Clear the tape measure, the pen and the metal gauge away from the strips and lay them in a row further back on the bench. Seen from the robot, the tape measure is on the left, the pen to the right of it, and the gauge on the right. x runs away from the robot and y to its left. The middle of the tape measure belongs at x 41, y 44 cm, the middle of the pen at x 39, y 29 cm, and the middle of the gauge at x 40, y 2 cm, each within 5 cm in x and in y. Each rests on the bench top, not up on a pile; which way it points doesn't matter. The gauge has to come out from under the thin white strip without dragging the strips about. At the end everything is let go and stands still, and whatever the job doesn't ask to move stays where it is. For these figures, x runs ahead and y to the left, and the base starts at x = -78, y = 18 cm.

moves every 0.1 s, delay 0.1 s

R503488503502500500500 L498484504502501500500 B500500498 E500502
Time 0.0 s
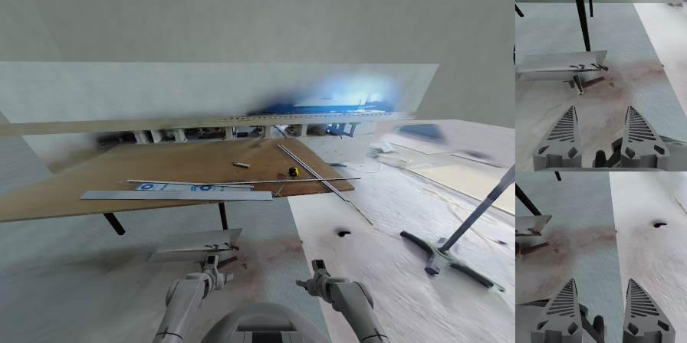C530 R563715346501589545600499499120e554604233 L448708352501586552600498500119e437604233 E500530

R507476506503499500500 L496469507504503500500
R511466506504499500490 L494456510506505499500
R513460507505499500490 L493450510506505499500
R512457508506498501490 L493446511507505500500
R513457508506498501494 L494445511507505500500
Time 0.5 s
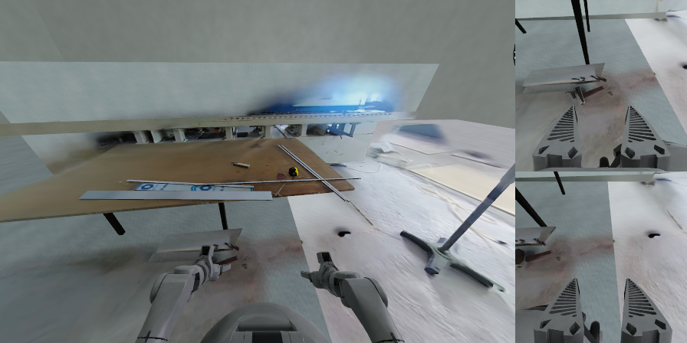C530 R567699351500585552600499500107e557604229 L446688357505581559600498494119e432603229 E500530

R513457508506498500490 L494446511507506499500
R512456508506498500494 L494445512507506499500
R512456508506499500491 L496445512507506500500
R512456508506499500494 L499445512507506500500
R511456509506498501491 L504444512508506499500
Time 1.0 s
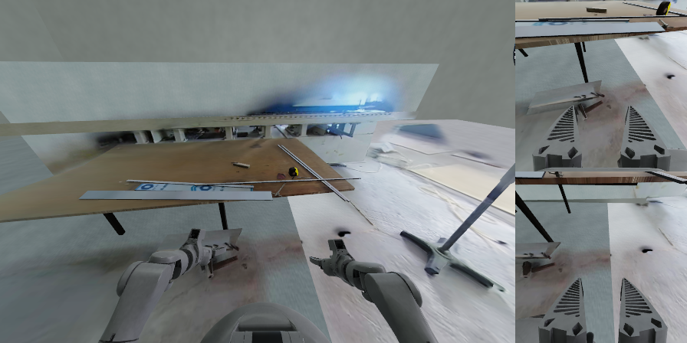C530 R574676356499579562600499503090e563604225 L443660363512572568599499484119e423600228 E500530

R512456509505498501494 L508444513508506499500
R513456509505498500490 L513447512507507499500
R513454510506498500494 L515449511506509500500
R515454509507498500491 L516458509502513501500
R516455508507498500494 L515466508499517502500
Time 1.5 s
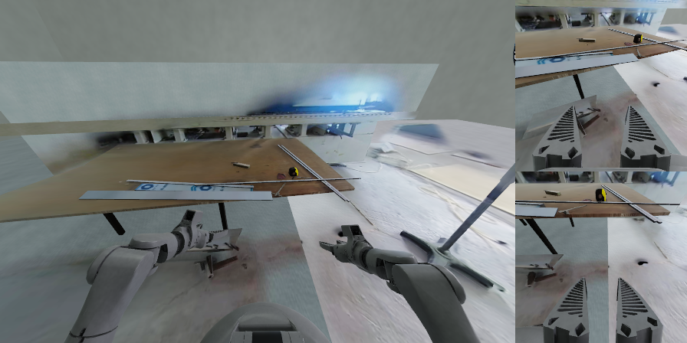C530 R581653361497572570600500505073e570603226 L448635368522564573596500471119e414596233 E500530

R517457506506498500490 L514469508498519504500
R518458504506498501493 L513471508497519504500
R519458504501493500489 L513471508497518504500
R520458503496489499492e562486533 L509471510498517505500
R525456504495488497489 L512472509498518505500
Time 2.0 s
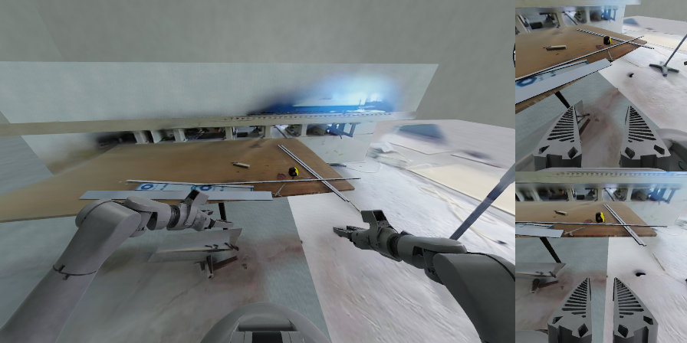C530 R591632363490567574599501513053e583601231 L459621371543569558581500441119e394579252 E500530

R528457503495488497493 L517470509498519504500
R532462501495489496489 L518469510498518504500
R530465499495489496493 L518468511499517503500
R524470499496491497493 L515470512500514502500e493451534
R520477498496492498500e535454502 L513474511500511502500e496458528
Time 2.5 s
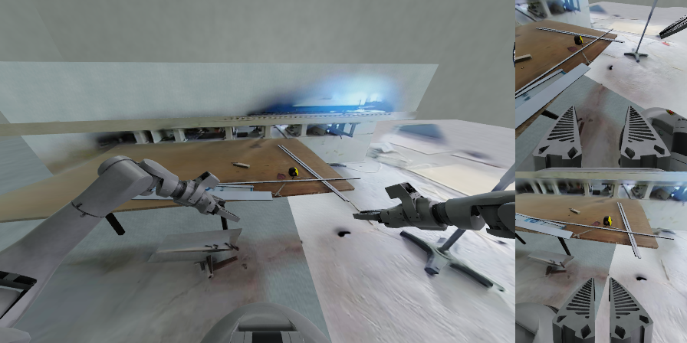C530 R604612364479573565595500532034e616582241 L471611372555575537557498418119e386558272 E500530

R510488498497495499500e521469498 L502481512502505502500
R504499499 L499486508
R498502499 L500497502
R498502499 L500499500
R498502499
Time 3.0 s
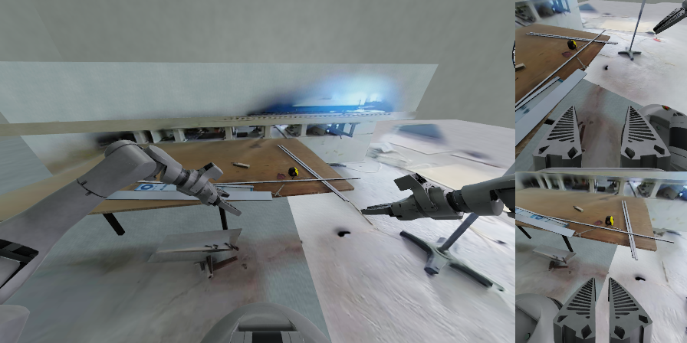C530 R608607363476575562593499537031e624571242 L473605375556575534551500414119e385548278 E500530

R498501499
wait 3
B505500499
B510500498
B515500498
B519500497
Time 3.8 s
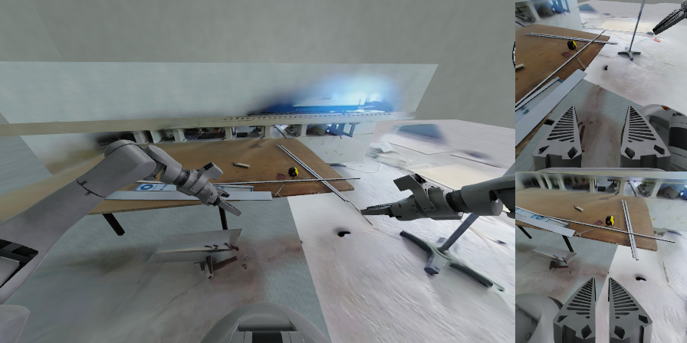C530 R608607364476575562593499537031e624571242 L473605375557575533551500414119e385548279 E500530

B521499497
B521499497
B521499497
B521499497
B521499497
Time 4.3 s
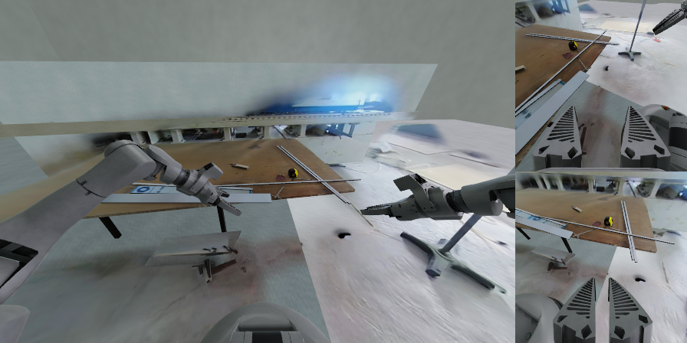C530 R606612361476575562593499537031e621576240 L471610374557575533550500414119e382553278 E500530

B522499496
B522499496
B522498497
B522498497
B521498497
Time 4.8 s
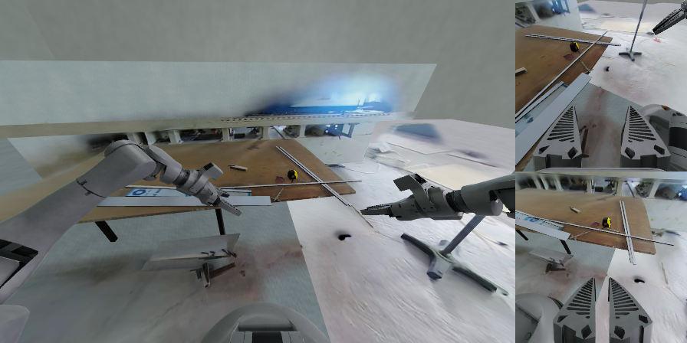C530 R604610361476575562593499536031e619575239 L469608373557575533550500413119e380552277 E500530

B521498497
B521498497
B521498497
B521498497
B522498497
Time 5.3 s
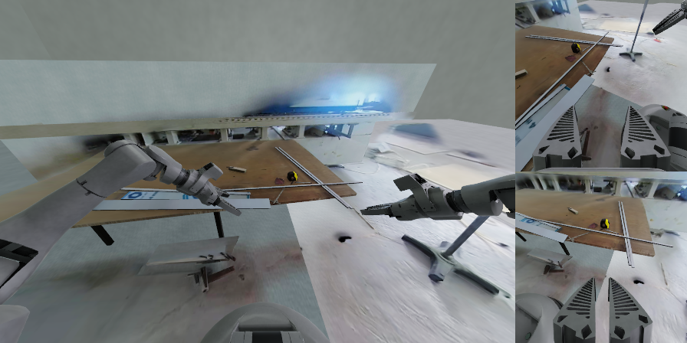C530 R607611360476575562593499537031e624575238 L472609371556575534551500414119e384552274 E500530

B522498497
B522498497
B522498497
B521498497
B521498497
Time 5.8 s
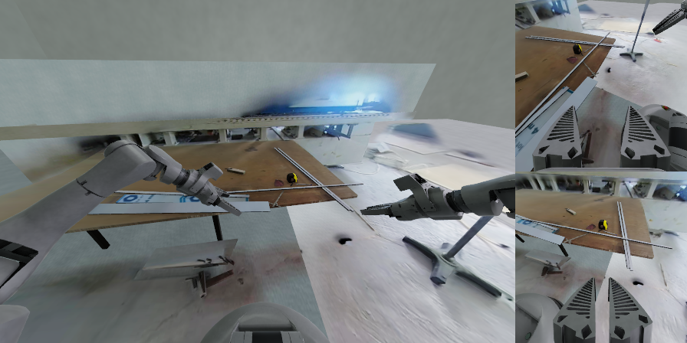C530 R606611358476575562593499536031e621576236 L471609370557575533550500414119e382553274 E500530

B521498496
B521499497
B521499497
B522499497
B522498497
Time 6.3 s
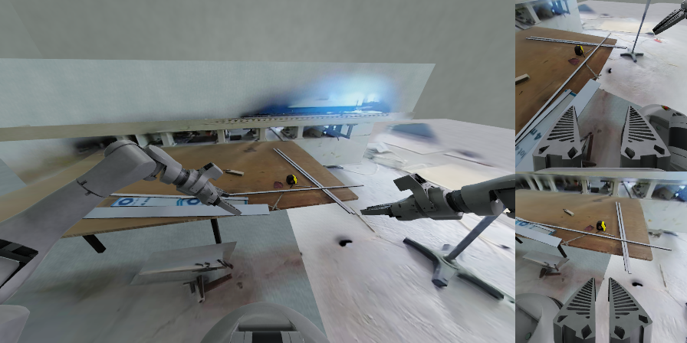C530 R609608359476575562593499537031e625573237 L474606371557575533551500414119e385550274 E500530

B522498497
B522498496
B521498497
B521498497
B521498497
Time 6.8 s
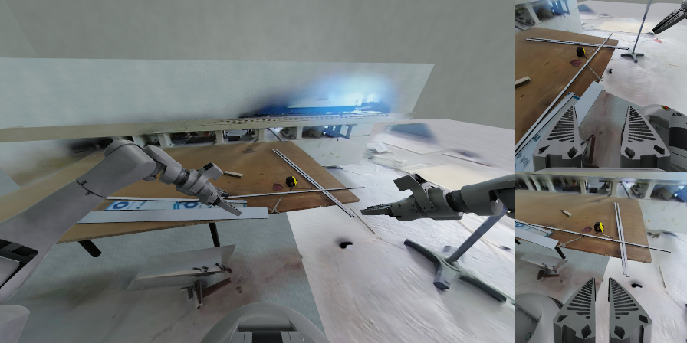C530 R608612359476575562593499537031e624576237 L473610371557575533551500414119e385553274 E500530

B521498497
B522498496
B522498497
B522498497
B522498497
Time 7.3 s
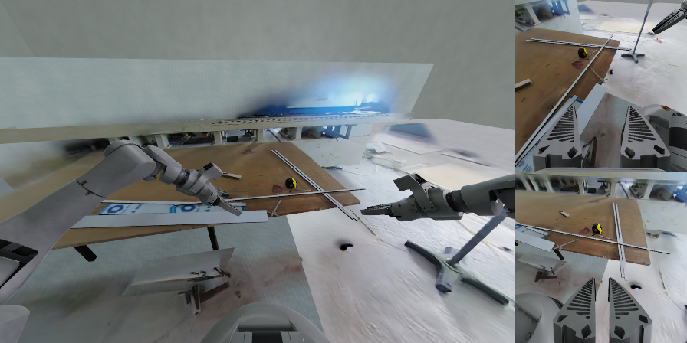C530 R611613365476575561593499538031e627578244 L475611376556575534551500414119e388555279 E500530

B521498496
B521498497
B521498497
B521498497
B521498497
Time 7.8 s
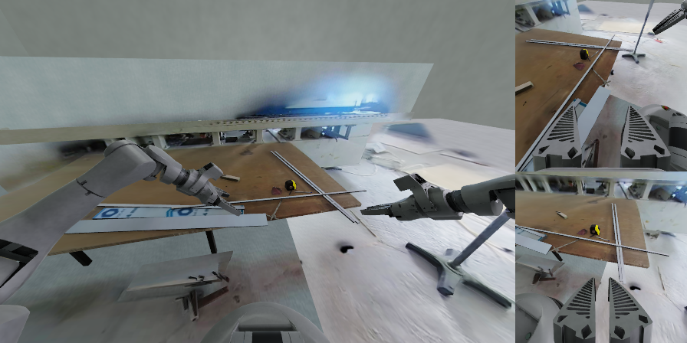C531 R605611356476575562593499537031e620575235 L470609368557575533550500414119e381552272 E500530

B522498497
B522498497
B522499496
B522499496
B521499497
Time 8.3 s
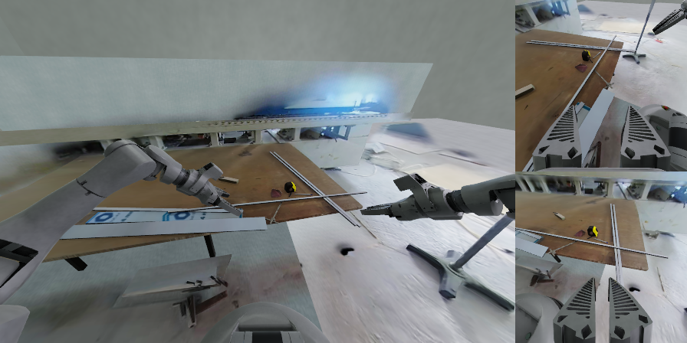C530 R609612361476575562593499537031e625576239 L474610373557575533550500414119e386553277 E500530

B521498497
B521498497
B521498497
B522498497
B522498497
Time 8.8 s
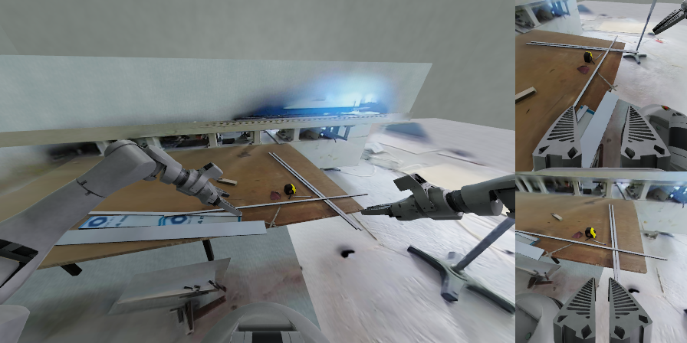C530 R607613360476575562593499537031e623577238 L472611371557575533551500414119e384554275 E500530

B522498497
B522498497
B521498497
B521498496
B521498496
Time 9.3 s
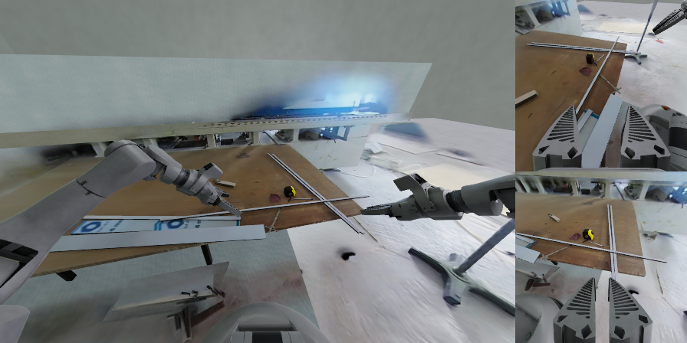C530 R607611361477575562593499536031e622576240 L472609374557575533550500413119e383553278 E500530

B521498497
B522498497
B522498497
B522498497
B522499497
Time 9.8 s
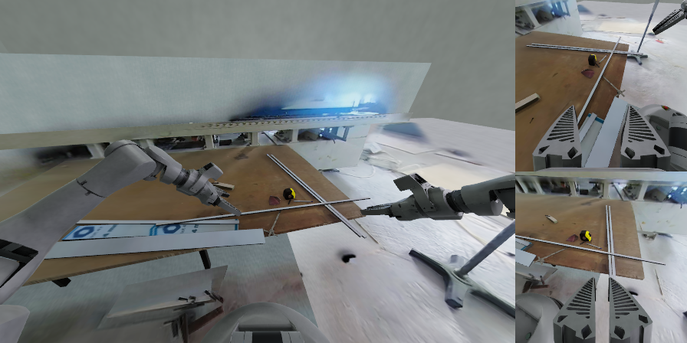C530 R613610362475575561592499539031e631574241 L478608371556575534552500415119e391551273 E500530

B522499497
B521499497
B521498497
B521498497
B521498497
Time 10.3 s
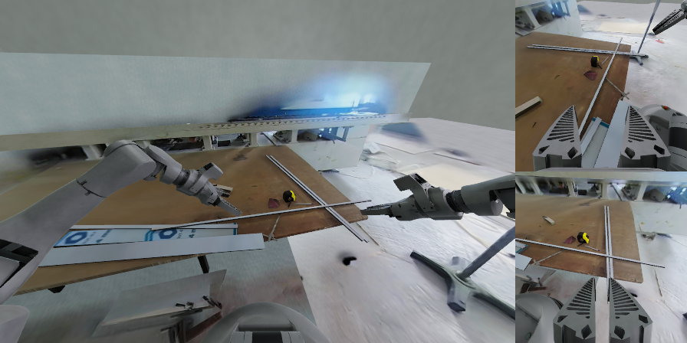C530 R607614358477575562593499536031e621578236 L472612371557575533550500413119e382555275 E500530

B522498497
B522498497
B522498496
B522498496
B521498497
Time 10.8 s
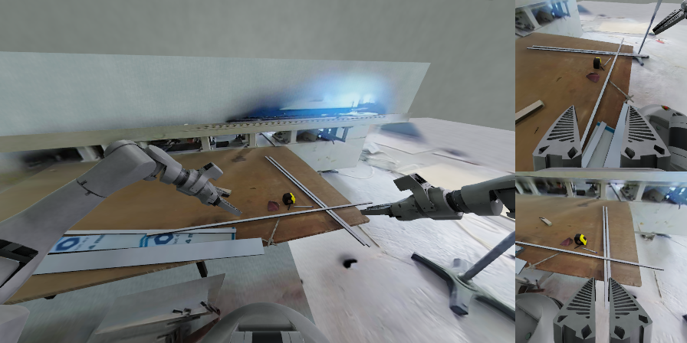C531 R610615359476575562593499537031e626579237 L475613370557575534551500414119e387556274 E500530

B521498497
B521498497
B521498497
B522499497
B522499497
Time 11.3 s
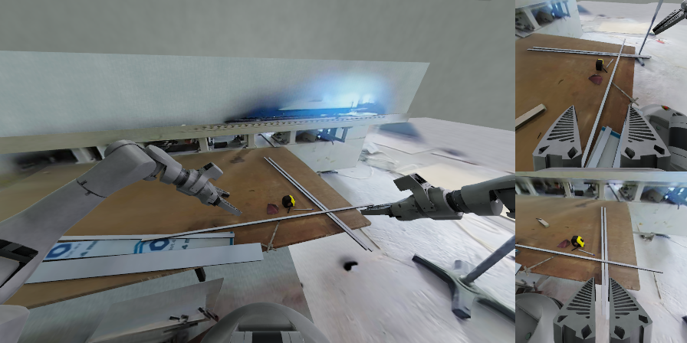C530 R609613364476575561593499538031e626577243 L474611375556575534551500414119e387554278 E500530

B522499497
B522498497
B522498497
B521498497
B521498496
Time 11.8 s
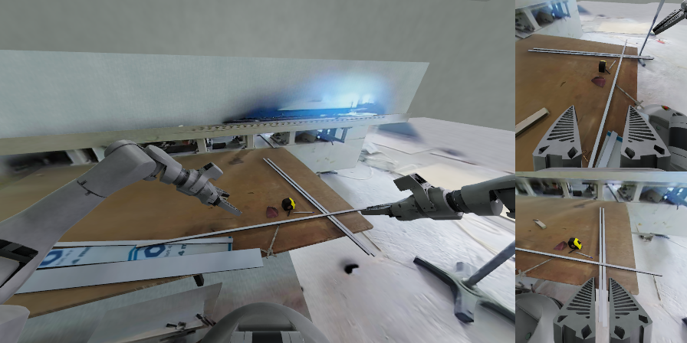C530 R608612361475575561592499538031e626576240 L473610371556575534552500415119e386553273 E500530

B521498496
B521498497
B522498497
B522498497
B522498497
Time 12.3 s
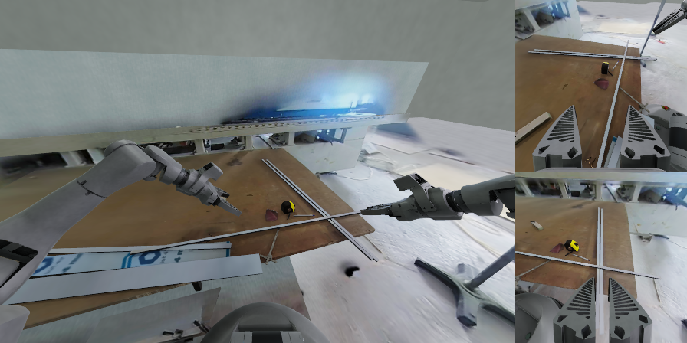C530 R606611358477575562593499536031e621575236 L472609371557575533550500413119e382552275 E500530

B522498497
B522499497
B521499497
B521499497
B521498497
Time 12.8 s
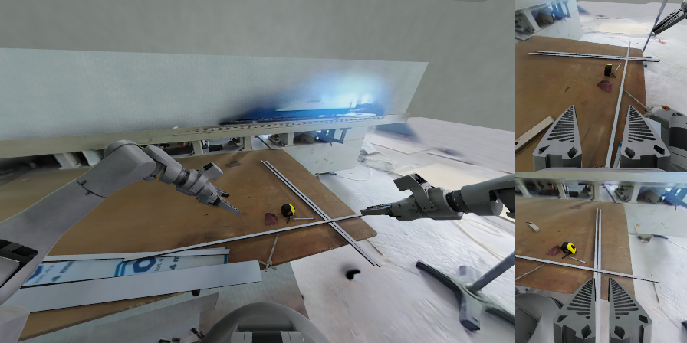C530 R609612360476575562593499537031e625576239 L474610372557575533551500414119e385553276 E500530

B522498497
B522498497
B522498497
B522498496
B517498497
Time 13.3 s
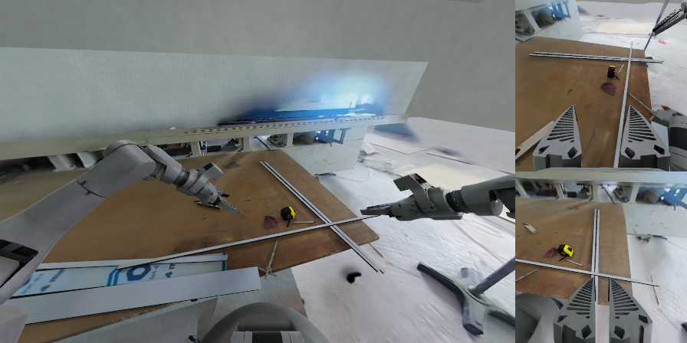C530 R609611365476575562593499537031e626575243 L474609376557575534551500414119e386552279 E500530

B511499498
B507499499
hold
hold
hold
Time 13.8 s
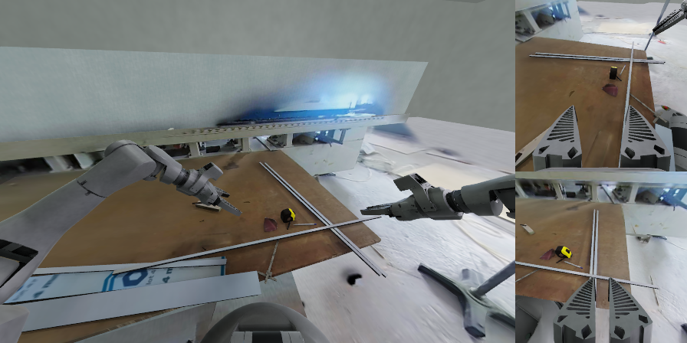C530 R610611360476575562593499537031e626575238 L475609372557575533551500414119e387553276 E500530

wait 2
L515503504500501501500
L529507508499502501500
L542506515500503501488
L549506519501503501488
L555505520501503501487
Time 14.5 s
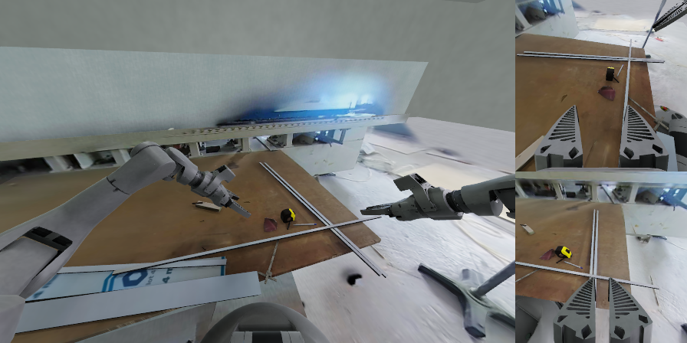C530 R610611360476575562593499537031e626575238 L487614374556577529547499412109e393555286 E500530

L557506520501504501493e536499543
L558506519501504501488e538495541
L558504521501504501492
L559506519500504501488
L558507520501504501492
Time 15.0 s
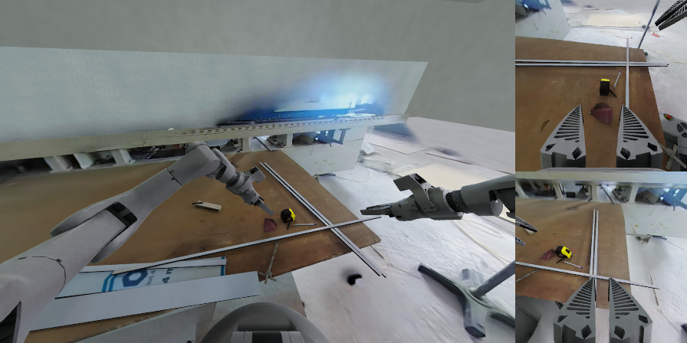C530 R610611360476575562593499537031e626575238 L515622381556579524541499409088e412556304 E500530

L551511516501503501494
L543514514
L531515510
L524514507e519498507
L513508505e510496504
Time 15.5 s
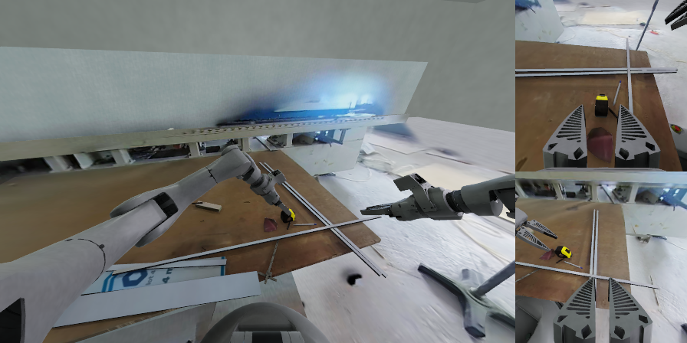C530 R610611360476575562593499537031e626575238 L535630387555580522538499408080e430556314 E500530

L505499504
L501498502
L501498502
L501498502
L501498502
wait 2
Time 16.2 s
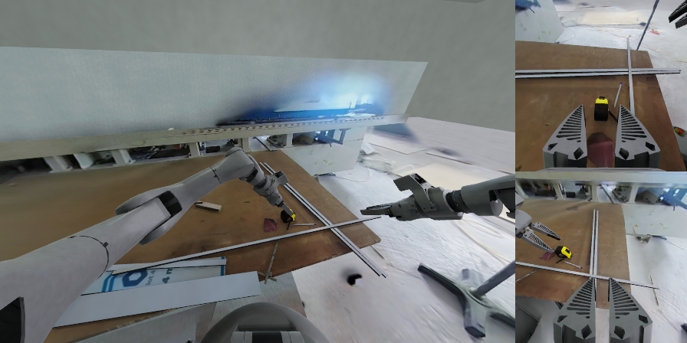C530 R610611360476575562593499537031e626575238 L538631388556580523538500408080e432555315 E500530

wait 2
L504513501500502500500
L509526502500504500500
L509529502500504500500
L509526502500504500500
L506522500
L503518500
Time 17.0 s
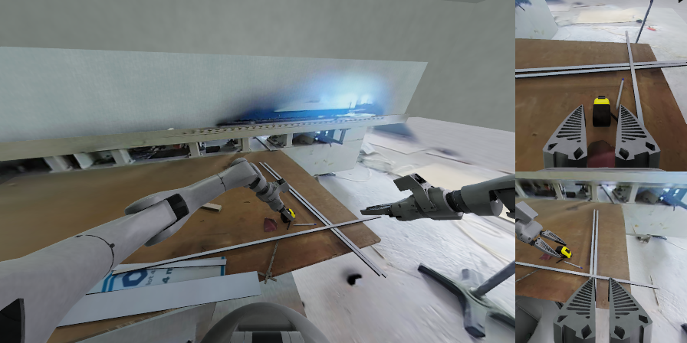C530 R610611360476575562593499537031e626575238 L541642389557580520533500406080e437556315 E500530

L501511499
L500505497
L500502498500500500460
L499502498500500500460
L498501499500500500466
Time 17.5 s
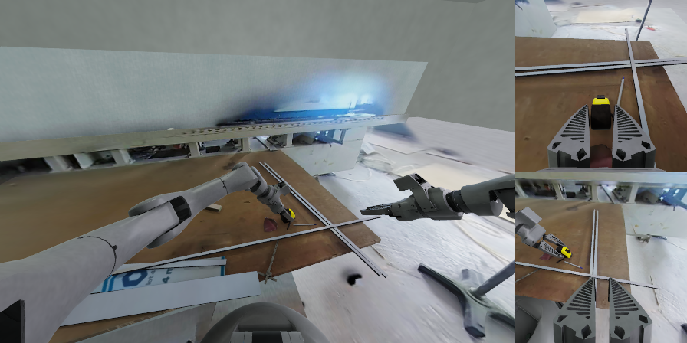C530 R610611360476575562593499537031e626575238 L542645389557580520533500406055e438558315 E500530

L498501499500500500475
L499501500500500500476
L499501500500500500476
L497490500
L496479500
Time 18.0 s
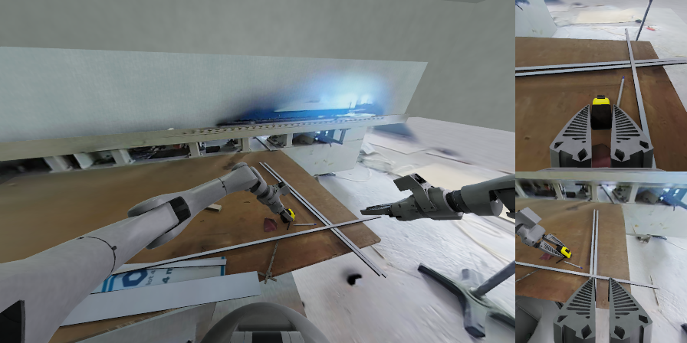C530 R610611360476575562593499537031e626575238 L541645389557580520533500406050e437557315 E500530

L496465501
L497458500
L499472501
L501489500
L502497498
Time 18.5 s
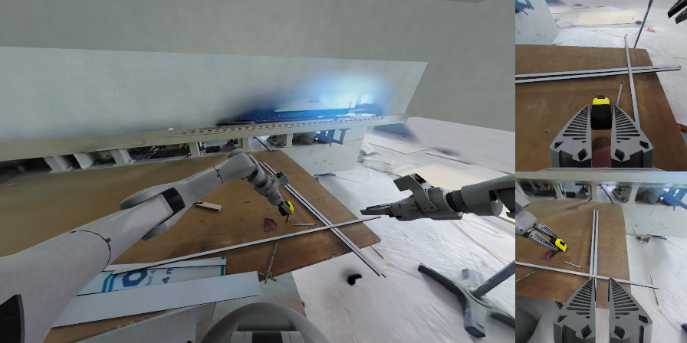C530 R610611360476575562593499537031e626575238 L539633390556580521533501406050e434553316 E500530

L502497498
L502497498
L502497498
L502498499
hold
hold
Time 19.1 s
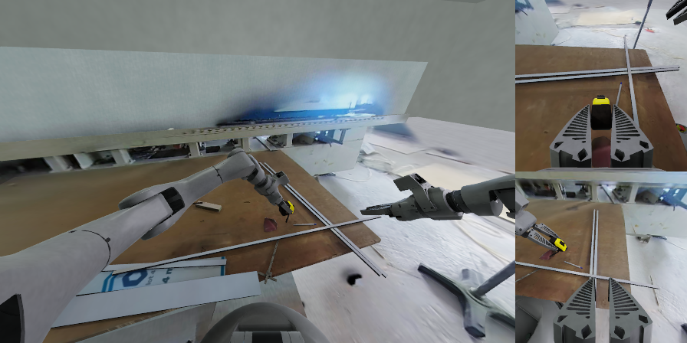C530 R610611360476575562593499537031e626575238 L539632390557580520533500406050e433553316 E500530

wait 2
L486499501500495500490
L472499502500490500490
L453504504499486501490
L444506503499483501490
L436506504499481502490
L435509500499480502490
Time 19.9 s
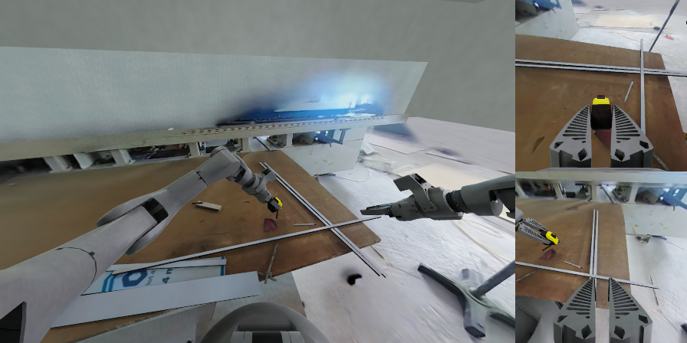C530 R610611360476575562593499537031e626575238 L521629393552579533553500415050e422560309 E500530

L434508500499480501490
L434508501499480501490
L429505507500479502490
L429504507500480502490
L431505505499480502490e478503476
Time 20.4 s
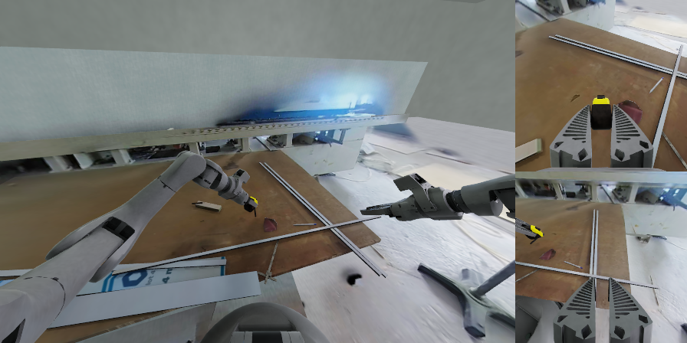C530 R610611360476575562593499537031e626575238 L490628395538579548579499439050e407565296 E500530

L432505504499479502490
L431504506500479502490
L434507502499480501490e483502478
L435507501499480501490e481493480
L429502506500478502490
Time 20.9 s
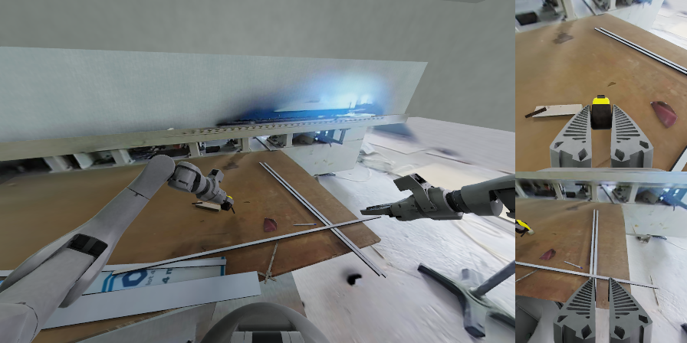C530 R610611360476575562593499537031e626575238 L458628397519579558595499470050e399567286 E500530

L430502505499479501490
L433503504499480500490
L432503504499479501490e485484488
L433503503499479501490e486480491
L433503506501478502490
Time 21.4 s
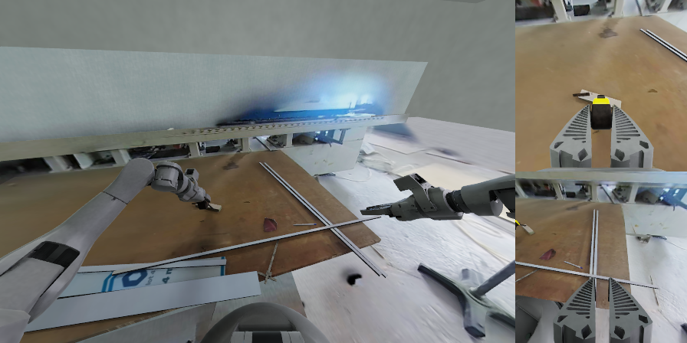C530 R610611360476575562593499537031e626575238 L426628400498580560600499505050e393563279 E500530

L441509505501479501490
L455517503500487501490
L461518503500493501490e494487498
L473526502e496492498
L473525503
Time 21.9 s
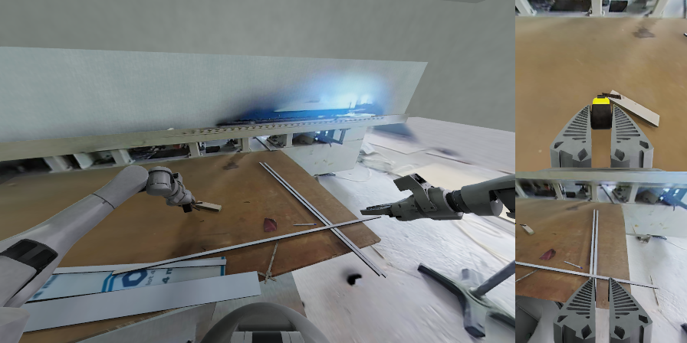C530 R610611360476575562593499537031e626575238 L404636401484580557596499528050e389557277 E500530

L482523501
L488522499
L492513499
L496505499
L497501500500499501526
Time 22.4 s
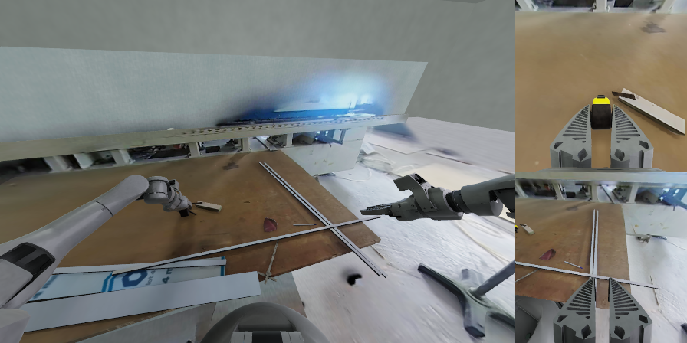C530 R610611360476575562593499537031e626575238 L399645402484580558596499529050e389557277 E500530

L497501500500499501526
L496501500500500501522
L496501499
L497501499
L498501499
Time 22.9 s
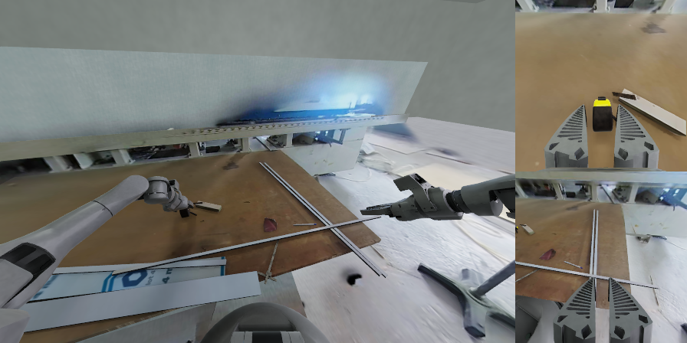C530 R610611360476575562593499537031e626575238 L398645402483580558596500529074e389557277 E500530

hold
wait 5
L502484494
L504468488
L511457483
L516455480
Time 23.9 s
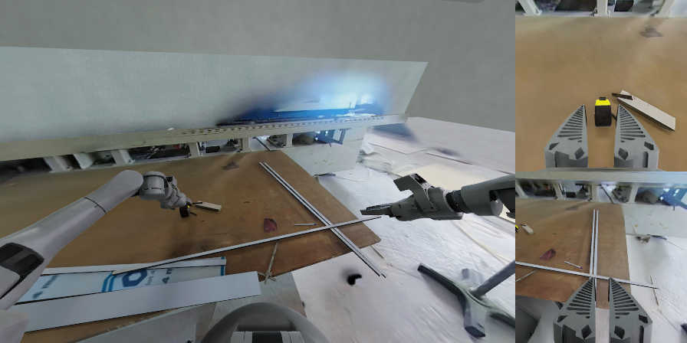C530 R610611360476575562593499537031e626575238 L399636399483580558596500529074e387554274 E500530

L536468484501511500500
L553482488501521500500e493481492
L563495490500524500493e497487498
L562494495502523500493
L565497496502523499493
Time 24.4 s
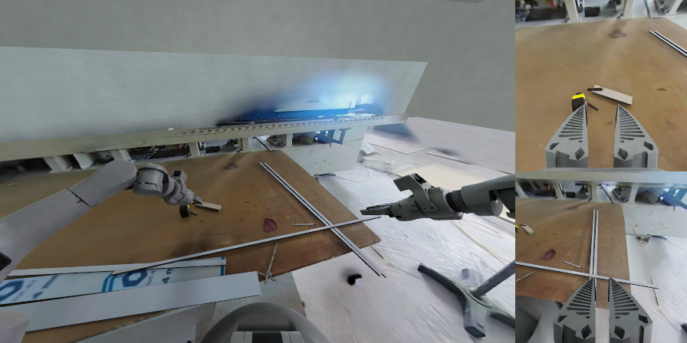C530 R610611360476575562593499537031e626575238 L421626392499579561600499503069e384548271 E500530

L567500494501524499500
L569498495501524499494
L569496496501523498495
L569496497502523498494
L569496496502524498500
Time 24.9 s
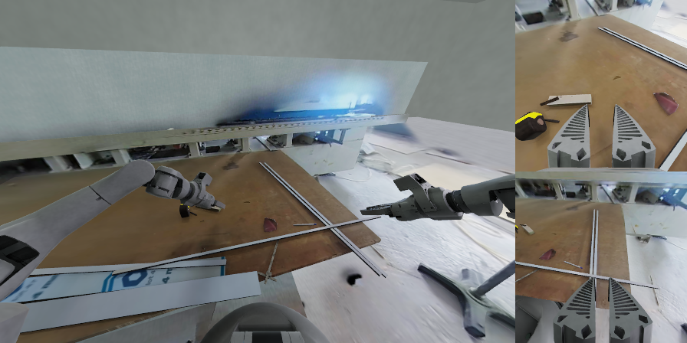C530 R610611360476575562593499537031e626575238 L454627389524579557593498462059e387551277 E500530

L570495495502524498495
L569493496502523498500
L569493497502523498494
L568492498502523498500
L569490500502523498495
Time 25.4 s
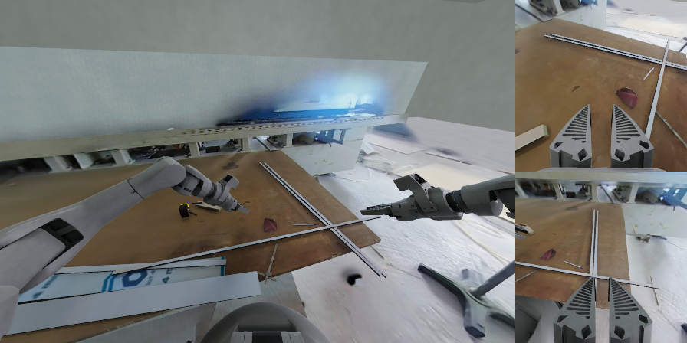C530 R610611360476575562593499537031e626575238 L487630385547578542569498428050e395552290 E500530

L570489501503523498500
L570487501503523497494
L570488500503523497500
L570489500503523498494
L571490498503523498500
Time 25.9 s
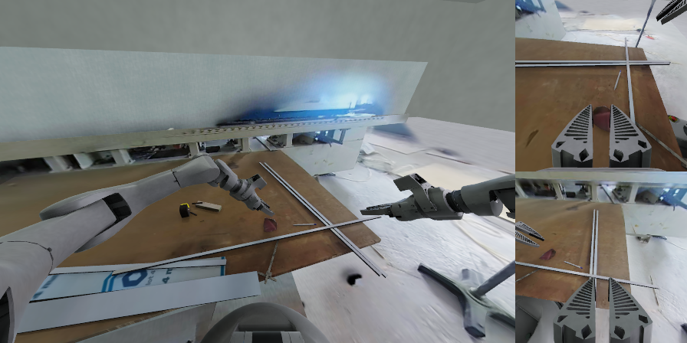C530 R610611360476575562593499537031e626575238 L520631383561576520534498406041e412548307 E500530

L568495498503523497494
L565502498502524497500
L554513498501514498500
L546519499502505499500e544514505
L532524497e531517500
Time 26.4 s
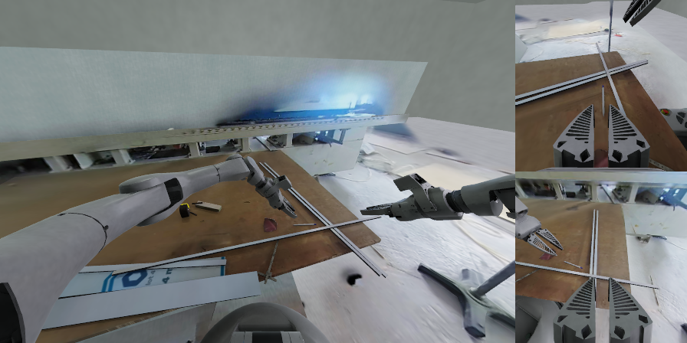C530 R610611360476575562593499537031e626575238 L548635382566575502503500400034e438545319 E500530

L525525492
L514513497
L507503499
L503499501
L502499501
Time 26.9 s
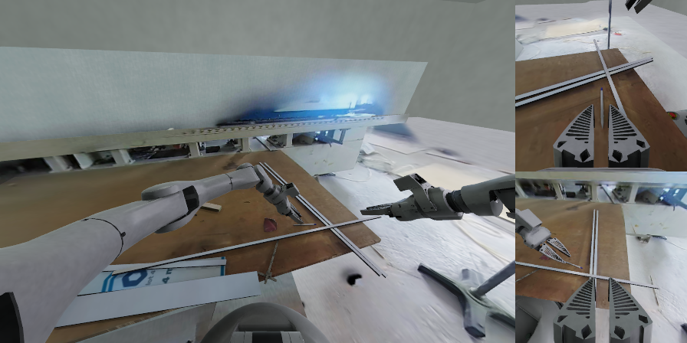C530 R610611360476575562593499537031e626575238 L555643380566575501501500400034e446549319 E500530

L502498501
L503498501
L502499500
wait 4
L500505500
L500509498
L500511498499499500500
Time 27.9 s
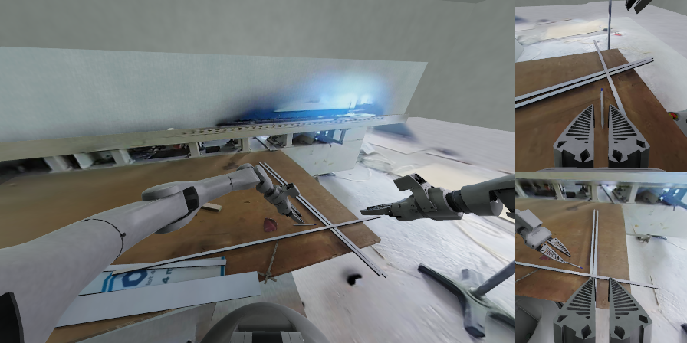C530 R610611360476575562593499537031e626575238 L555643380567574501501500400034e447550319 E500530

L501511498
L501510499
L501509499
L500506499
L500503499
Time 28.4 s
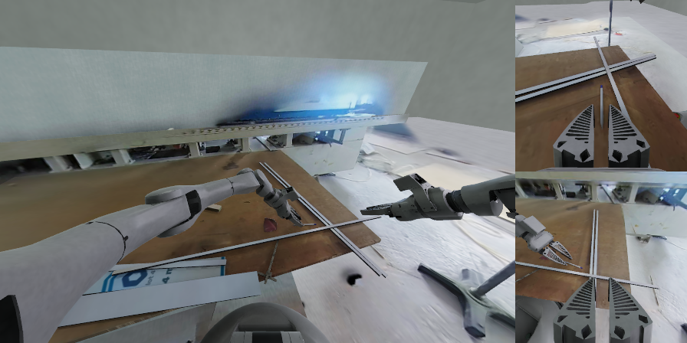C530 R610611360476575562593499537031e626575238 L556648380567574501502500400034e448552318 E500530

hold
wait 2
L500502500
L500502500
L500503500
L500503500
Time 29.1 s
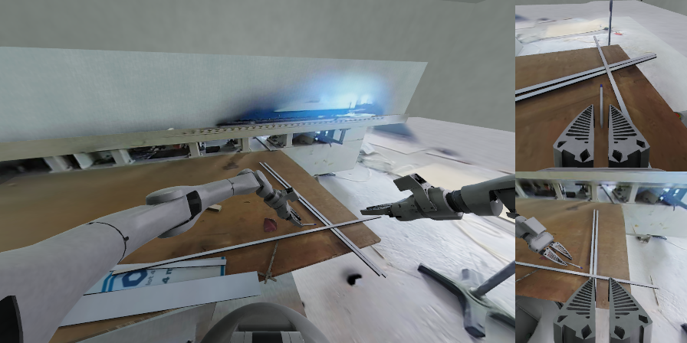C530 R610611360476575562593499537031e626575238 L555649380567574501502500400034e448552318 E500530

L501503499
L501503499
L500503500
L500502500
L500502500
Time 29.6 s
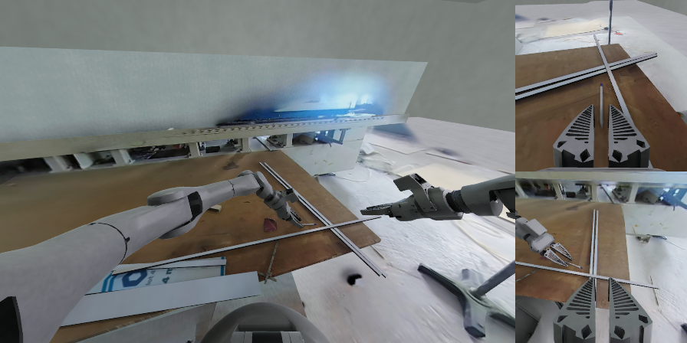C530 R610611360476575562593499537031e626575238 L556650380567574501502500400034e449553318 E500530

L500503500
L500504499
L500503499
L500500500
hold
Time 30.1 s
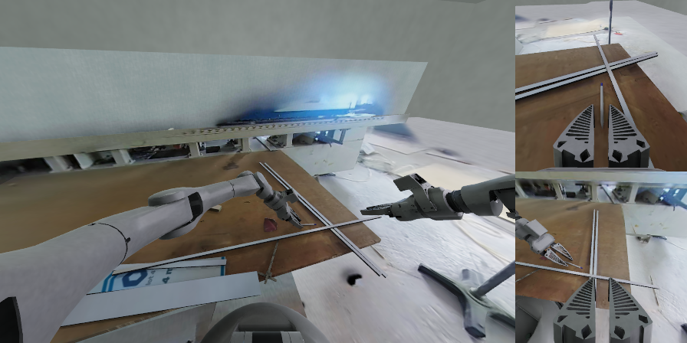C530 R610611360476575562593499537031e626575238 L556650380567574501502500400033e449553318 E500530

L499499499
L499500500
hold
hold
hold
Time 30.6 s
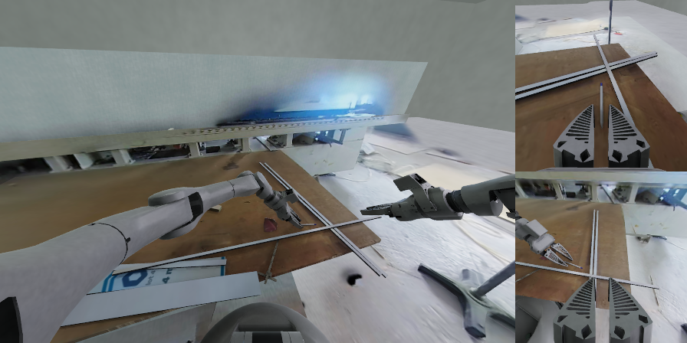C530 R610611360476575562593499537031e626575238 L556650380567574501502500400033e449553318 E500530

hold
L499500500500500500466
L499500500500500500466
L499500500500500500487
L500500500500500500494
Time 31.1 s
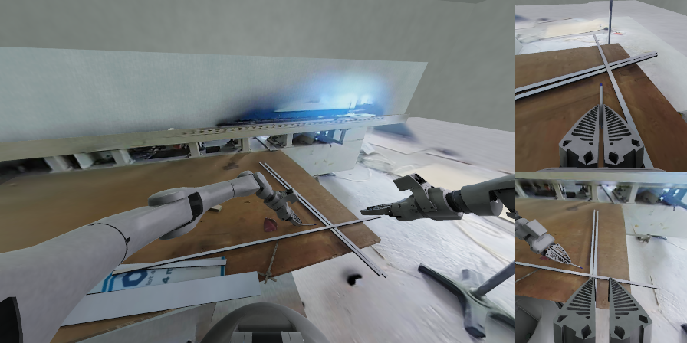C530 R610611360476575562593499537031e626575238 L556650380567574501502500400006e449553318 E500530

L500500500500500500494
L500500500500500500494
L498489500
L497478501
L496465503
L495459502
L496473501
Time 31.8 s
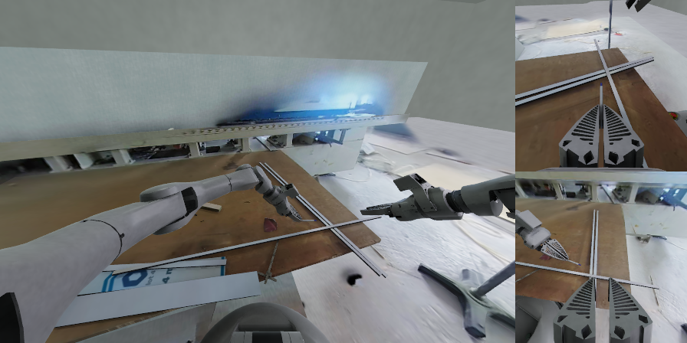C530 R610611360476575562593499537031e626575238 L554641380567575502502500400006e445550319 E500530

L498490500
L500498498
L501499498
L501499498
L501499498
hold
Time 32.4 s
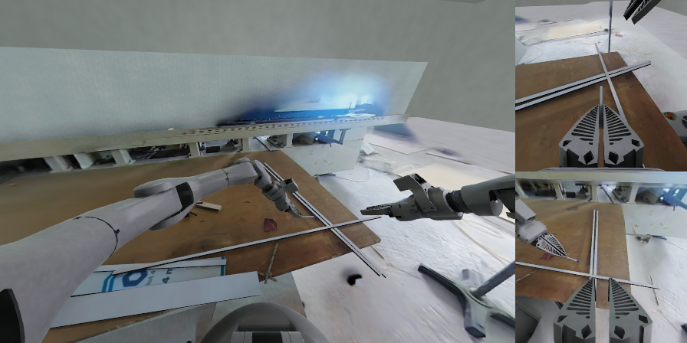C530 R610611360476575562593499537031e626575238 L553637381567575502502500400006e442547319 E500530

hold
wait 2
L486499502500497500494
L471498504500495500494
L454501506500493500494
L444501508500491500494
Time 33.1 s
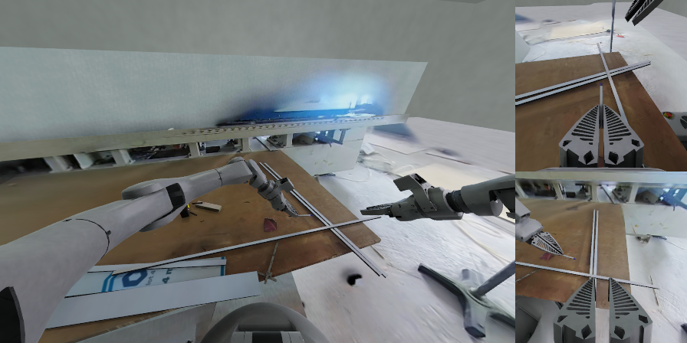C530 R610611360476575562593499537031e626575238 L546635381567574504506500400006e435548317 E500530

L436502509500490501494
L434502508500489501494
L433502508500489501494e454506473
L433503507500489501494e459506472
L433506504499490501494
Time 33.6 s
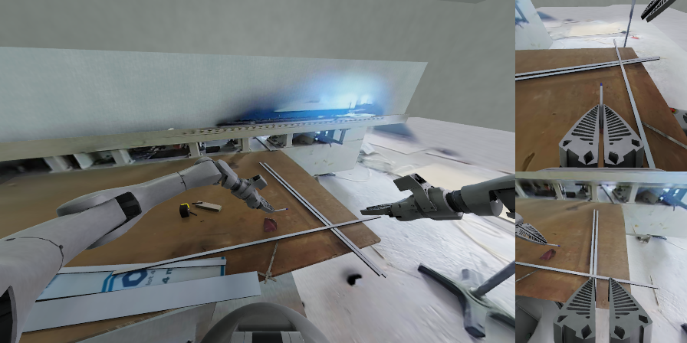C530 R610611360476575562593499537031e626575238 L516633386566573516523500403006e412549307 E500530

L433505506499490501494
L434502508500489501494
L435501507501489501494
L434501507500490501494
L433501507500490501494
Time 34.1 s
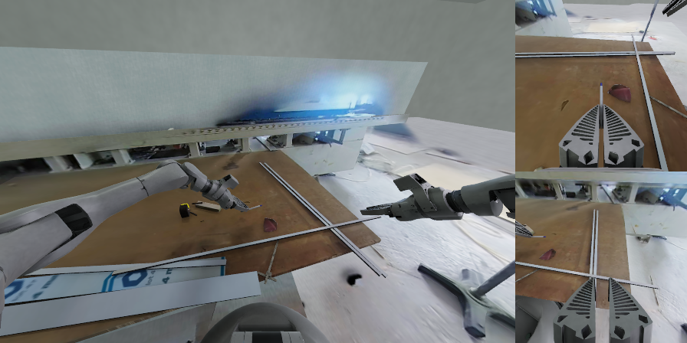C530 R610611360476575562593499537031e626575238 L484633389561574527541500409006e396547294 E500530

L434501507500489500494e482497474
L434502507500489500494e484498475
L441514502499490501494
L446516503499490501494
L458521503500494500494
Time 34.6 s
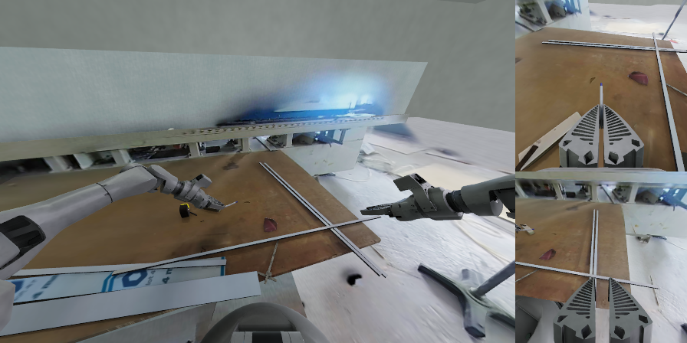C530 R610611360476575562593499537031e626575238 L453633393556574538556500417006e388544283 E500530

L467525503500497500494
L476531501
L482532502
L489528500
L494523500
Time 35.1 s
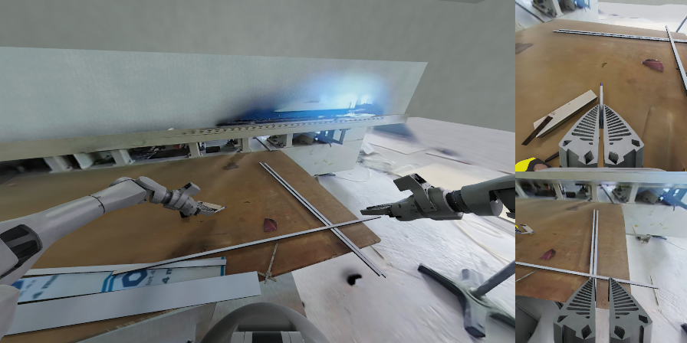C530 R610611360476575562593499537031e626575238 L439645395554574541560500420006e388547282 E500530

L498514499
L500506499
L500503499500500501526
L500503499500500501526
L500503499500500501519
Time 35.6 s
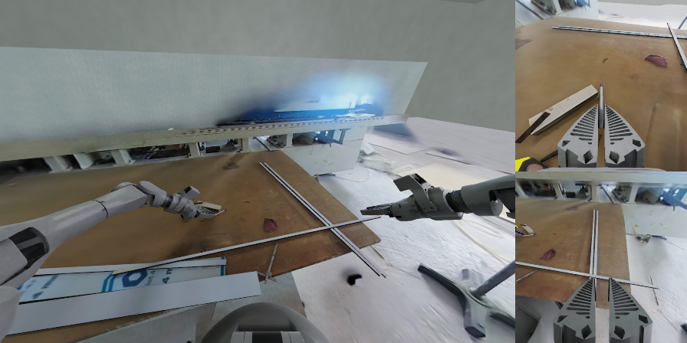C530 R610611360476575562593499537031e626575238 L439649395554574540560500420020e390549283 E500530

L499503500
L499502500
hold
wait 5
L495483496
L490467493
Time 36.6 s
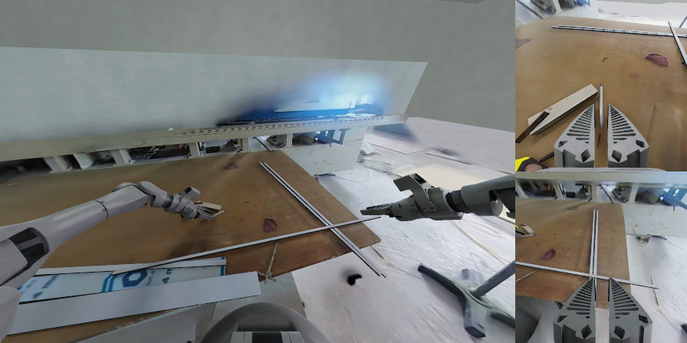C530 R610611360476575562593499537031e626575238 L438649394553574540560500420030e389548282 E500530

L487451489
L487445486
L505455476499496500500
L524467466498492501500
L539490456496491503500e492484470
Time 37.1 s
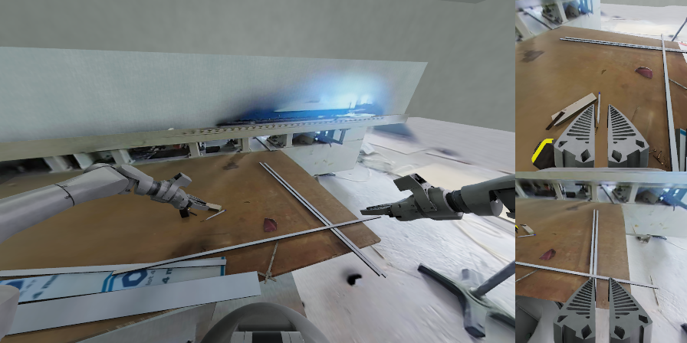C530 R610611360476575562593499537031e626575238 L438626388552574543564500423030e383537272 E500530

L546503454496490503500e496494479
L552519446493491502500
L551516449494491503500
L552507455496490503500
L556505455497490502500
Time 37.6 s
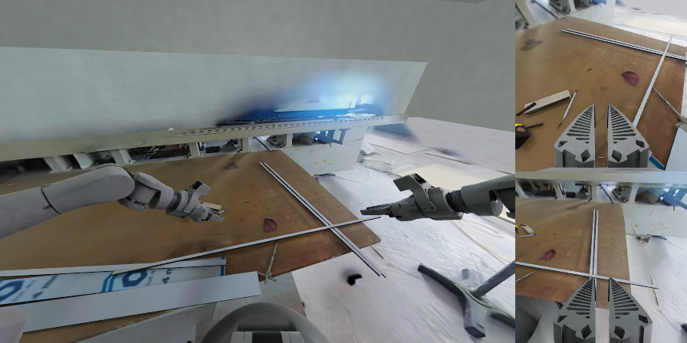C530 R610611360476575562593499537031e626575238 L460626367539579548578499437030e381534265 E500530

L559503455497490502500e510553519
L562503453496490501500e517559529
L568503449496489501500e519508552
L569501448496491498500e525449575
L546486472500489502500e542396592
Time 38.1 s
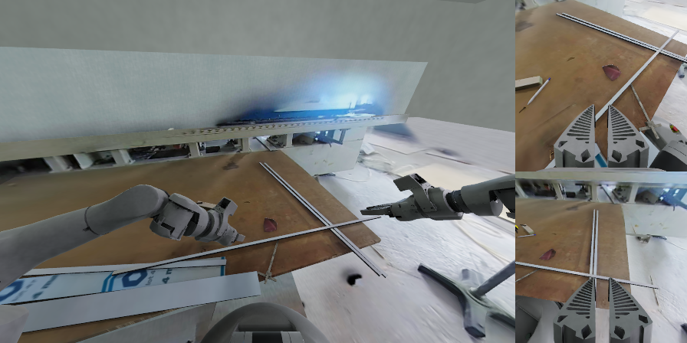C530 R610611360476575562593499537031e626575238 L485632348531583546585497447030e386547276 E500530

L544489468500484504500e600354621
L544497459499480507500e663336630
L524516458500479512500e692344618
L488541466502479520500e706360595
L448559487506479527500e693383565
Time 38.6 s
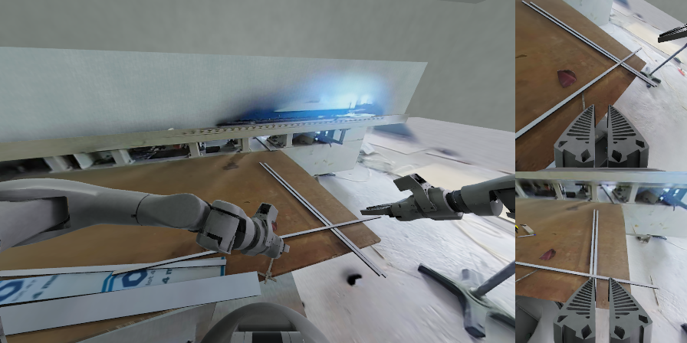C530 R610611360476575562593499537031e626575238 L527625329547580537582475449030e407533304 E500530

L423567513511480529500e670413537
L417551534515483526500e629436515
L433526544516488519500e585459501
L471501531511495508500e540479496
L496497510503499501500
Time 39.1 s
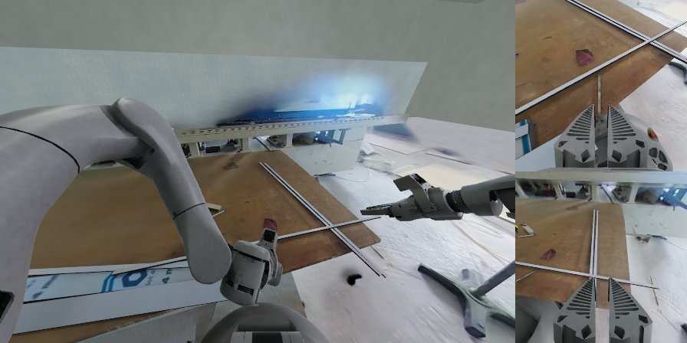C530 R610611360476575562593499537031e626575238 L512642326520585548593499464030e451510320 E500530

L499499503
hold
hold
hold
hold
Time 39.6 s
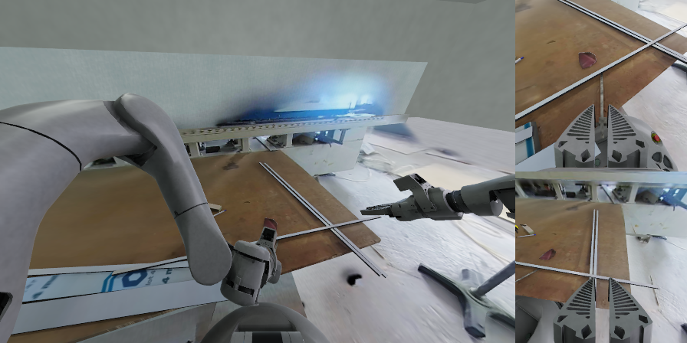C530 R610611360476575562593499537031e626575238 L512642328519585550593500464030e453509320 E500530

hold
L502509503
L504518506
L503520503e520508500
L503518500e524504498
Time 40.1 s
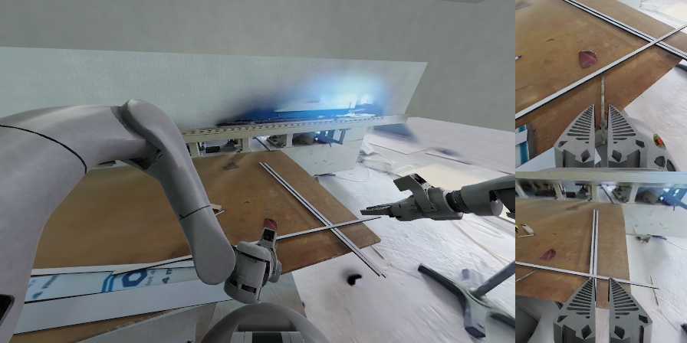C530 R610611360476575562593499537031e626575238 L512646330519585550594500465030e455511320 E500530

L503508500
L502502500
L500501499500500500470
L500501499500500500470
L500501499500500500489
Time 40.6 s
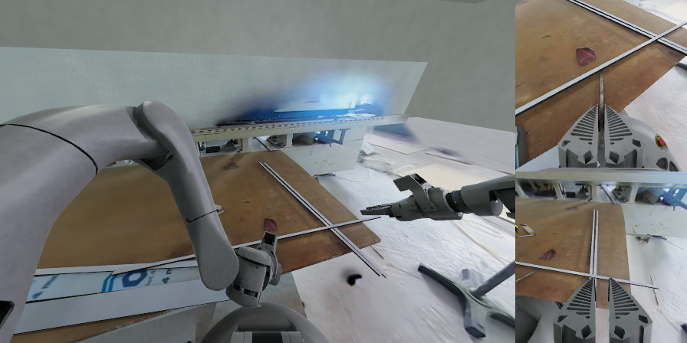C530 R610611360476575562593499537031e626575238 L513649330519585550593500464009e460512320 E500530

L500501499500500500494
L500501499500500500494
L500501499500501500494
L504499498
L509498496
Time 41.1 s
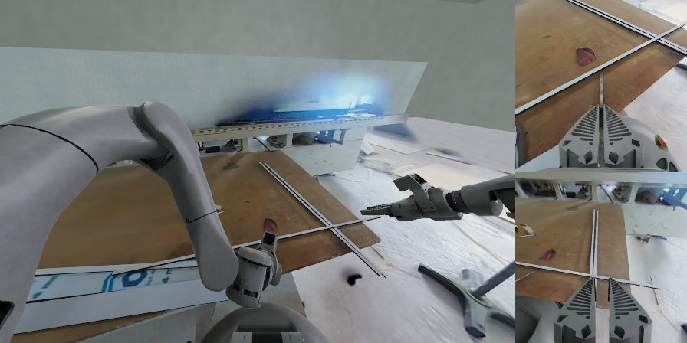C530 R610611360476575562593499537031e626575238 L513649330519584550593500464007e461512319 E500530

L515498494e522494495
L517500494e528494493
L524498495
L523498494
L519500493e524497492
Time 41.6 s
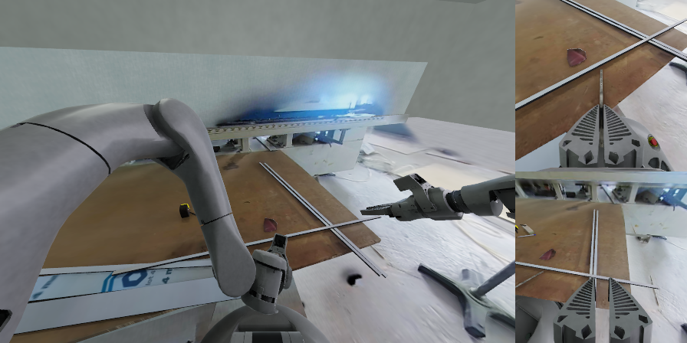C530 R610611360476575562593499537031e626575238 L522648327520584550593500464007e470511317 E500530

L517500494e526494490
L514498498
L506498500
hold
hold
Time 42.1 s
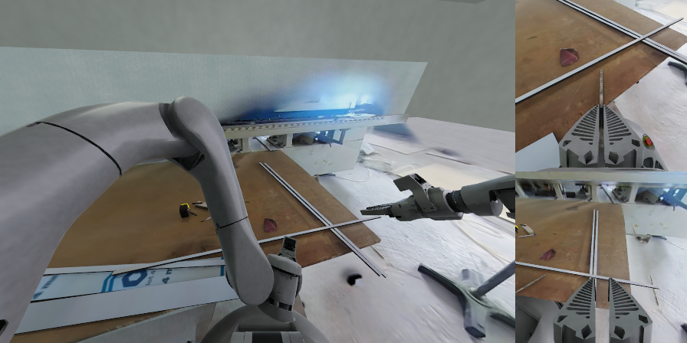C530 R610611360476575562593499537031e626575238 L527649325520585550593500464007e476509314 E500530

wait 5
L499485500
L499469500
L496457509
L493452516e473446487
L486468539e468456489
L485485558
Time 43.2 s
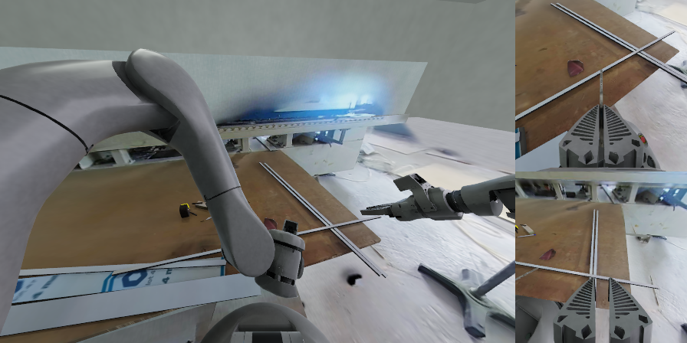C530 R610611360476575562593499537031e626575238 L525631331520585549593500463007e466494312 E500530

L481495567
L483497566500501500494
L483497566
L482497566e470507505
L482498566e473512507
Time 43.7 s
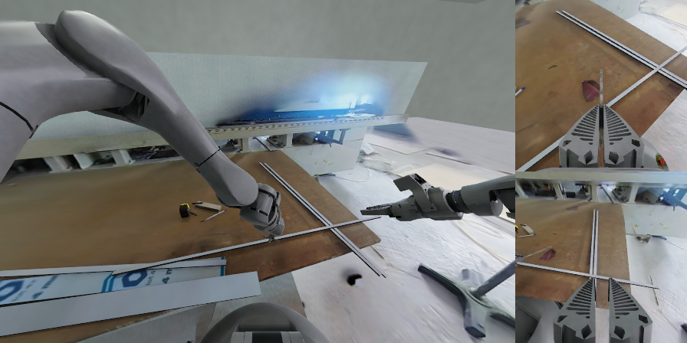C530 R610611360476575562593499537031e626575238 L517630360520585549593500462007e454488311 E500530

L479503563500500500494
L479503563
L480502563
L482508558500501500494e495523511
L483514552e498530513
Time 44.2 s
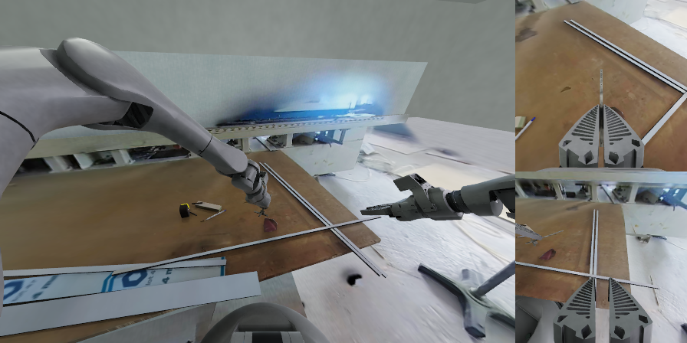C530 R610611360476575562593499537031e626575238 L508630393520584550592500462007e449494314 E500530

L484524538
L488528528
L492533519
L493535515
L496531509
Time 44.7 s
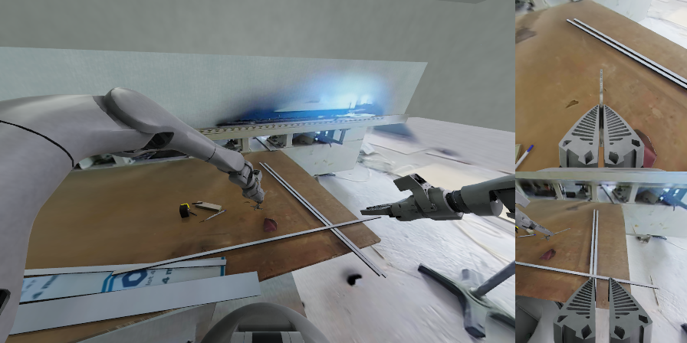C530 R610611360476575562593499537031e626575238 L503641410521584550592500462007e451508319 E500530

L497526504e502524505
L498516501e498515503
L495509499
L495503500500501501526
L496502500500501501526
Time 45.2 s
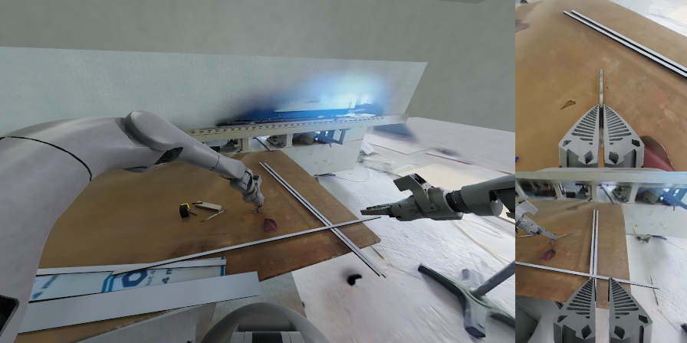C530 R610611360476575562593499537031e626575238 L502648412521585549592500461009e453516321 E500530

L497502499500500500520
L498502499
hold
hold
hold
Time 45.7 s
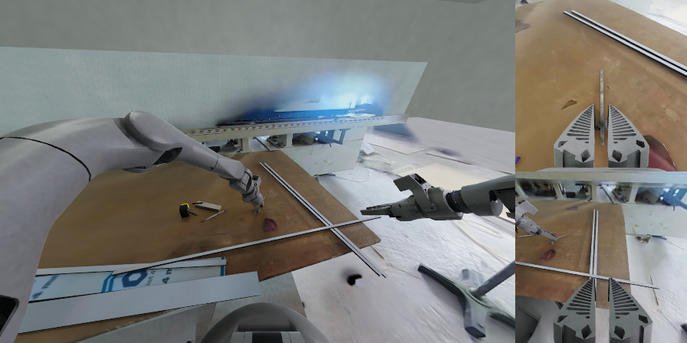C530 R610611360476575562593499537031e626575238 L502649412521584549592500461031e452515321 E500530

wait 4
L498485497
L497471493
L494456491
L494449488
L487447485502501499500
L481449481504503498500e448466479
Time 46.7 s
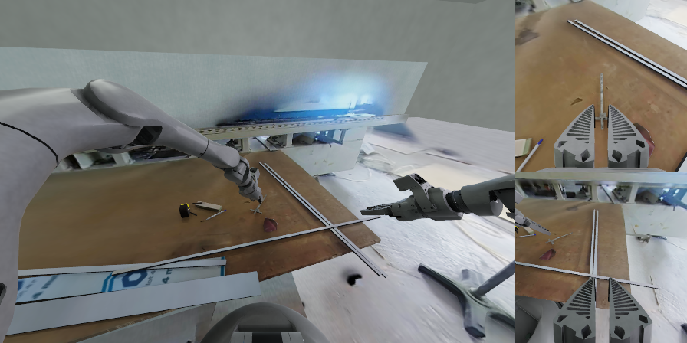C530 R610611360476575562593499537031e626575238 L499633406521585549592500460031e443503317 E500530

L473455479509505496500e432476473
L466464475511507494500
L472471477509506493500
L481472483508504493500
L490482492505502496500
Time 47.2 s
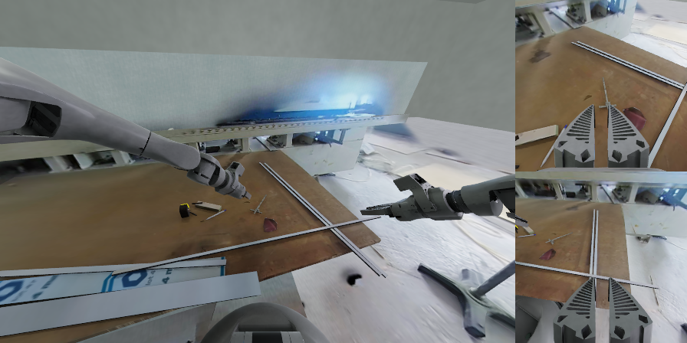C530 R610611360476575562593499537031e626575238 L485617395532575557587501450031e417492304 E500530

L499490499
L502496502
L502498501
L501498501
L501498501
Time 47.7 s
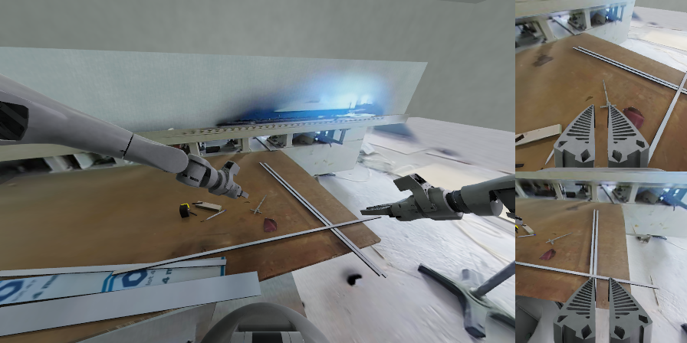C530 R610611360476575562593499537031e626575238 L484614393534573559586500450031e411492300 E500530

hold
hold
hold
hold
hold
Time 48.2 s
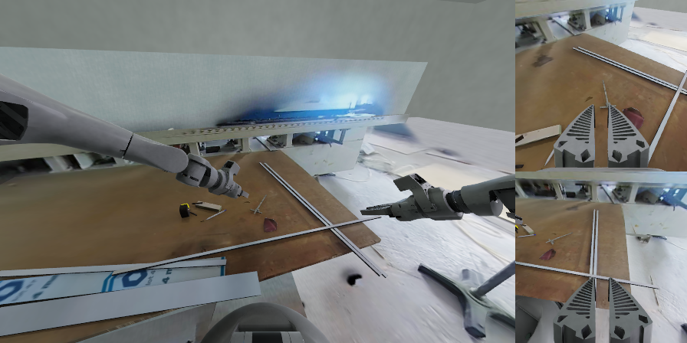C530 R610611360476575562593499537031e626575238 L484613393535573559586500450031e411492300 E500530

hold
hold
hold
hold
hold
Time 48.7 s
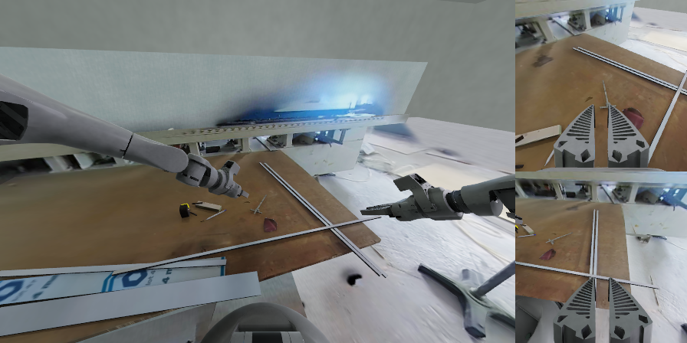C530 R610611360476575562593499537031e626575238 L484613393535573559586500450031e411492300 E500530

done
